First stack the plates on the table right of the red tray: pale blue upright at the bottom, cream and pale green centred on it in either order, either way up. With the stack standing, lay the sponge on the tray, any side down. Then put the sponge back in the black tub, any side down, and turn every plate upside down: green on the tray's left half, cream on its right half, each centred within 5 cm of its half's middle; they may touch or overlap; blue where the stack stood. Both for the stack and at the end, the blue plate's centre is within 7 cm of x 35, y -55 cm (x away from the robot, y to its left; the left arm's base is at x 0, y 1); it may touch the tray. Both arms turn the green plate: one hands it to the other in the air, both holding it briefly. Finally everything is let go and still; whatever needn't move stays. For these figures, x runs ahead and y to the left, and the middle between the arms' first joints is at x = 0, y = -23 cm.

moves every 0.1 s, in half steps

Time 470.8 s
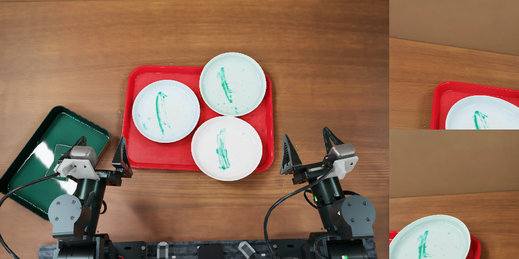C571 R562670308476501597596516524093 L454675305510511599598480492094

R489502504492500500500
R478502511482498500500
R456500524462498502487
R443488532449502502487
R425486544433506504481
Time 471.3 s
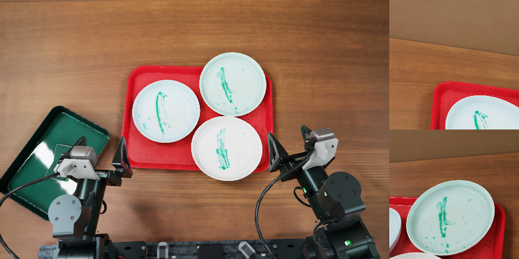C571 R551675311468529590594521526078 L454675305510511599598480492094

R419488554423510504486
R410482560422510506481
R401478562422510510487
R390480560421506512481
R379478558419504515486
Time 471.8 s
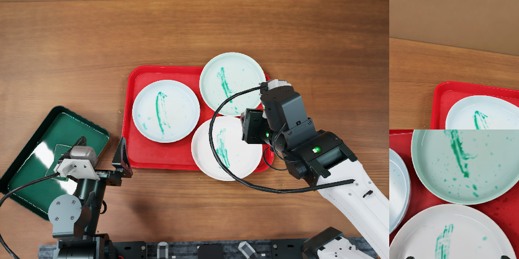C571 R535678320475578557596526508049 L454675305510511599598480492094

R373484555420500519482
R370492552423498520488
R384516543437498519489
R400534537451498518494
R431550521468498515500
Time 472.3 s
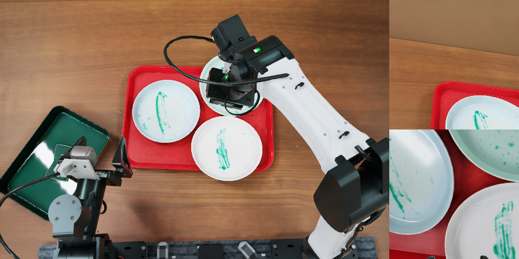C571 R514683332471595508595529490026 L454675305510511599598480492094

R450558513482496512500
R466546505492496510500
R474538503497498507500
R485530495495498503500
R488524492494498501500
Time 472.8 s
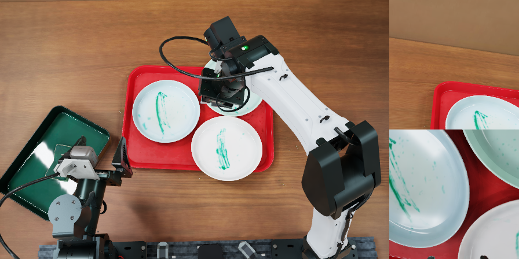C571 R510689334467594505594533489026 L454675305510511599598480492094

R490518492
R490516492
R490516492
R491516494
R491514494
R495510497
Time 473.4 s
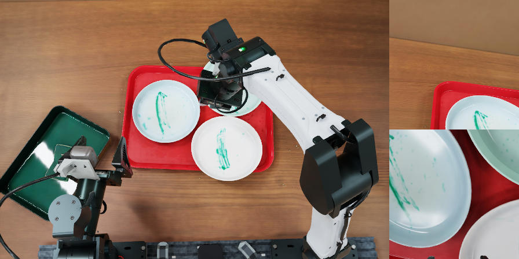C571 R509691333467594503594533489026 L454675305510511599598480492094

R498504498
hold
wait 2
R498512502
R499524504500498500500
R497552505498494498500
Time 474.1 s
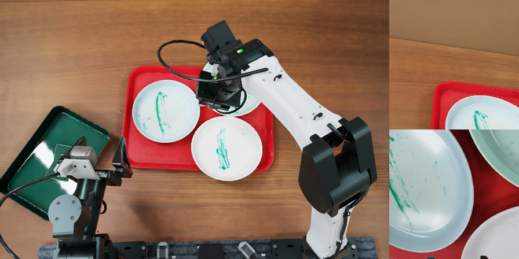C571 R508694334466594503593534489026 L454675305510511599598480492094

R495570505498492498500
R491586504498490498500
R488588502498490498500
R487574499500492498500
R487560497500494498500
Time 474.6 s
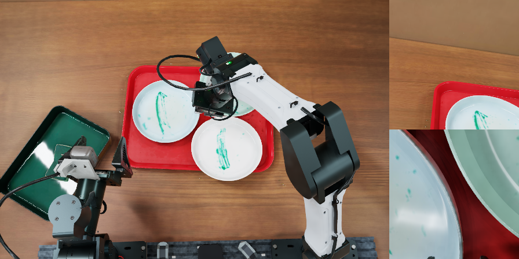C571 R506711335466594501594534492026 L454675305510511599598480492094

R489538496
R491524498
R498512498
R500506500
hold
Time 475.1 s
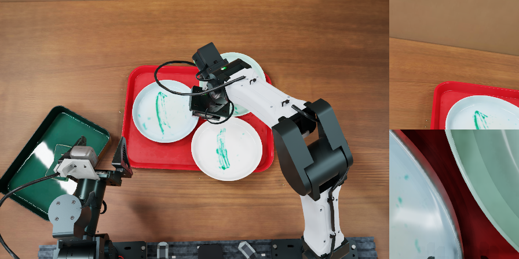C571 R504715335466594500594534493026 L454675305510511599598480492094

hold
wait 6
R502500502500498500473
R502500502500498500473
R500500502502498500493
hold
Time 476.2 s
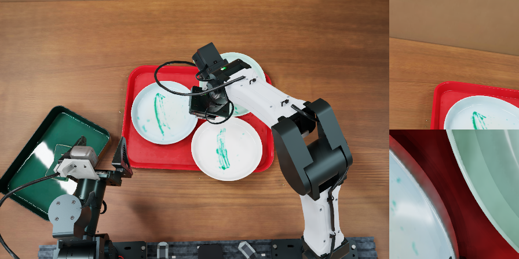C571 R504715335466594500594534493003 L454675305510511599598480492094

hold
hold
R498486502
R497470505
R492438510
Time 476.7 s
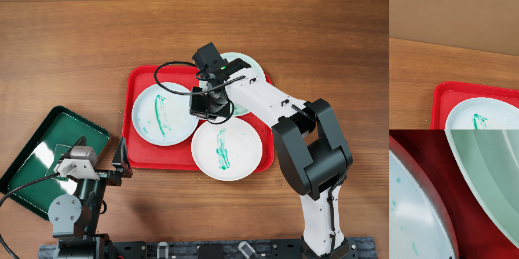C571 R505714334468595498595532494003 L454675305510511599598480492094

R484406520
R490388531508502507497
R502382530510504508497
R543402520510506508497
R575412519512508510497
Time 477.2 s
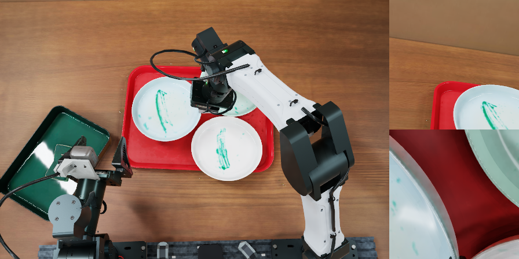C571 R506704334471596495596529493003 L454675305510511599598480492094

R617426514513512512497
R642444503510512510497
R646460496508510511497
R642466497510508510497
R638466498513506512497
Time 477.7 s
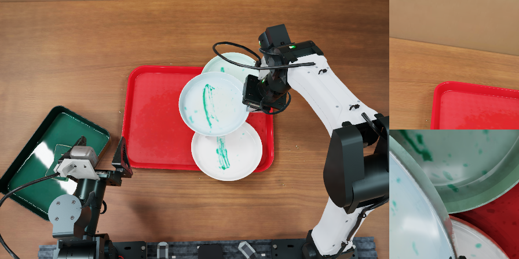C571 R540701334471596498594528482003 L454675305510511599598480492094

R638466498515504511497
R638466498515504511497
R638470494512502510497
R637472492512502510497
R637474492514502507497
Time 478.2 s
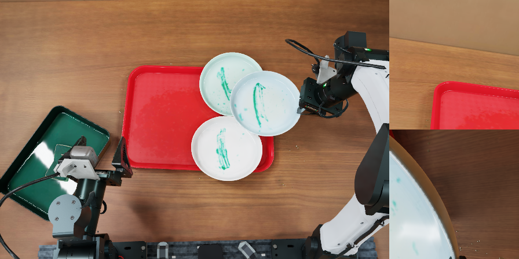C571 R573701333469595503592531475003 L454675305510511599598480492094

R640476493514502507497
R640480495512502508497
R628490506511502506497
R617504510513500505497
R584520509511498506497
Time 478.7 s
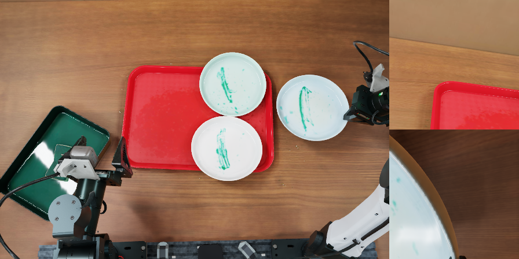C571 R601704330468594505590532470003 L454675305510511599598480492094

R561532510511498504497
R531542512509500504497
R515546515511500502497
R501542504505502505497
R496534499501504506497
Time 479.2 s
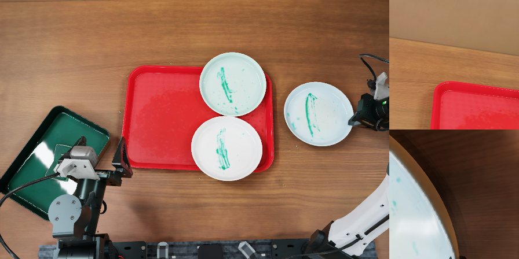C571 R607714330468594507591533473003 L454675305510511599598480492094

R498520500503504505497
R499510504505504505497
R500506502503504504497
R502504502
R504504501
R504504501
R504504501
R504504501
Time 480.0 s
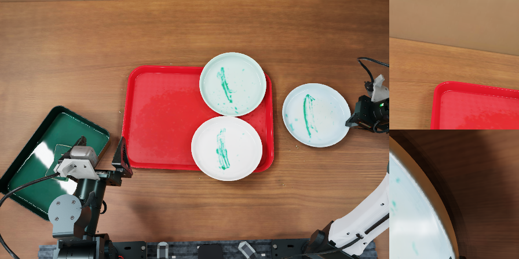C571 R606716330466594508590535474003 L454675305510511599598480492094

R504502501
R502502502
hold
hold
hold
R502502500500502500521
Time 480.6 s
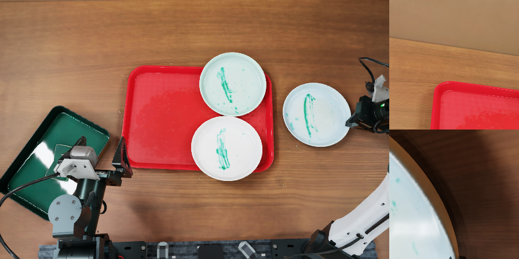C571 R607716331466593509589536473006 L454675305510511599598480492094

R502502500500502500521
R499498496498500500514
R499492496
R502484498
R505476497
R510450498
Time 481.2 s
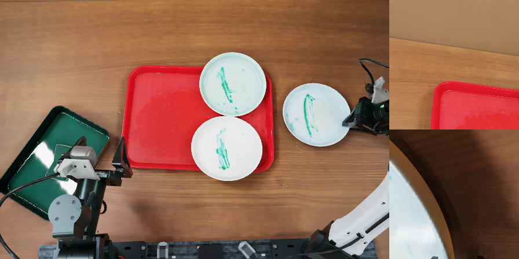C571 R606717329464593507589536471022 L454675305510511599598480492094

R515426505
R505402523511494494500
R490388539517490492500
R452390555521480492500
R419400570523474491500
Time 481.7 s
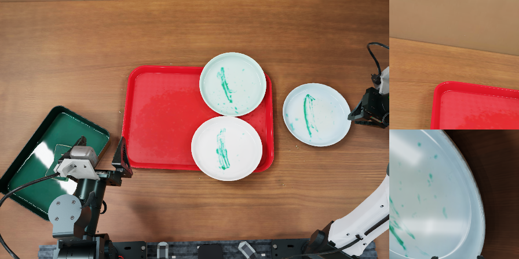C571 R603705332464593505590536474022 L454675305510511599598480492094

R382416580521468494500
R368426583521468494500
R364430584522468496500
R362434582520468498500
R364442582516470499500
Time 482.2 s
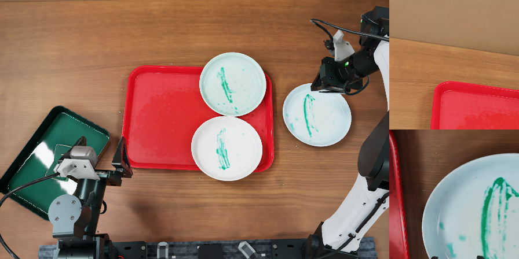C571 R576694348467594507594533502022 L454675305510511599598480492094

R361458578512470500500
R373470567508472500500
R386470561508476500500
R418472548508482500500
R440476535508486500500
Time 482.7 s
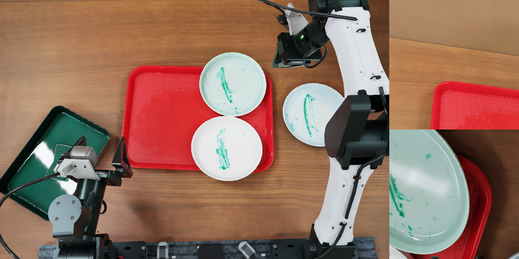C571 R554689361466594505592533521022 L454675305510511599598480492094

R467482519506492501500
R482486510504496499500
R487486505
R488488502
R486490503
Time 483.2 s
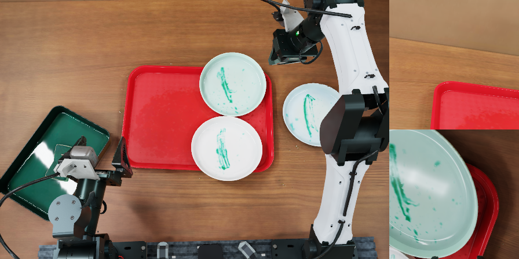C571 R552689362466594504592532522022 L454675305510511599598480492094

R486490503
R488490502
R494494501
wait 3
R502512500
R505522497
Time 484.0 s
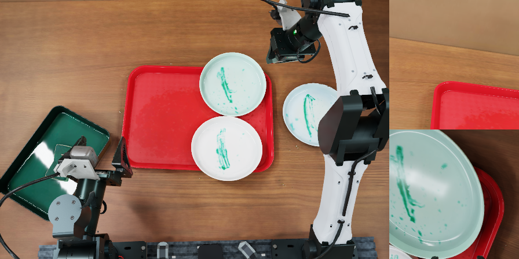C571 R550688362466594505592532523022 L454675305510511599598480492094

R509550492
R511568485500500500500
R510572481
R507562484
R502540489508500500500
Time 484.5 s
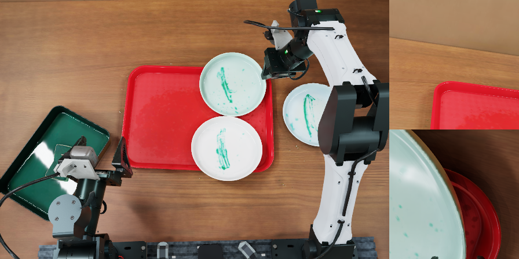C571 R551707361466594502592532522022 L454675305510511599598480492094

R497524495508500500500
R495506497506500501500
R494496499508500500500
R494492499506500501500
R497488495
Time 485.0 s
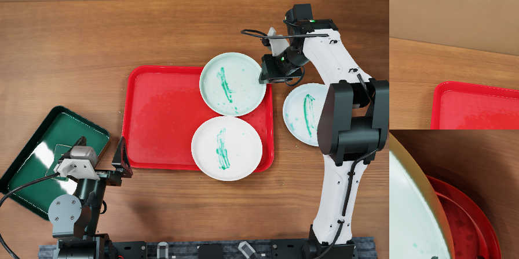C571 R550713360466594504592532523022 L454675305510511599598480492094

R499482496
R500482498
R500482498
R500482498
R500484498
R500482500
R498484502
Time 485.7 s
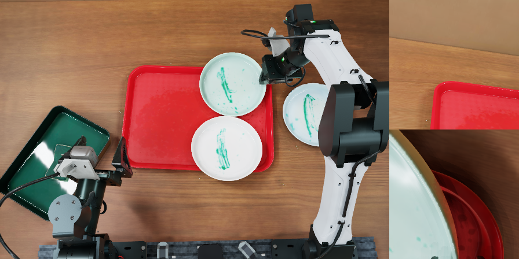C571 R550712360466594505592532523022 L454675305510511599598480492094

R498490502
hold
hold
hold
hold
R500502500500500500477
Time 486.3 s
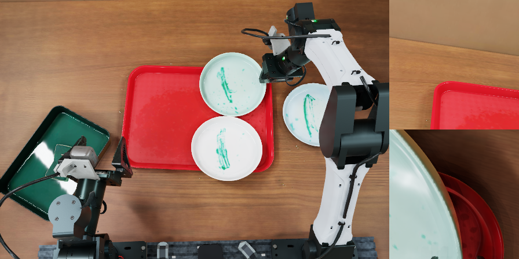C571 R550711360466594506592531523014 L454675305510511599598480492094

R500502500500500500477
R500502500500500500494
hold
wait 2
R501486504
R500470508
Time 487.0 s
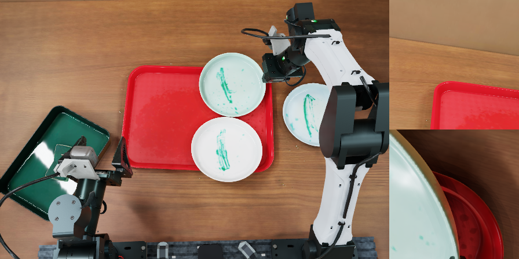C571 R550711360467594505592531523003 L454675305510511599598480492094

R503440514
R505416525504502501498
R530414518504508501498
R555424501502514502498
R594448470498524502498
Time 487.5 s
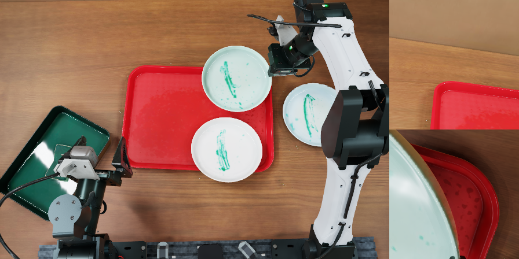C571 R554699358467594503593532519003 L454675305510511599598480492094

R626458455498532502498
R642472436496536501498
R643488429494536501498
R640496426494534501498
R641498423494532501498
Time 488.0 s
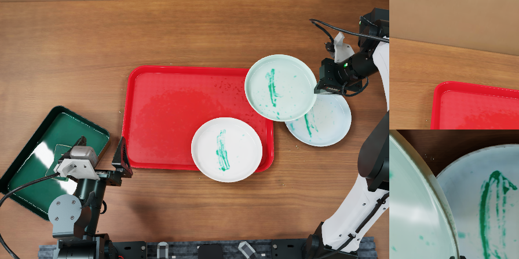C571 R580696345468595505594532494003 L454675305510511599598480492094

R634502429496530501498
R626508431496528501498
R601526444496520501498
R579540457498514500498
R546552474500506500498
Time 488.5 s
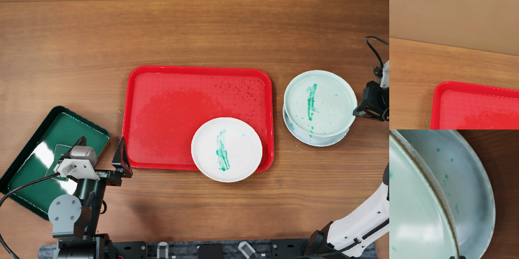C571 R605701332470595509591531473003 L454675305510511599598480492094

R521562485
R508558490
R505554493495500505498
R505548493495502505498
R505544493493502506498
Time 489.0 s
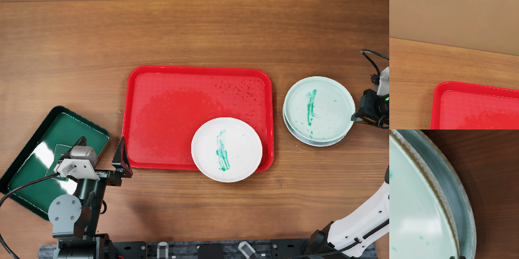C571 R606708331471595511591531474003 L454675305510511599598480492094

R504534489493502506498
R504526491493502506498
R505524493495502505498
R505522493495502505498
R505522493495502505498
R505522493495502505498
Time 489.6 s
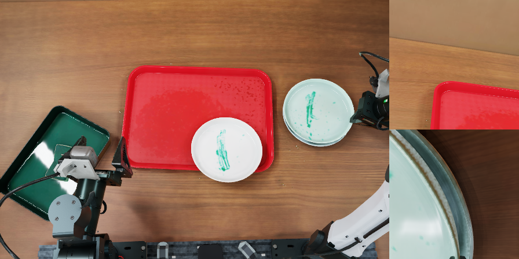C571 R607710330471595510591531473003 L454675305510511599598480492094

R503518495495500505498
R502510498
hold
hold
hold
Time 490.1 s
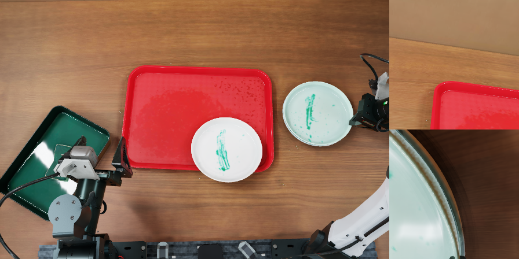C571 R607712330469595508590532472003 L454675305510511599598480492094

hold
R503498504
R503498504
R503498504
hold
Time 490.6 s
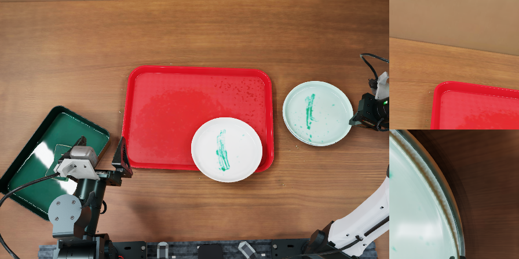C571 R607712330469595508591533473003 L454675305510511599598480492094

hold
hold
R500498502500502498522 L493502497494502501500
R500498502500502498522 L487504497487502505500
R500498500500502498514 L474506491473508510500
L469492486466514513500
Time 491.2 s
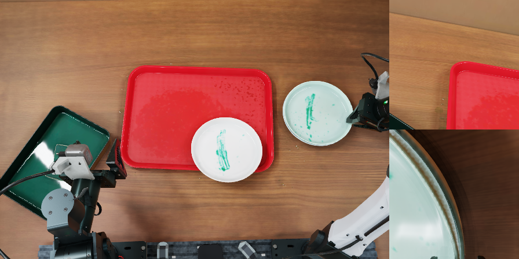C571 R607712330469595509591532473023 L448681304505526596598480500094

R502492498 L462486483457524517495
R505484495 L464484483451534520495
R508460498 L460484484452540524495
R512438498 L455478489457544529500
R500420498504496497500 L443480491458542535500
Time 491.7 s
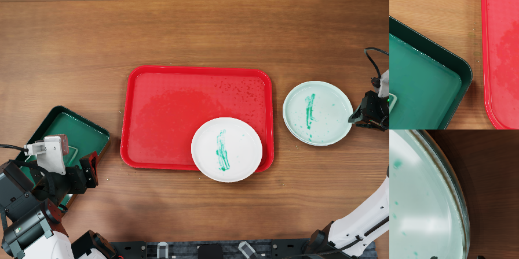C571 R607708329467594505590533471023 L437685298513568572598482499087

R487408497505490497500 L431486494454540536500
R449412492507480496500 L420494488449534539494
R420422490507472496500 L411502484445530538494
R379444480504462499500 L412506482446524536500
R361464470498458502500 L417506483450522533500
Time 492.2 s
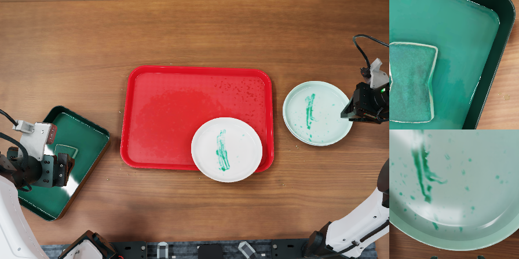C571 R593694327466594499593533484023 L424687295514592537599491485081

R352478457493456506500 L434502485463516528500
R352480455491458506500 L449500488472512522500
R352480455493460508500 L468496494485508515500
R352478455493462508500 L480494500492506510500
R364478457494468509500 L489492504497506507500
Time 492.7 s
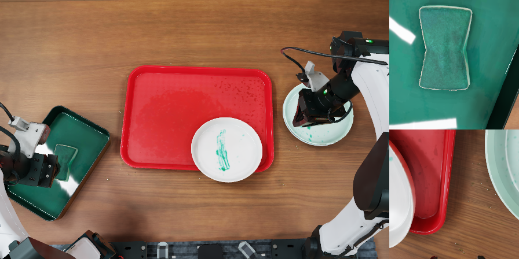C571 R562692320468593482593535512023 L417688292505598522598499482081

R377480460492472510500 L493490508499506504500
R410480468494482509500 L496490509
R432482479497488507500 L496490509
R461484492501496506500 L497494507
R479488496 L498496502
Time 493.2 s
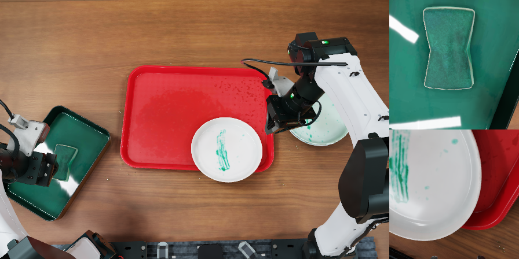C571 R548691316469591474590537522023 L416687293505598521598500480081

R487490497
R489490496
R489490496
R489490496
R489490496
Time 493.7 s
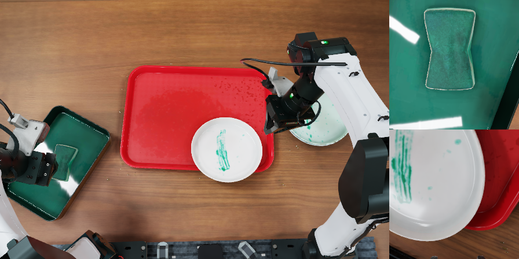C571 R547690316468591474590538521023 L416687293504598521598500479081

R493492497
R496492499
R500492498
R500494498
hold
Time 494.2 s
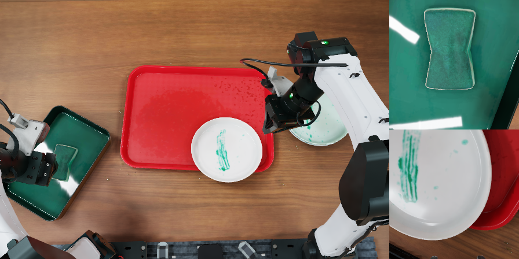C571 R546689315466591475590539522023 L416687293504598521598500479081

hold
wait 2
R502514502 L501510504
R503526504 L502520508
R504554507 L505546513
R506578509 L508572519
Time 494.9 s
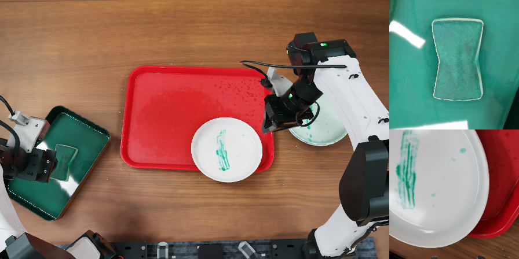C571 R546692317466591478589539523023 L415689296502597524597503478081

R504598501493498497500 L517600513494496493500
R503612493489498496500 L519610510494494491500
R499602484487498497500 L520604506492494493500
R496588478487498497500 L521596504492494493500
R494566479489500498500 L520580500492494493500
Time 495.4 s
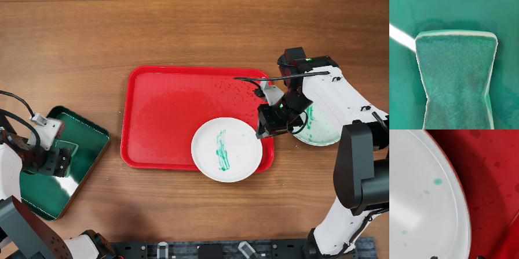C571 R545707317466591477589539524023 L416707302503597524597502478081

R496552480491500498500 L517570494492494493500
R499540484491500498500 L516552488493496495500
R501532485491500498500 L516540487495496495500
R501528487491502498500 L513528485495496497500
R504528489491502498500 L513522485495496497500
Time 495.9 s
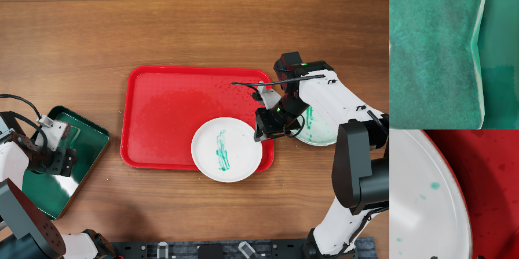C571 R544709316467591477589539524023 L416714303504597523598501478081

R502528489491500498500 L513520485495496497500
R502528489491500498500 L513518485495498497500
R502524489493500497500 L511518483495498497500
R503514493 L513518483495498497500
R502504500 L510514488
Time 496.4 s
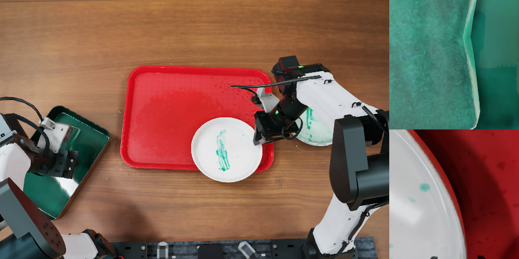C571 R544712315467591474590539522023 L417715302505597522598500479081

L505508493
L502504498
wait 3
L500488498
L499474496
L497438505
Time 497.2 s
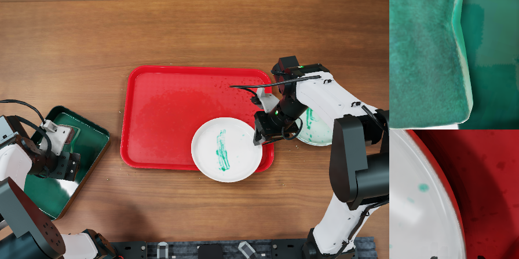C571 R544712315467591474590539522023 L419716299508598518598496480081

L488398519505502503500
L475364546514502509500
L471354557519502510500
L479380547516502509500
L484406540514502507500
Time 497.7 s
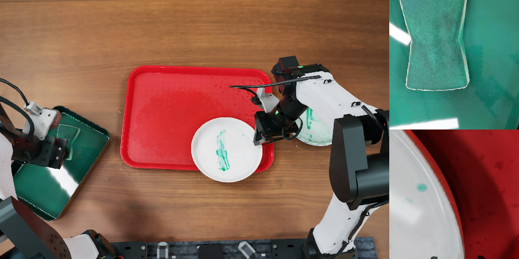C571 R545713315468591474590538522023 L417696304507598518598497479081

L491438526511502506500
L494458520509500504500
L495470513509500504500
L494470511509500504500
L494470511507500503500
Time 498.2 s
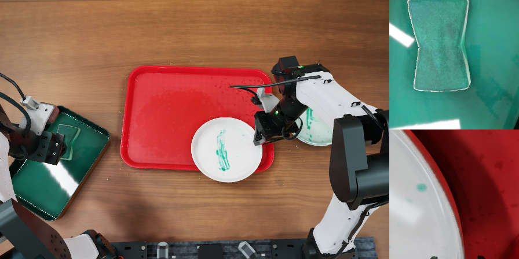C571 R545713315468591474590538522023 L417693305507598519598497478081

L496470511507500503500
L494476511509500504500
L499484506507500503500
L501490504
L501496504
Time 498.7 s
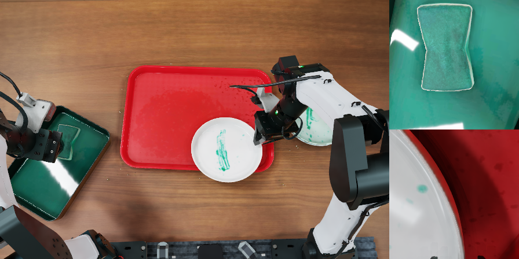C571 R545712315468591474590538522023 L416690306505597522598500478081

hold
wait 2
L501508506
L500518510
L502542518
L506568519
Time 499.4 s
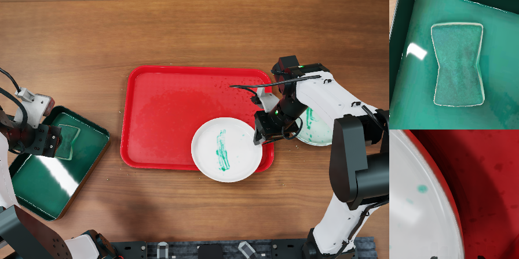C571 R545712315468591474590538522023 L415690311502596528597505478081

L513600516490498492500
L518620508485496489500
L517616503485496489500
L518608496486496491500
L518594488486496491500
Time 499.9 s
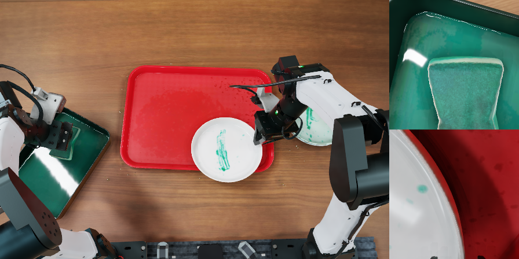C571 R545712315468591474590538522023 L415706318503596529598504479081

L519584484484498493500
L516568480486498493500
L514558477487498495500
L513546473487498495500
L513540473487498495500
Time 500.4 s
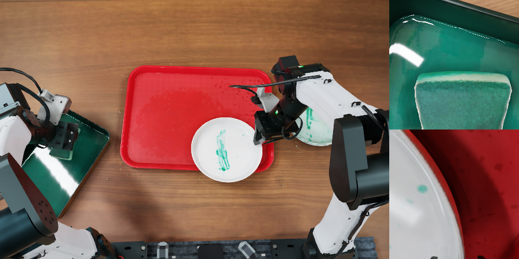C571 R545712315468591474590538522023 L416711320503596528598503479081

L513538473487500495500
L513538473487500495500
L513538473487500495500
L511536473487500497500
L510530478489500496500
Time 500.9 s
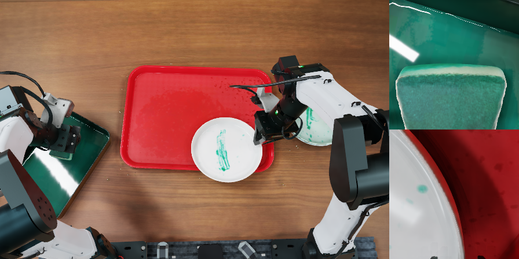C571 R545712315468591474590538522023 L417715318506597525598500479081

L503516485494500499500
L498508492
L497502496
L498502498
L498500498
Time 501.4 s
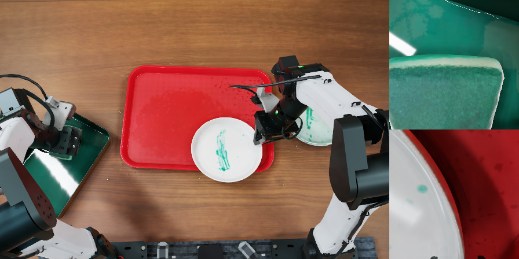C571 R545712315468591474590538522023 L417716316506597523598499479081

hold
hold
hold
R500500500500500500476 L500500500500500500460
R500500500500500500476 L500500500500500500460
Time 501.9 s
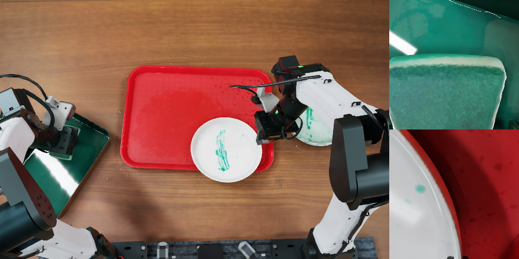C571 R545712315468591474590538522004 L417716316505597523598499479053

R500500500500500500494 L500500500500500500473
L500500500500500500488
L500500500500500500489
L500500500500500500489
L500500500500500500489
R498486502 L498484502
R497470505 L497470505
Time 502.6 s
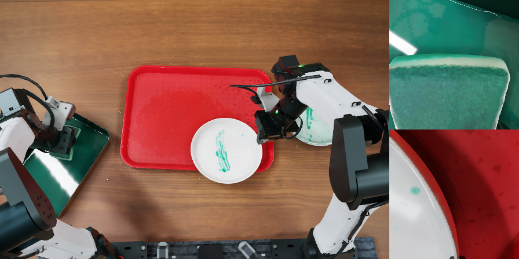C571 R545712316468591474590538522002 L418716316506597522598499479045

R502444510 L496436511
R507424513502504502498 L492404522
R535418521508512500498 L504386540513506505490
R561416528512518500498 L519378553518514508490
R605430533518528496498 L562408552516526507490
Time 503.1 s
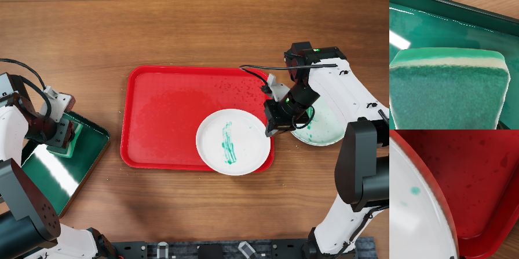C571 R550700318467591474592538514002 L422704317509598518596496474045

R630448536521532494498 L593436552515534505490
R649462530518536490498 L621462550513542503490
R655468527518536490498 L635474549511544502490
R657468527518536488498 L641480548508546500490
R655468527518534488498 L642484552510546500490
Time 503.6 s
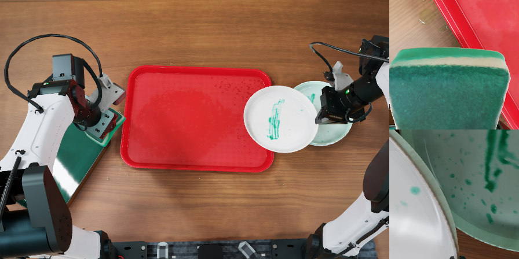C571 R579697325466594491594533492002 L448701323514598516584497445045

R644478525516532488498 L637494557508544500490
R635494521512530491498 L634504554508542500490
R605524513507524494498 L608510549508534498490
R580542510505518495498 L584512542508526498490
R544554505504508497498 L550508534506514499490
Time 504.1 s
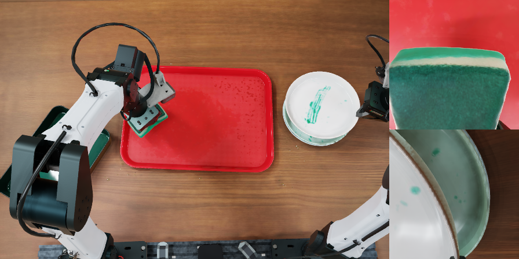C571 R606698331473596508592528473002 L475707330518598511563497423045

R520562498 L530504528506508499490
R503560487 L514494526508504498490
R498554482493500504498 L507488525508502498490
R499538484 L507484523508502498490
R501528485 L506484521508502498490
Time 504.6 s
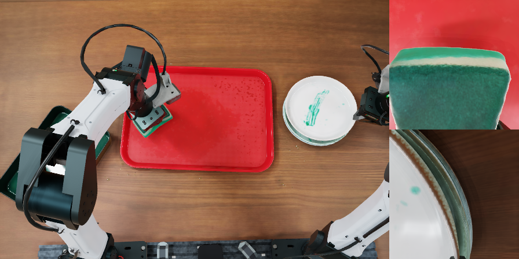C571 R607706331473596508592528472002 L477709331518598511562497421045

R501520485 L506484521508502498490
R501516485 L506484521508502498490
R499516486 L506486519506502499490
R499514486 L504490511
R501514485 L501496504
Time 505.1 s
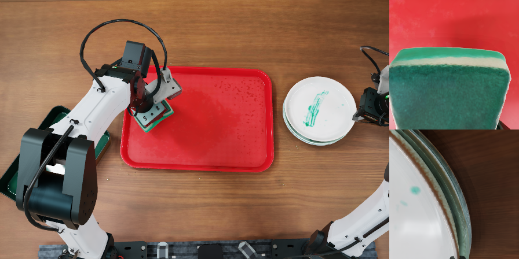C571 R607707331473596508592528472002 L477707334519597514561499421045

R501514485
R502510489
R501504494
hold
hold
R500500498500500500522
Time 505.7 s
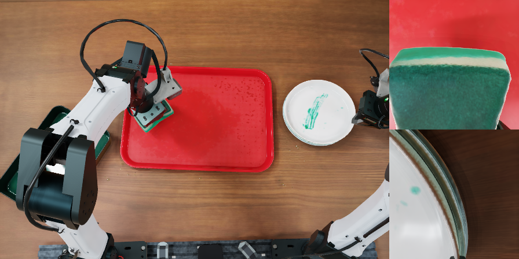C571 R607709330472596506592528471006 L477707334519597514561500421045

R500500498502500500522
R500500500502500500514
hold
R503486504
R504478501
R509458502 L500504500
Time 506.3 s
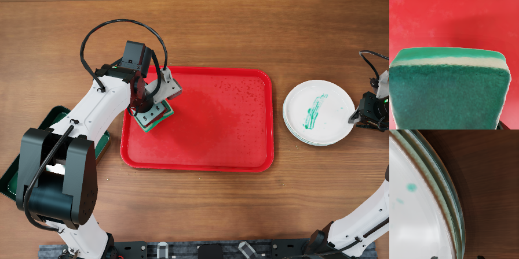C571 R607709329472596505591529471023 L477707334519597514561499421045

R513438503 L500508500
R517408513507500496500 L500516500
R519390514509500496500 L500524500
R516386517511498494500 L500534498
R514390518513498493500 L498546490
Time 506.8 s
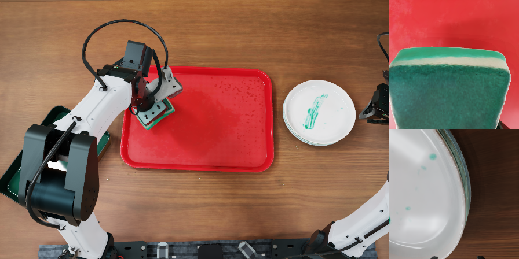C571 R609695328470595502591530470023 L478709336519597516561501421045

R510410516513500493500 L496550482
R507428513511500494500 L496550478494500501490
R504450509509500494500 L496540480
R504462507509500494500 L496532480
R503468505507500496500 L496524480
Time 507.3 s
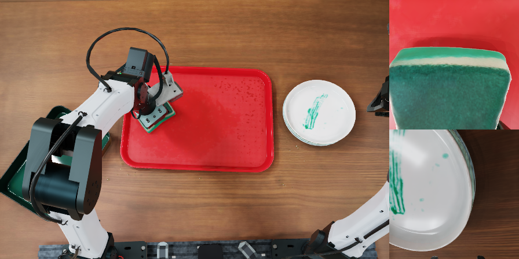C571 R610689329471596504591529471023 L478714336519597516561501421045

R503468505507500496500 L496520480
R503468505507500494500 L496518482
R503472505507500494500 L496518482
R501474504507500496500 L496518482
R500480502 L496518482
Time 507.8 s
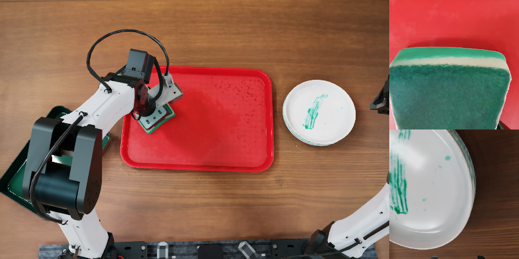C571 R610686330472596506592529472023 L478715335519597516561501421045

R500490500 L497512486
L498506492
L499504494
L499504494
L499502494
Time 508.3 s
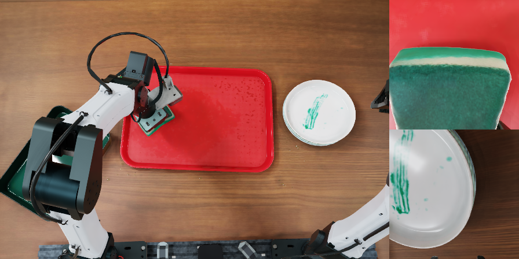C571 R610685330473596507592528472023 L477716334519597515561500421045

L499502496
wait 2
L500500498498500500535
L500500498498500500535
L500500498498500500520
hold
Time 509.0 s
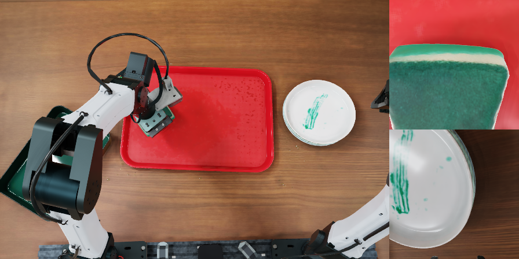C571 R610685330473596507592528472023 L477717333519597514561499421078

L501484506
L502470508
L499440513
L497410523510500498500
L490392522516498497500
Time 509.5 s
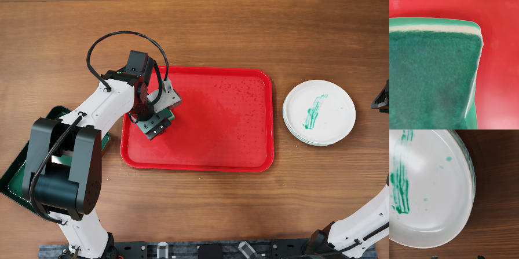C571 R610685330473596507592528472023 L476715329517598505561494421078

L488378521522500496500
L486394521522500496500
L486414523520498496500
L490440522515498495500
L494452522515498495500
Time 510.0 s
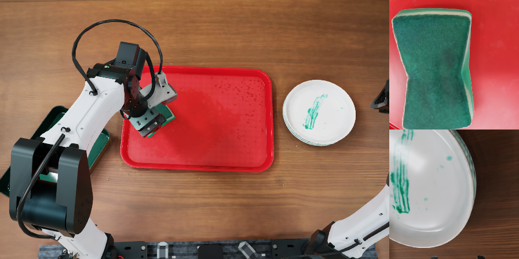C571 R610685330472596507592529472023 L474703327517598507561495421078

L497456525515500495500
L499456525515500495500
L501456524515500495500
L501456524515498495500
L502462520513498495500
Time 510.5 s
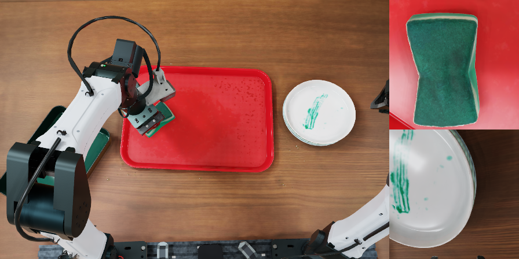C571 R610685330472596507592529472023 L474699329518598511561498420078

L502476512507500496500
L501492504
hold
hold
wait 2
R500512500 L502512502
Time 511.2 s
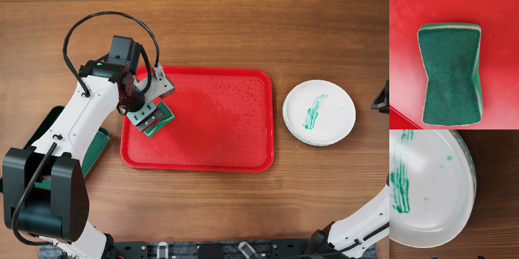C571 R610685329472596507592529472023 L474697330519597514561499420078

R500524500 L505522503
R500546498 L508544507
R500562500 L511568506
R494576499500502498500 L513594495490500502500
R492580500 L515614483484498503500
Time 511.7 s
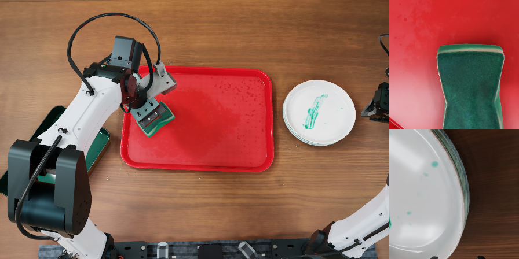C571 R609697329472596507592529472023 L475702336521596520561504421078

R488568500 L514604479484498503500
R486558501 L515590476484498503500
R487542505 L512572477487498505500
R487534505 L509562476487498505500
R489524506 L505552474489500504500
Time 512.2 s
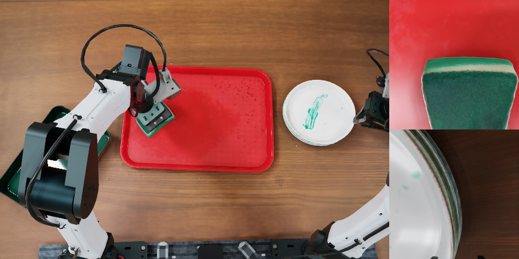C571 R608705328473596508592528471023 L477711337521596518561502421078

R491520506 L503546473489500504500
R491516506 L501542473489500504500
R491516506 L501540473489498504500
R491516506 L501540473489498504500
R493516506 L501540473489500504500
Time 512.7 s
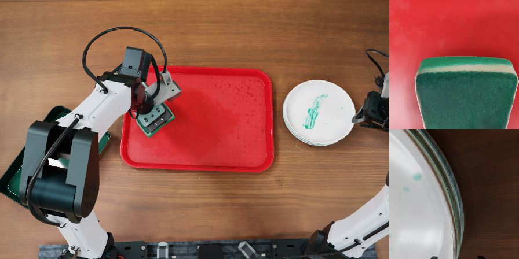C571 R608706328473596508592528471023 L477713336521596518561502421078

R495514503 L502532479491500504500
R498514500 L500518490495500503500
R500510500 L498506498
R500504500
hold
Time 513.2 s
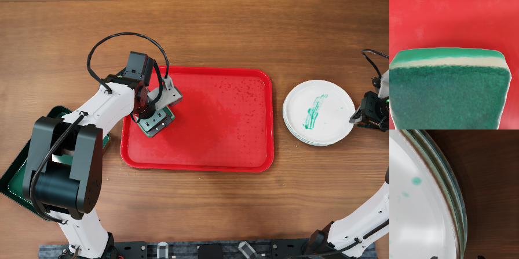C571 R607708329472596507591528471023 L477717333519597514561499421078

hold
hold
hold
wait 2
R502500500500500500477 L500500500500500500460
R502500500500500500476 L500500500500500500460
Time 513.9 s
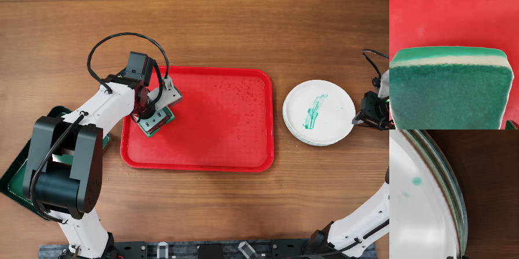C571 R607708329472596507591528471006 L477717333519597513561499421058

R502500500500500500494 L500500500500500500476
L500500500500500500488
L500500500500500500489
L500500500500500500489
R503486504 L502484502
R504470507 L503468505
R501438516504496497500 L502436512
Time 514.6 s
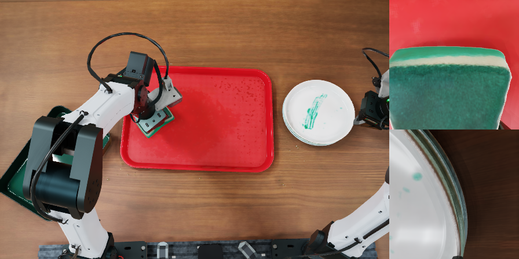C571 R607706328472596506591529470000 L477716332518598510561497421045

R501414524511494492500 L504404522
R485396534525482481500 L491384526512492498490
R469380537537472470500 L474374524518488496490
R447366540554460456500 L440390504518474498490
R434370538563452448500 L407412493518464498490
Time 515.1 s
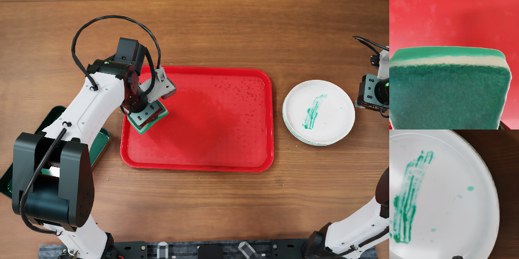C571 R600688336485597522598517490000 L472702331517598511566497425045

R421386525562446444500 L375442469512454500490
R415404516557446441500 L360468445506450501490
R414414510557448439500 L354482438504448501490
R415416505558448437500 L356484438504448501490
R416424499558450437500 L357482442506448501490
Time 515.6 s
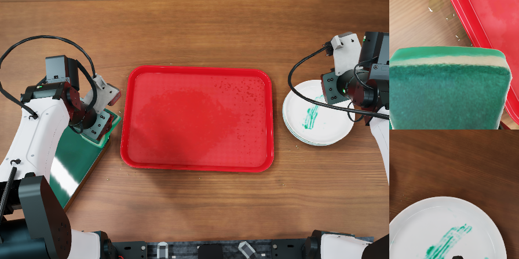C571 R581672342501581558595481525000 L446699321512598516587497450045

R415432493558450435500 L358482444507450503490
R412452488558452435500 L375492449507456503490
R413466485557454433500 L392504453507464503490
R412486478557456431500 L423524465507476503490
R413498475557456429500 L446540475507486503490
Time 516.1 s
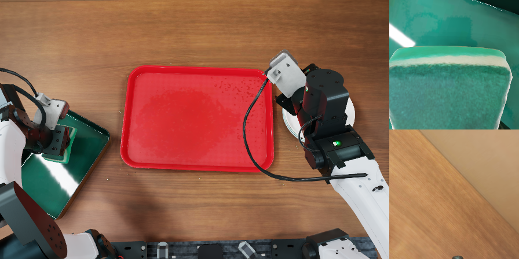C571 R554662343495540592563430534000 L418702311504598522599499483045

R412514469557456429500 L474556485504494501490
R412522469556456427500 L492566489
R412538469554458425500 L502560489
R410558470550460424500 L502546491
R423568473539464433500 L499528494
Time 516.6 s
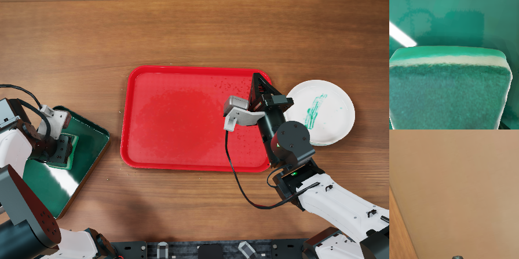C571 R534666338474501597524403507000 L417715310503597522599500485045

R432568477530468441500 L497518496
R454556483520478459500 L497508496
R467548487512484471500
R481532490507490482500 L498498498
R488520492504492491500 L498498498
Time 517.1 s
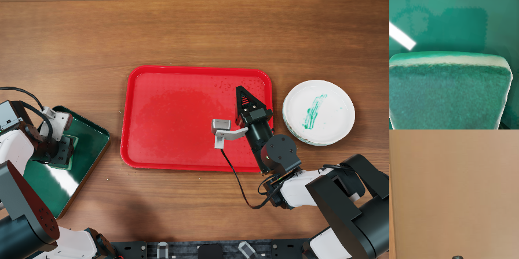C571 R528677336463497593503400498000 L417717309503598522599500485045

R491506494503494495500 L498498498
R493502495
R495496495
R495496495 L500496502
R495496495 L500496502
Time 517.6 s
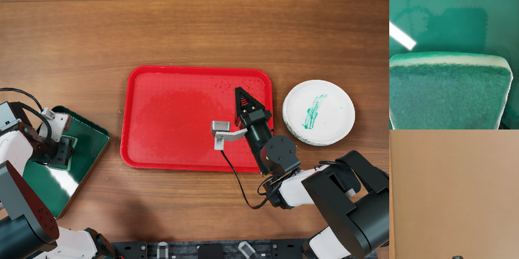C571 R527678336462497593502400498000 L416717309503598522599500485045

R495496495 L500496502
R495496497 L500496502
R495496497 L500496502
R498496498
R500494498
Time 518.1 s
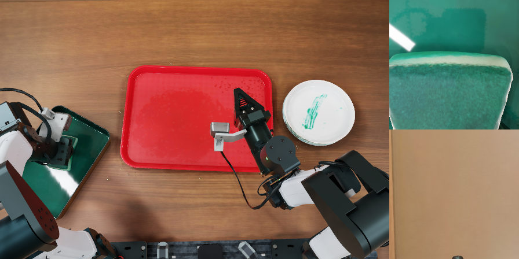C571 R527678336461498592501400498000 L416717309504597522599499485045

R500496500
R500496500
R500494500
R500496500
R500496500
R502496500
R502496500
R502496500
R502496500
R502496500
hold
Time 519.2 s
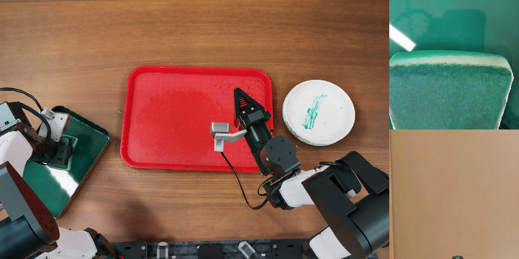C571 R527677336461497592501400497000 L416716309504597523599499485045

hold
hold
hold
R510502500495504505514 L500500500500500500535
R518502500489508508505 L500500500500500500535
R539506500477518519500 L500500500500500500520
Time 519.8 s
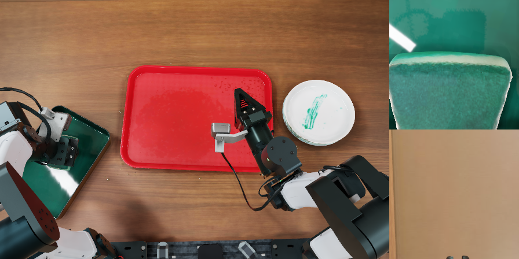C571 R527677335461498592502400499006 L416716309504597523599500485078

R558508502470528531500
R582504501460540543506 L498486502
R597504502454548553506 L497470505
R609496504453556559507 L493436514
R608490506456560562506 L485408526507500503500
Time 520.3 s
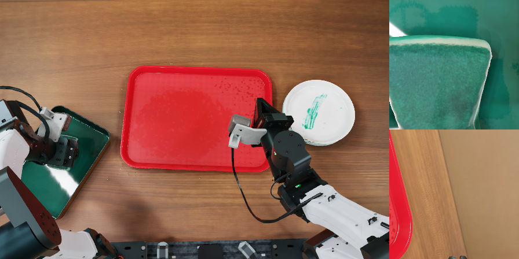C571 R543684332482529594524408532005 L417711307506598519599497485078

R601478512459560566505 L494392532515504503500
R595468517463560567500 L507392533520506500500
R591472516465560567500 L539410531531512492500
R584476513465556567500 L562426532541518483500
R580480510463554565505 L590446530550524475495
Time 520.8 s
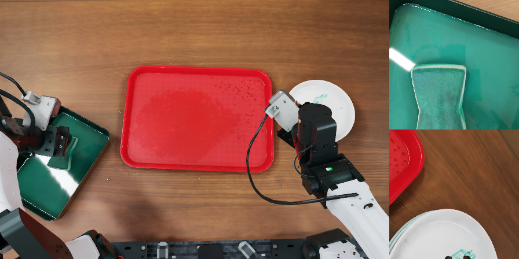C571 R565685330506559581566437541009 L421691312509592537598498481077

R576480511463552565505 L616464527555530468495
R572484514462550563505 L631476522556534464495
R570496512458548562500 L635474521555536460500
R570498510456546562500 L639470518555534458500
R568498512457546560500 L638470514552534456500
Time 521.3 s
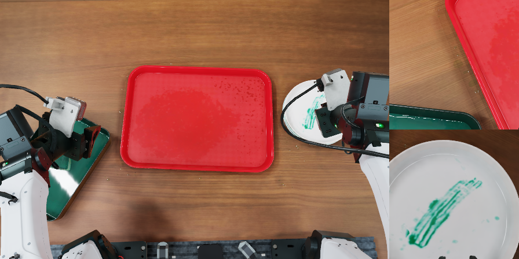C571 R584684328506585552594478525014 L442684318532565569591498460072

R568496514459546560505 L639472508550534455495
R570498514459546558505 L636476504545534454495
R572500514459546556505 L635482498539534451494
R574502513459546556500 L631488493531534451500
R568504514463542549500 L614500490519530455500
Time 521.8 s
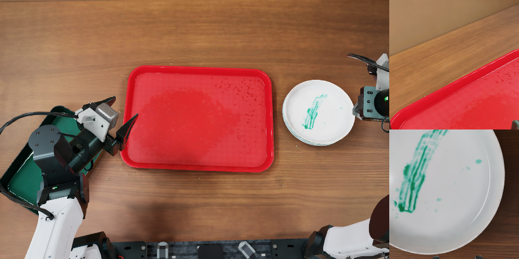C571 R599685327488597522599513496021 L465673323557521580580509440064

R565504517468538543500 L598518492507526458500
R546502515478530533500 L569526496497518468500
R536504515485524526500 L549532498488510474500
R517502511491514516500 L525528501487502484500
R509504512496508511500 L511526504486498491500
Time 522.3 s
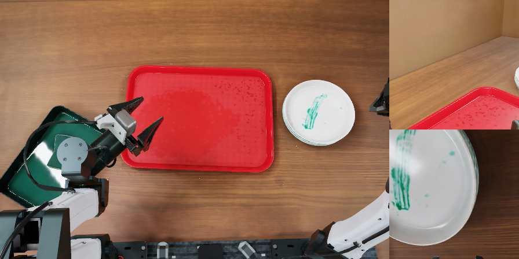C571 R609685328472596509592529475021 L480672322571499570570504429064

R504506507498506509500 L501522504487496495500
R504506507497506507500 L501518504491496496500
R503508505497504507500 L501518504491496498500
R505508505497504507500 L501518504491496498500
R505508503497504507500 L498516502493496497500
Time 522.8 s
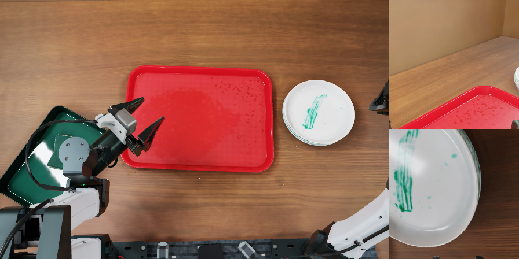C571 R609685329471595509591531474021 L481672322571500571571501429064

R502504502 L498512502494498499500
L500506500
hold
L500496500
L500496500
L500496500
L500496500
L500496500
L500496500
L500496500
hold
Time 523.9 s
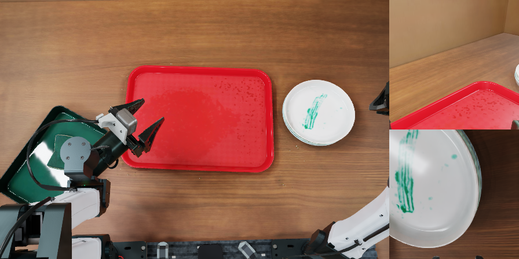C571 R609685329469595509590533472021 L480674322570502572572498430064

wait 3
R502512500
R502524500
R501550496
R498576492
R492594489495500503500
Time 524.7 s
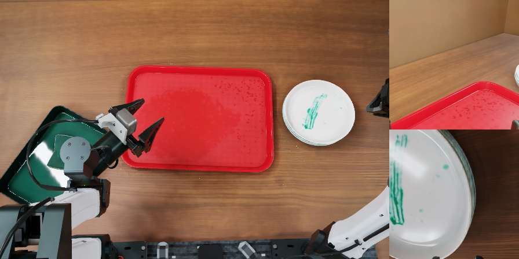C571 R610691330470595511591532473021 L480674322570502572572498430064

R487600488493500504500
R481586490493500504500
R478572490495500503500
R480550492
R480536492
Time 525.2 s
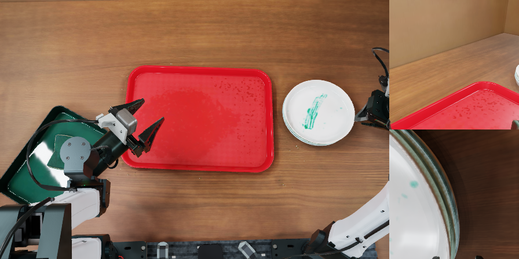C571 R609706330469595510590532471021 L480674322570502572572499430064

R480524494
R483518495
R485514495
R485514495
R484514493
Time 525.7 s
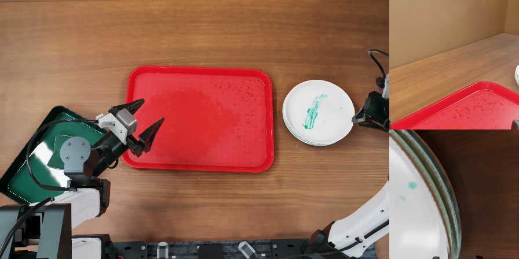C571 R608708329469595509590532471021 L480674322570502572572499430064

R489510494
R493504497
hold
hold
hold
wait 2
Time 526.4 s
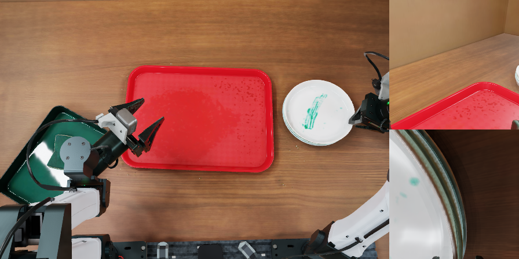C571 R607709329468595508590533471021 L480674322570502572572499430064

R500500500500500500478
R500500500500500500478
R500498500500500500495
hold
hold
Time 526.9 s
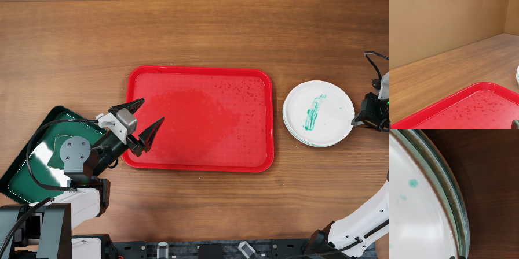C571 R607709329468594509590533471002 L480674322570502572572499430064

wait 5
R503484504
R506468507
R503438516505496495498
R504414528512492489498
R487394537528482478498
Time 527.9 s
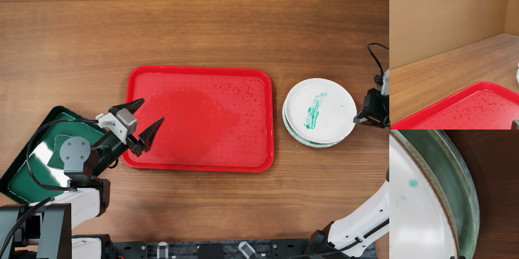C571 R606703329468595506590532472002 L480674322570502572572499430064

R474376542542474467498
R452366545556462454498
R439376541565454448498
R424396526562450444498
R422410518560450443498
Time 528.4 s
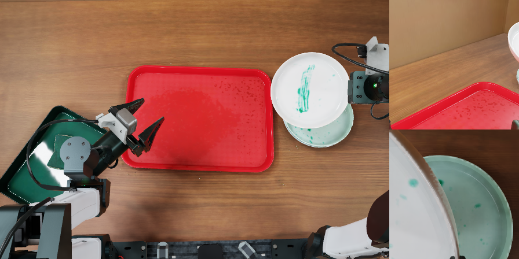C571 R594682338489593536599510505002 L480674322570502572572499430064

R419414513559452439498
R419416511559452439498
R417426505560454436498
R418434501562456436498
R417454493560458434498
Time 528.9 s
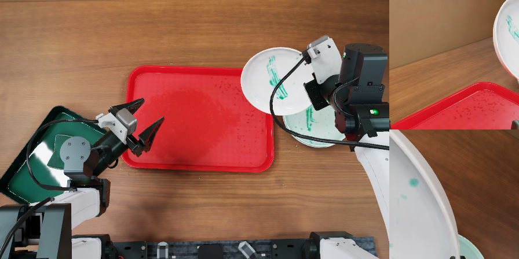C571 R571667343498568573586464536002 L480674322570502572572499430064

R418464490562458434498
R417482485561460432498
R416494481561460430498
R415510475559462430498
R417518472561462430498
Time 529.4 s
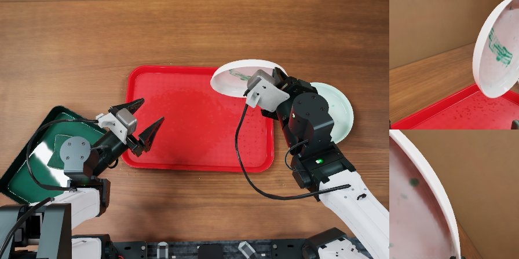C571 R545662341483522596547416527002 L480674322570502572572499430064

R417534472559464429498
R417554474552464428498
R430566478541472434498
R441564480533474444498
R460554486522482461498
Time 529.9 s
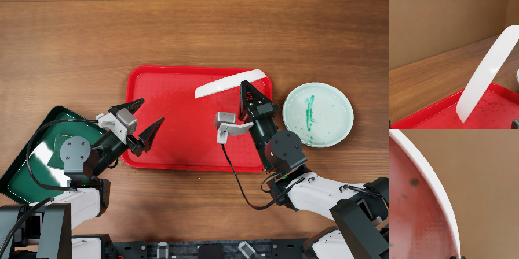C571 R530671337466498594512401502002 L480674322570502572572499430064

R475544489513488475498
R488528492507494486498
R493516495505496493498
R497504496
hold
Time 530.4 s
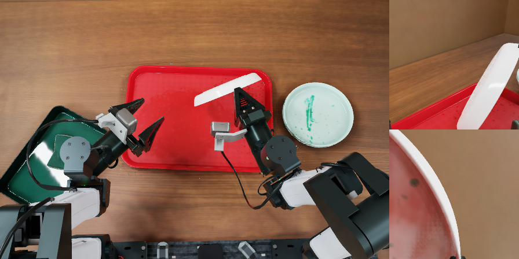C571 R527677336461497592501400497002 L480674322570502572572499430064

hold
hold
hold
hold
hold
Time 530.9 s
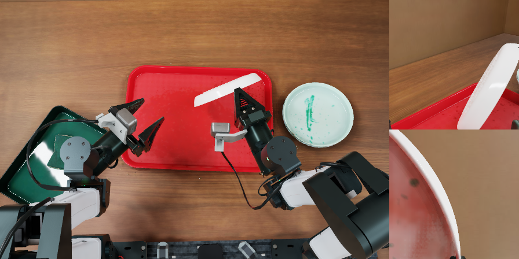C571 R527678336461497592500400497002 L480674322570502572572499430064

hold
hold
R500496500500500502514
R500494500498500500505
R501496496494500499512
R504494491489500496508
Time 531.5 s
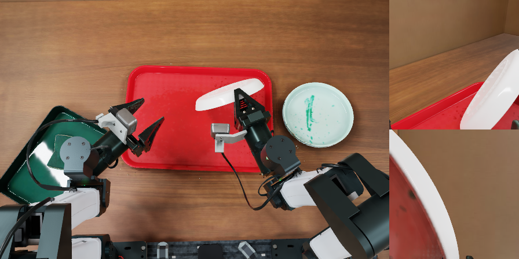C571 R527679335461502592498400501013 L480674322570502572572499430064

R510494478483500495524
R516504468476500493518
R522526457470502492520
R524542450465502491513
R525560452463504491512
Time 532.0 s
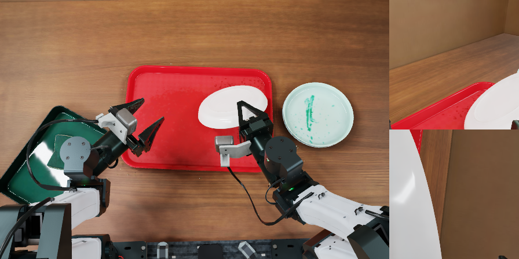C571 R530688326461528588486404525047 L480674322570502572572499430064

R524564456465504491507
R520572461468506492506
R521576463470506492500
R521574465472506494500
R523576465472506492500
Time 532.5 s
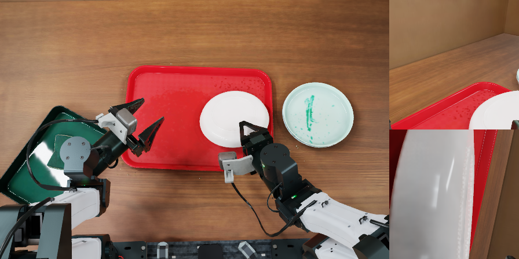C571 R533703318464550579479413545054 L480674322570502572572499430064

R523560465478506492500
R521542465483504495500
R521512465489504498500
R521486463494506499500
R518442470501506504500
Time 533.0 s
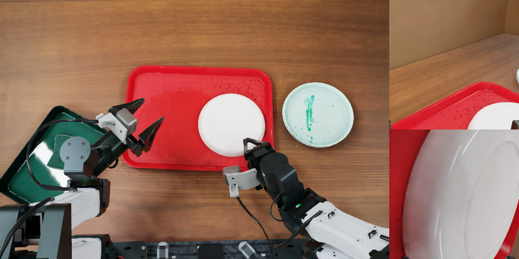C571 R537709309467561572473421555054 L480674322570502572572499430064

R519420474503508505500
R527402490502518512500
R530386508502526518500
R550400524490546529500
R570422532479562537500
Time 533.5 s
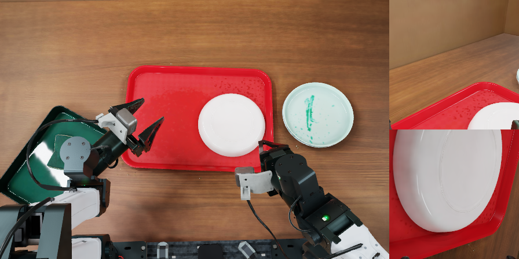C571 R545695305474565571486424564054 L480674322570502572572499430064

R586448539469576545493
R590466538462580551493
R592476540458584554492
R588476539457584556495
R586474539459584558494
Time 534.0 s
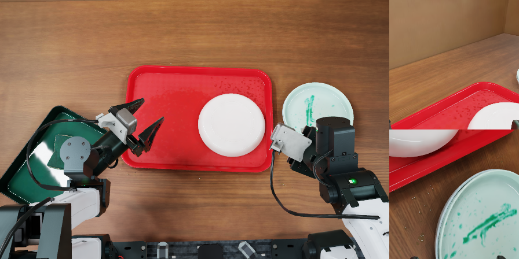C571 R565692311492580560538447576044 L480674322570502572572499430064

R586474539461586557495
R586476539460586555493
R586474541462586553495
R589476543462588551494
R591476542462588551500
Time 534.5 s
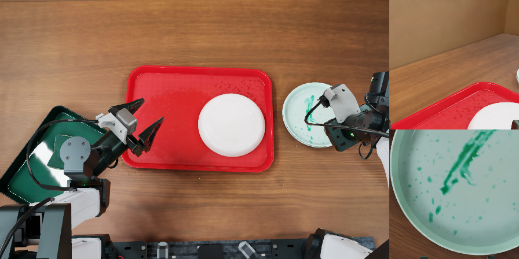C571 R587691319491595530590495543033 L480674322570502572572499430064

R593478544461590549494
R595478544461590547495
R586480541464584542494
R578482539469576537500
R557484529477560527500
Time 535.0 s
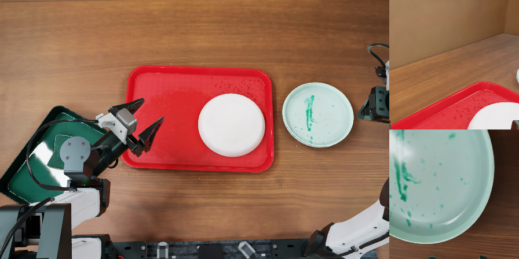C571 R605689327475596509596526489025 L480674322570502572572499430064

R541486522484546520500
R521486512492528512500
R512488508498518509500
R506488501499510506500
R506490499499508504500
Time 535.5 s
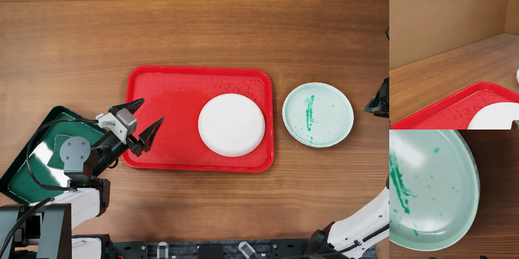C571 R609689329471595508592530475025 L480674322570502572572499430064

R506492499499506504500
R505492497498506502500
R506494499
R504496499
hold
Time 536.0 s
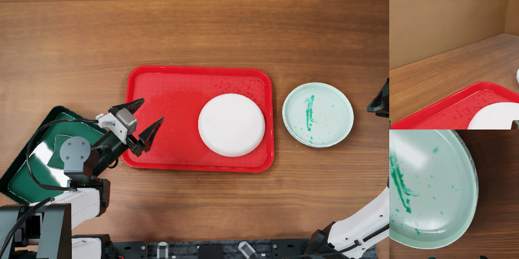C571 R609688329470595509591531473025 L480674322570502572572499430064

hold
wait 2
R500512498
R502524498
R498552492500500502500
R496578489
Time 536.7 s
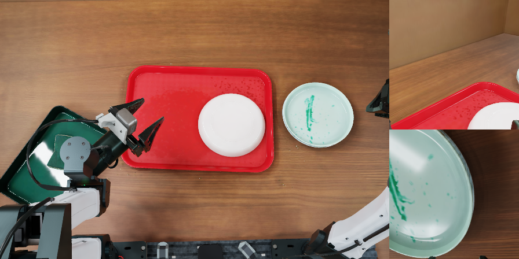C571 R610692329471595511591531473025 L480674322570502572572499430064

R488594482497500505500
R483596485499500504500
R479586486
R475572489495500505500
R478550492
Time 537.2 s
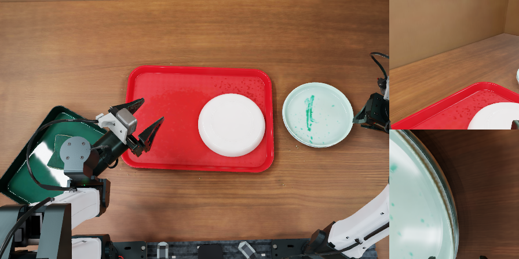C571 R609708328470595511590532472025 L480674322570502572572499430064

R480538494
R482524493
R482516493
R482514493
R483514495
R483512495
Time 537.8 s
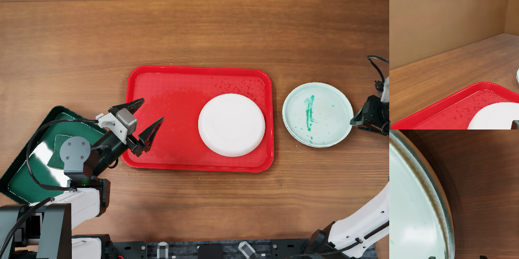C571 R609710328469595511590533471025 L480674322570502572572499430064

R485512495
R487510495
R493506497
hold
hold
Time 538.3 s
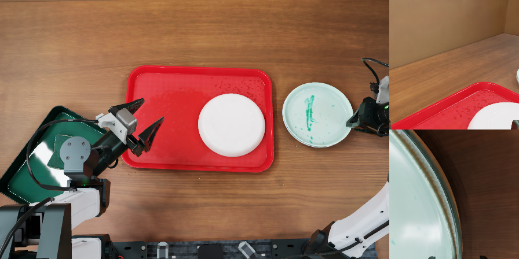C571 R607712328469594510590533471025 L480674322570502572572499430064

hold
R500500500502500500474
R500500500502500500474
R500498500500500500494
R502496500
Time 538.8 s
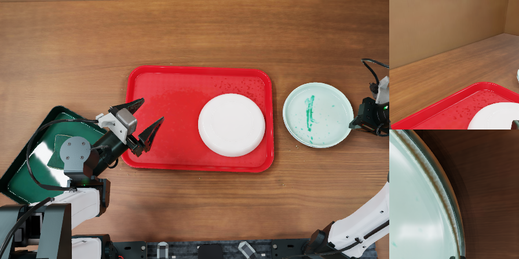C571 R607712328468594510590533471003 L480674322570502572572499430064

R502496500
R502496500
R503480504
R503466505
R499436516510496498498
R494412530520494496498
R463394540540488498498
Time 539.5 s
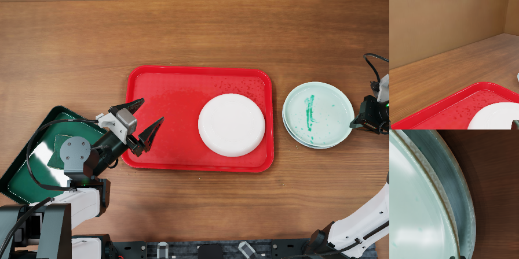C571 R605707327467594509590534472003 L480674322570502572572499430064

R435380550561482499498
R392388551581472506498
R358406544588466512498
R336420536589460516498
R329426532590458518498
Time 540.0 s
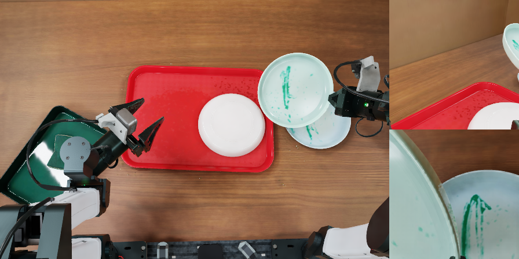C571 R583690340464576554593535514003 L480674322570502572572499430064

R328430530586460521498
R329438521581460524498
R330450517576462523498
R335462512572464522498
R355478510559468518498
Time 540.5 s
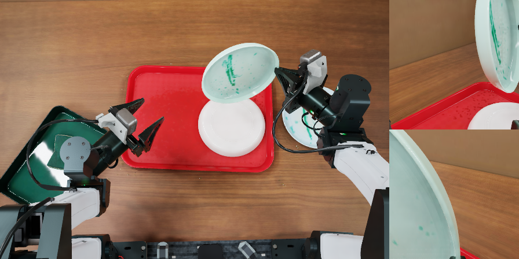C571 R547674348438520576579511561003 L480674322570502572572499430064

R378504511542474514498
R419510511528484508498
R448504513522492506498
R478498513511500504498
R495492513505504503498
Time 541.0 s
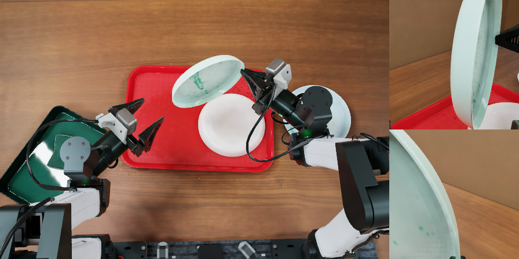C571 R531677348427504568568502573003 L480674322570502572572499430064

R503484516505506503498
R505482515505506503498
R505482515505506503498
R505482515505506503498
R505484513505506503498
R504488511503504504498
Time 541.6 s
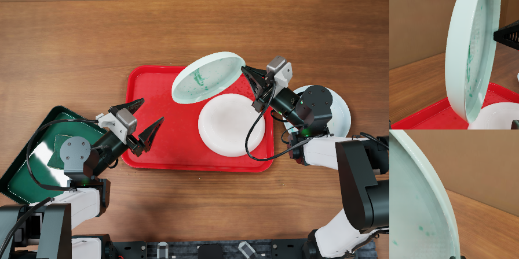C571 R531675350429502570570501571003 L480674322570502572572499430064

R503496505
hold
hold
hold
L507498505
L513496512
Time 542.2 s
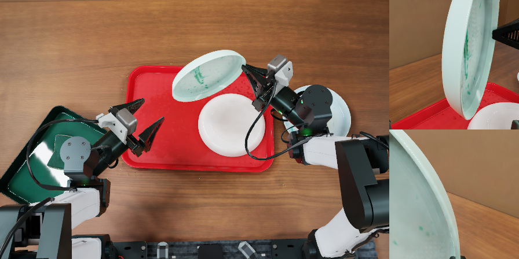C571 R531675350429501570570502571003 L481674322570502571571499430064

L526492527502500500500
L533490542
L542494555500498500493
L544496562500496500493
L546502564498494500492
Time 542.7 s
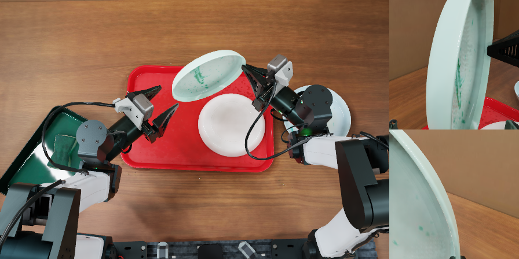C571 R531675350429501570570502571003 L490671330573500568568501427056

L546508562496492501495
L539508557498492500494
L533508552498492500500
L523510542498492500500
L517510531496492501500
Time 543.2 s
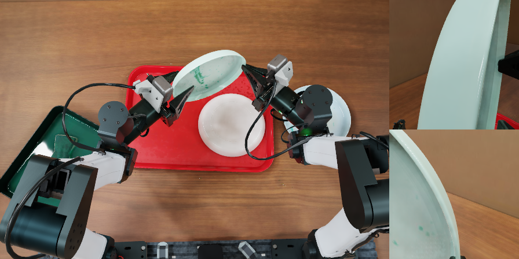C571 R531675350429501570570502571003 L498671339573500569569501427049

L508512521496494501500
L503512514498494500500
L502514510
L502512508
L502510508
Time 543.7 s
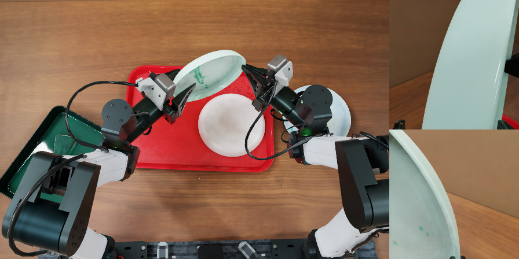C571 R531675350429501570570502571003 L499671340571500570570500429049

L501508506
L501506506
L501502504
hold
hold
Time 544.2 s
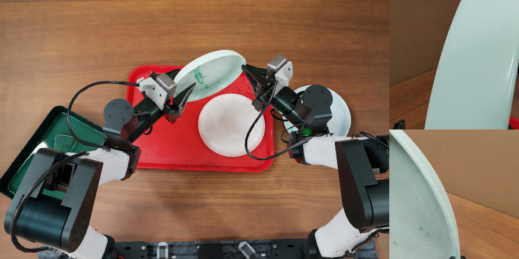C571 R531675350429501570570502571003 L499672341570501571571500430049

hold
hold
L502500500500502500460
L502500500500502500460
L502500500500502500474
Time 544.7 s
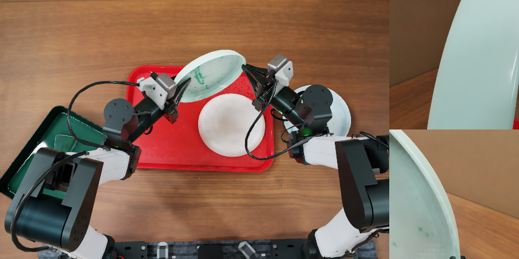C571 R531675350429501571571502571003 L499672341570501571571501430016

L500498500498500500485
L500500498498500500486
L500498500498500500486
hold
hold
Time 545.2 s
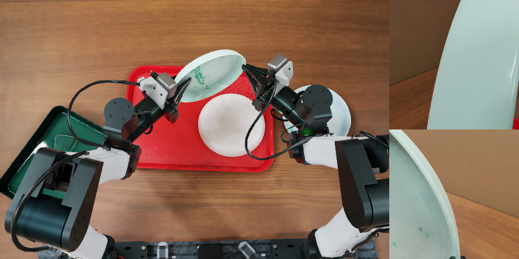C571 R531675350429501571571502571003 L499673341571501571571501429016

L500496498
L500496498
L500498498
hold
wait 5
R500498500502500498522 L500498498
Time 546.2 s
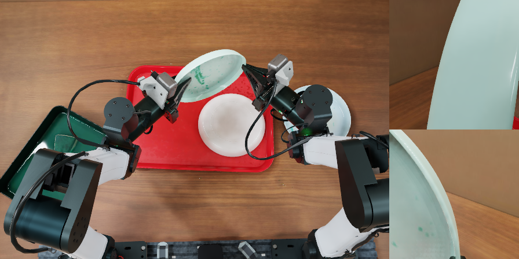C571 R531675350429501571571503571003 L499672341571502571571500429016

R500498500502500498522
R500498500502500500514
hold
R507498492
R515500485
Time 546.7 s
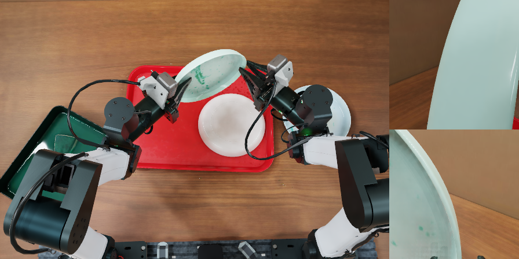C571 R531675350429501571571501571023 L499672341570502571571500430016

R535502464494500501500
R556504445490502500500
R583510438475506499500
R597518435461510500500
R612524442442516498500 L495500497506500509490
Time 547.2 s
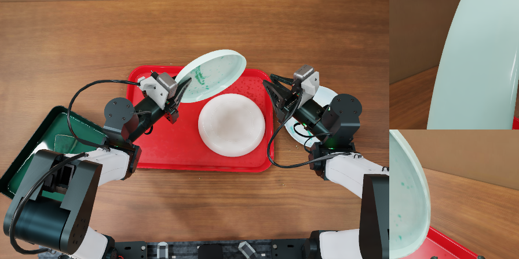C571 R548678341436517575577515563023 L499672341570502571571500430016

R618524451430520498500 L491502496510500516490
R624512466429522494500 L482506493520498539490
R629494483435524491500 L476510491530496557490
R634496488434524487500 L463508489545492578490
R639510491429524484500 L457506489556492592490
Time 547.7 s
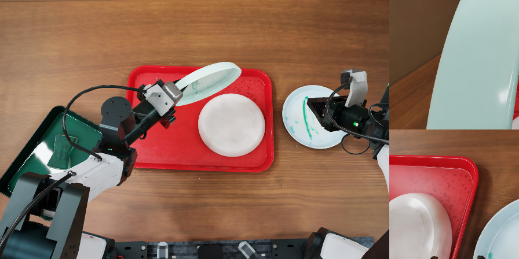C571 R575683332449563559585546524023 L497674338568514572567527431016

R647532492421526482500 L449512490562490603490
R653542489416526481500 L445520493566490609490
R644542486421526482500 L442536494562488612490
R632542485427524483500 L439548492561488614490
R599536485444518485500 L443558491553488607490
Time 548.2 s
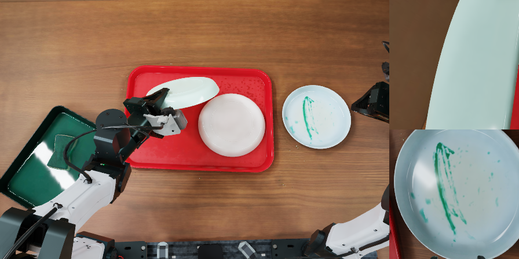C571 R601688330461590522589543483023 L487679334551523583533584456016

R575530486456514487500 L445560491548490602490
R542522487474510491500 L458562494536492582490
R525516491485508495500 L469576496524494566490
R512514491490506500500 L481580498509496545490
R507512492490506502500 L489578498498498529490
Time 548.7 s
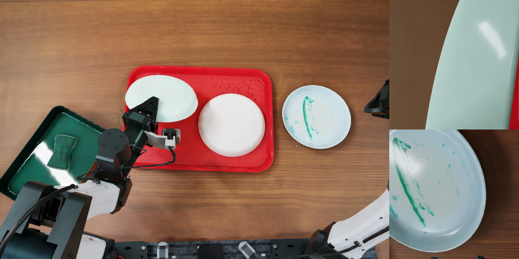C571 R608689329467594513591535476023 L480688333537520591497598479016

R505514493491506504500 L496560499495500517490
R503514493491506504500 L500546500496500511490
R503512495495504503500 L502534498495500507490
R501506496 L502530498493500506490
L500524498493500506490
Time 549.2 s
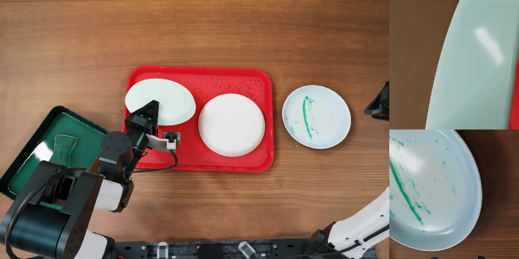C571 R609691328466594510590535473023 L480692333536521591493598480016

L500522498495500505490
L502522498495500505490
L502522498495502503490
L502516500
L500508500
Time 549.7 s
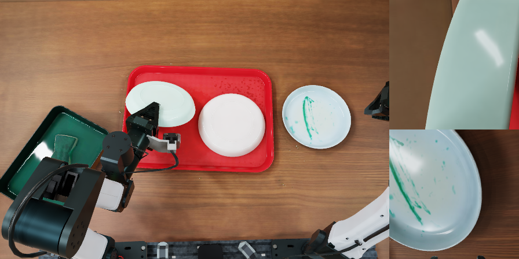C571 R609691328466594510590535473023 L480695332535524590491597478016

hold
hold
hold
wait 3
R500510498 L502498500500500500490
R500520498 L502498500498500500490
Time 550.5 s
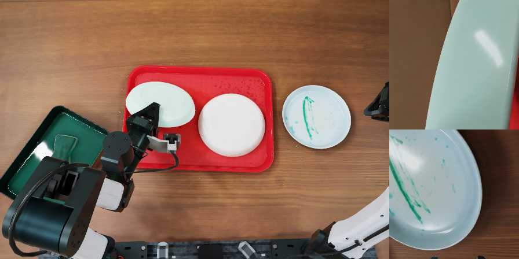C571 R609691328466593510589536473023 L480695332535524590491597477016

R499540496 L499500494495500503514
R502558498 L496500491491500504513
R499572496 L491514477481500508531
R497578495 L488514470478500511521
R491576496 L483526459474500512518
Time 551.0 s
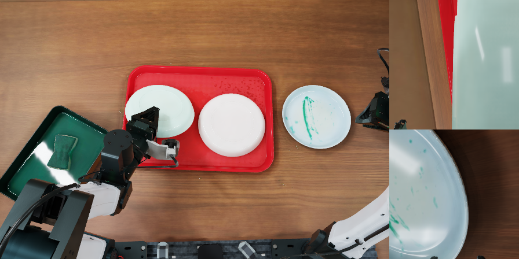C571 R608704327466594510589535472023 L479701327534541585485591462050

R487570499 L478536452470500514509
R486556503 L475540448474500514505
R483546506 L475534448480500510500
R485534505 L476512454487500507500
R485526507 L478494455493500506500
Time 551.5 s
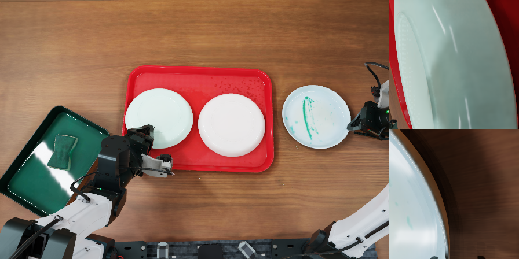C571 R608714326466594510589535471023 L474708316530559575478580445057

R485516507 L484454462
R487510507 L485432466
R489506508 L487412476508500498500
R491506508 L492396489510500498500
R491506508 L496404503512500498500
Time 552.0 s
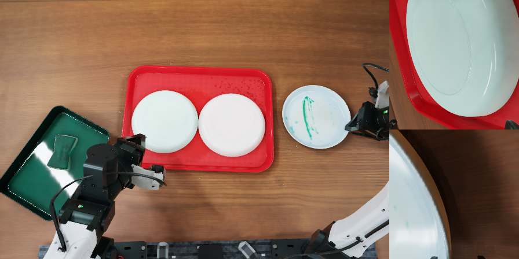C571 R607715326466594510589535471023 L471697308529562573477578443057

R491504506 L497422507512500498500
R495504503 L497454505508500498500
L499474504
L501478504
L499480504
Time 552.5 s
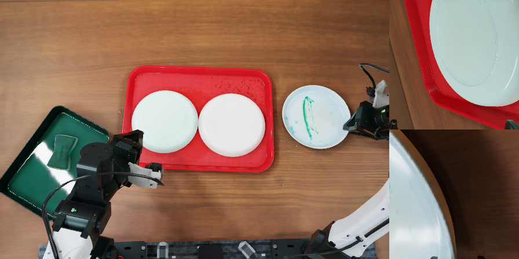C571 R606716327466594509589535472023 L471692308529560575477580445057

L499480506
L499480506
L501484504
L500490502
L500496500
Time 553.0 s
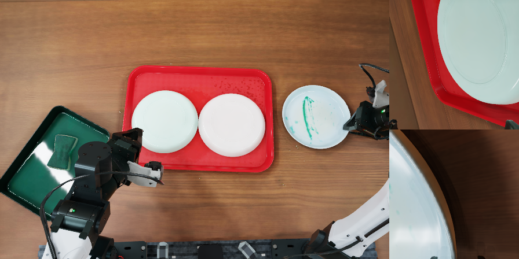C571 R606716327466593510589536472023 L471689309529558576478581446057

hold
hold
hold
R500500500498500500476
R500500500498500500476
R500498500498500500494
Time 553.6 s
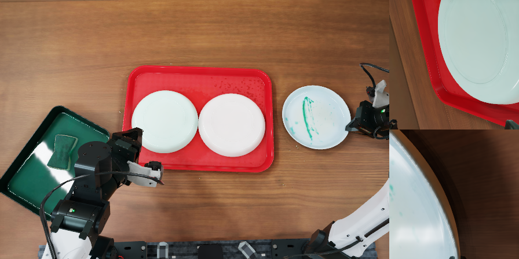C571 R606716327465593510589536472003 L471689309529558576478581446057

hold
hold
R504500501
R505486505
R508470509
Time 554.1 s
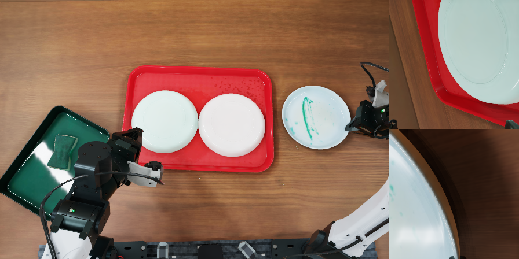C571 R606716327464593509588537471003 L471689309529558576478581446057

R510440518505494487497
R512416530516490478497
R514390540527482464497
R516364548538474449497
R517354554549464433497
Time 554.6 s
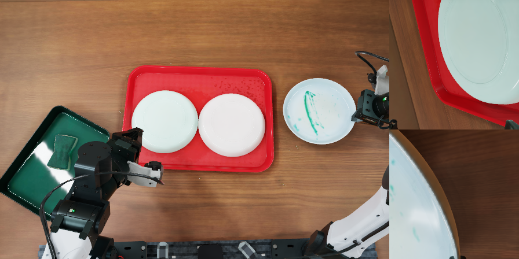C571 R606706330476597510595526480003 L471689309529558576478581446057

R515358552553458423497
R508374539551456420497
R500392520542458420498
R496404511542458418497
R493408508542460416498
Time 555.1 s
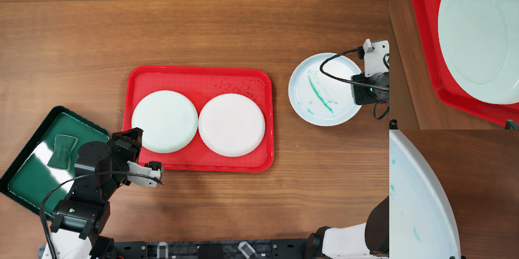C571 R603682343518585549595472513003 L471689309529558576478581446057

R490414500541462414498
R487422497541462414498
R483440487539464414497
R480452484537464413498
R475468479535464411498
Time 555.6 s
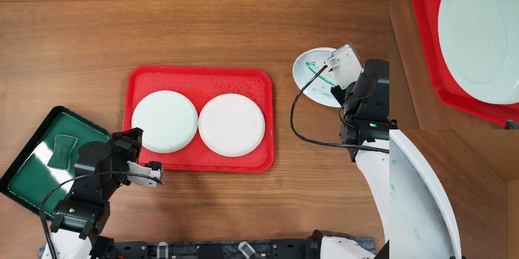C571 R597671347534550580566427517003 L471689309529558576478581446057

R472482475535466411498
R470500474531466414498
R468512474528468417498
R471534479518472429498
R470554484508474439498
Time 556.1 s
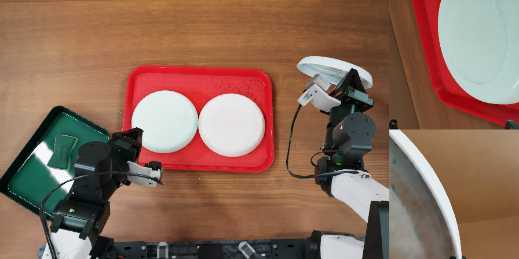C571 R591669345529502596518402497003 L471689309529558576478581446057

R477550488502482459498
R484542493498488472498
R494522493501494484498
R501508494502496491498
R503498493
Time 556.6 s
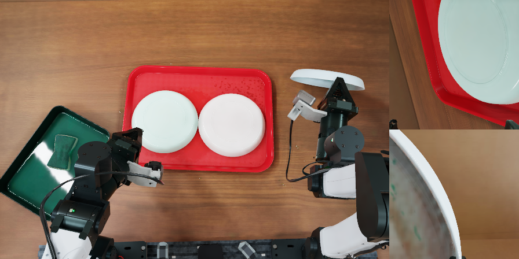C571 R587679344520498598500400498003 L471689309529558576478581446057

R505496493
R506494491
R506494491
R506494491
R507494492
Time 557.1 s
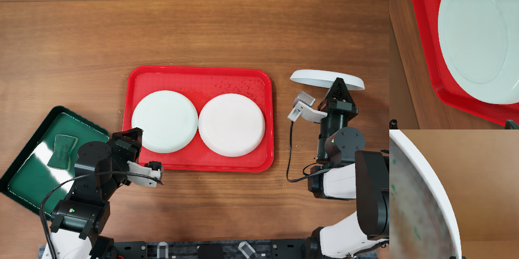C571 R587679344519497598500400497003 L471689309529558576478581446057

R505494495
R505494495
R503494495
R502494498
R502494500
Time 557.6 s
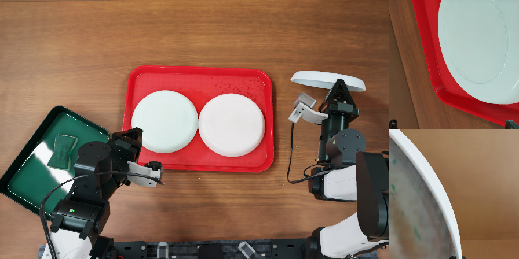C571 R587679343519497598500400497003 L471689309529558576478581446057

R500494502
R500494502
R500494502
R500496502
R500496502
R500496502
R500496502
R500496502
hold
R500494502500500500514
R500494500500500500505
R499492494494500501511
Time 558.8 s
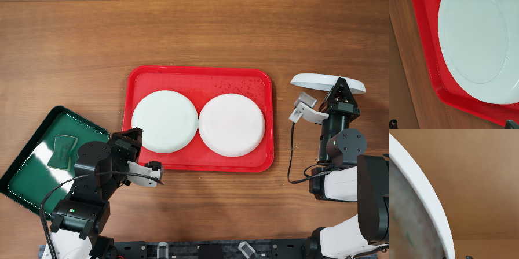C571 R587678343519498598499400498010 L471689309529558576478581446057

R498500490488500502507
R495506475482500504523
R492522461475500507518
R489548445465500509520
R487564437460502513512
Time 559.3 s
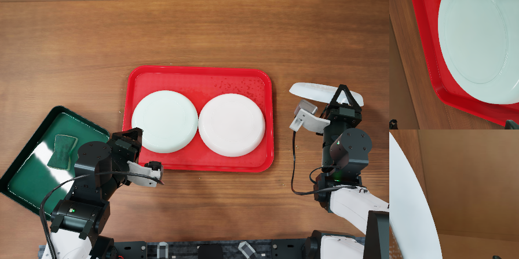C571 R587682336520517597502402517042 L471689309529558576478581446057

R485580440458502513512
R484586444460502513507
R485596450462502512507
R485604450462502512500
R486600452463502510500
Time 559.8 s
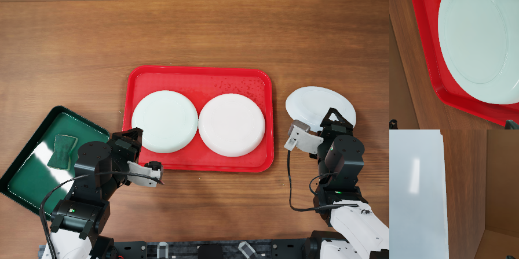C571 R585697326518543588508410542054 L471689309529558576478581446057

R486602452465502509500
R486584452471500508500
R487570450475500507500
R486536452483500506500
R483514450489500504500
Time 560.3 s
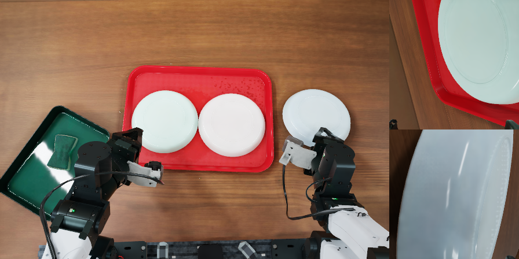C571 R583709318517557580511418556055 L471689309529558576478581446057

R487472456
R489450457
R490426469
R491404488509502502500
R493414497509502502500
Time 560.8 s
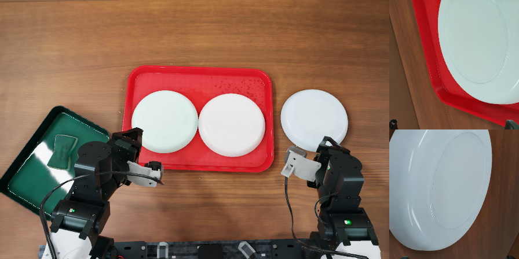C571 R581697308516558580511419557055 L471689309529558576478581446057

R495440497
R496470499
R496486501
R496496501
R496498499
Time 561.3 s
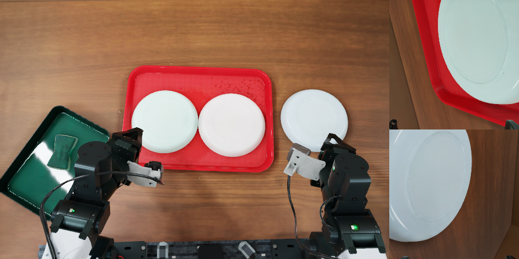C571 R581692308517557581511417555055 L471689309529558576478581446057

R496498499
R496498501
R498498500
R498500500
hold
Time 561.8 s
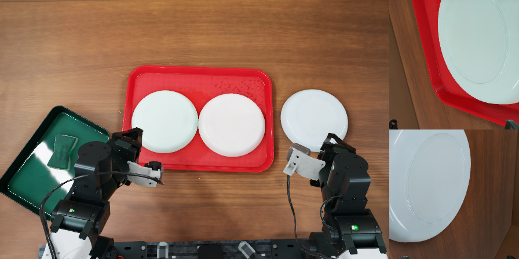C571 R581691308516557581512418555055 L471689309529558576478581446057

hold
hold
hold
hold
hold
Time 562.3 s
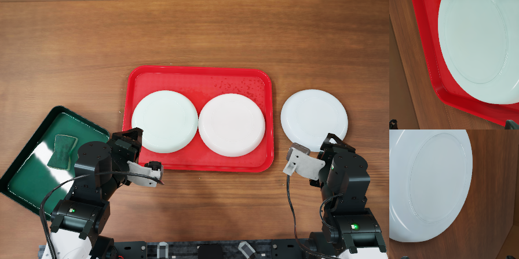C571 R581691308516557580512418556055 L471689309529558576478581446057

hold
hold
hold
hold
hold
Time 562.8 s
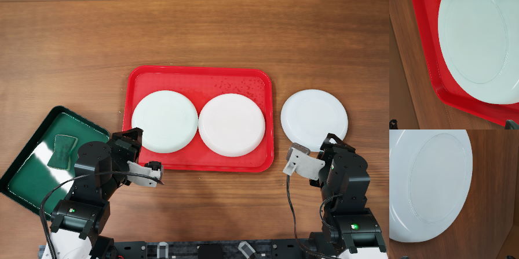C571 R580691308516557580512418556055 L471689309529558576478581446057

hold
hold
hold
hold
hold
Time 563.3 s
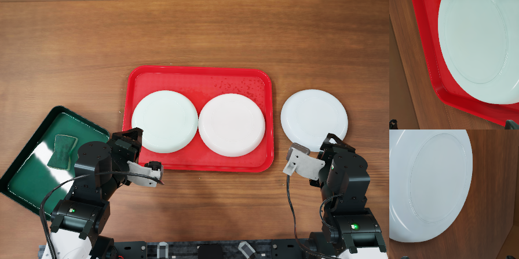C571 R580691308516557580512418556055 L471689309529558576478581446057

done
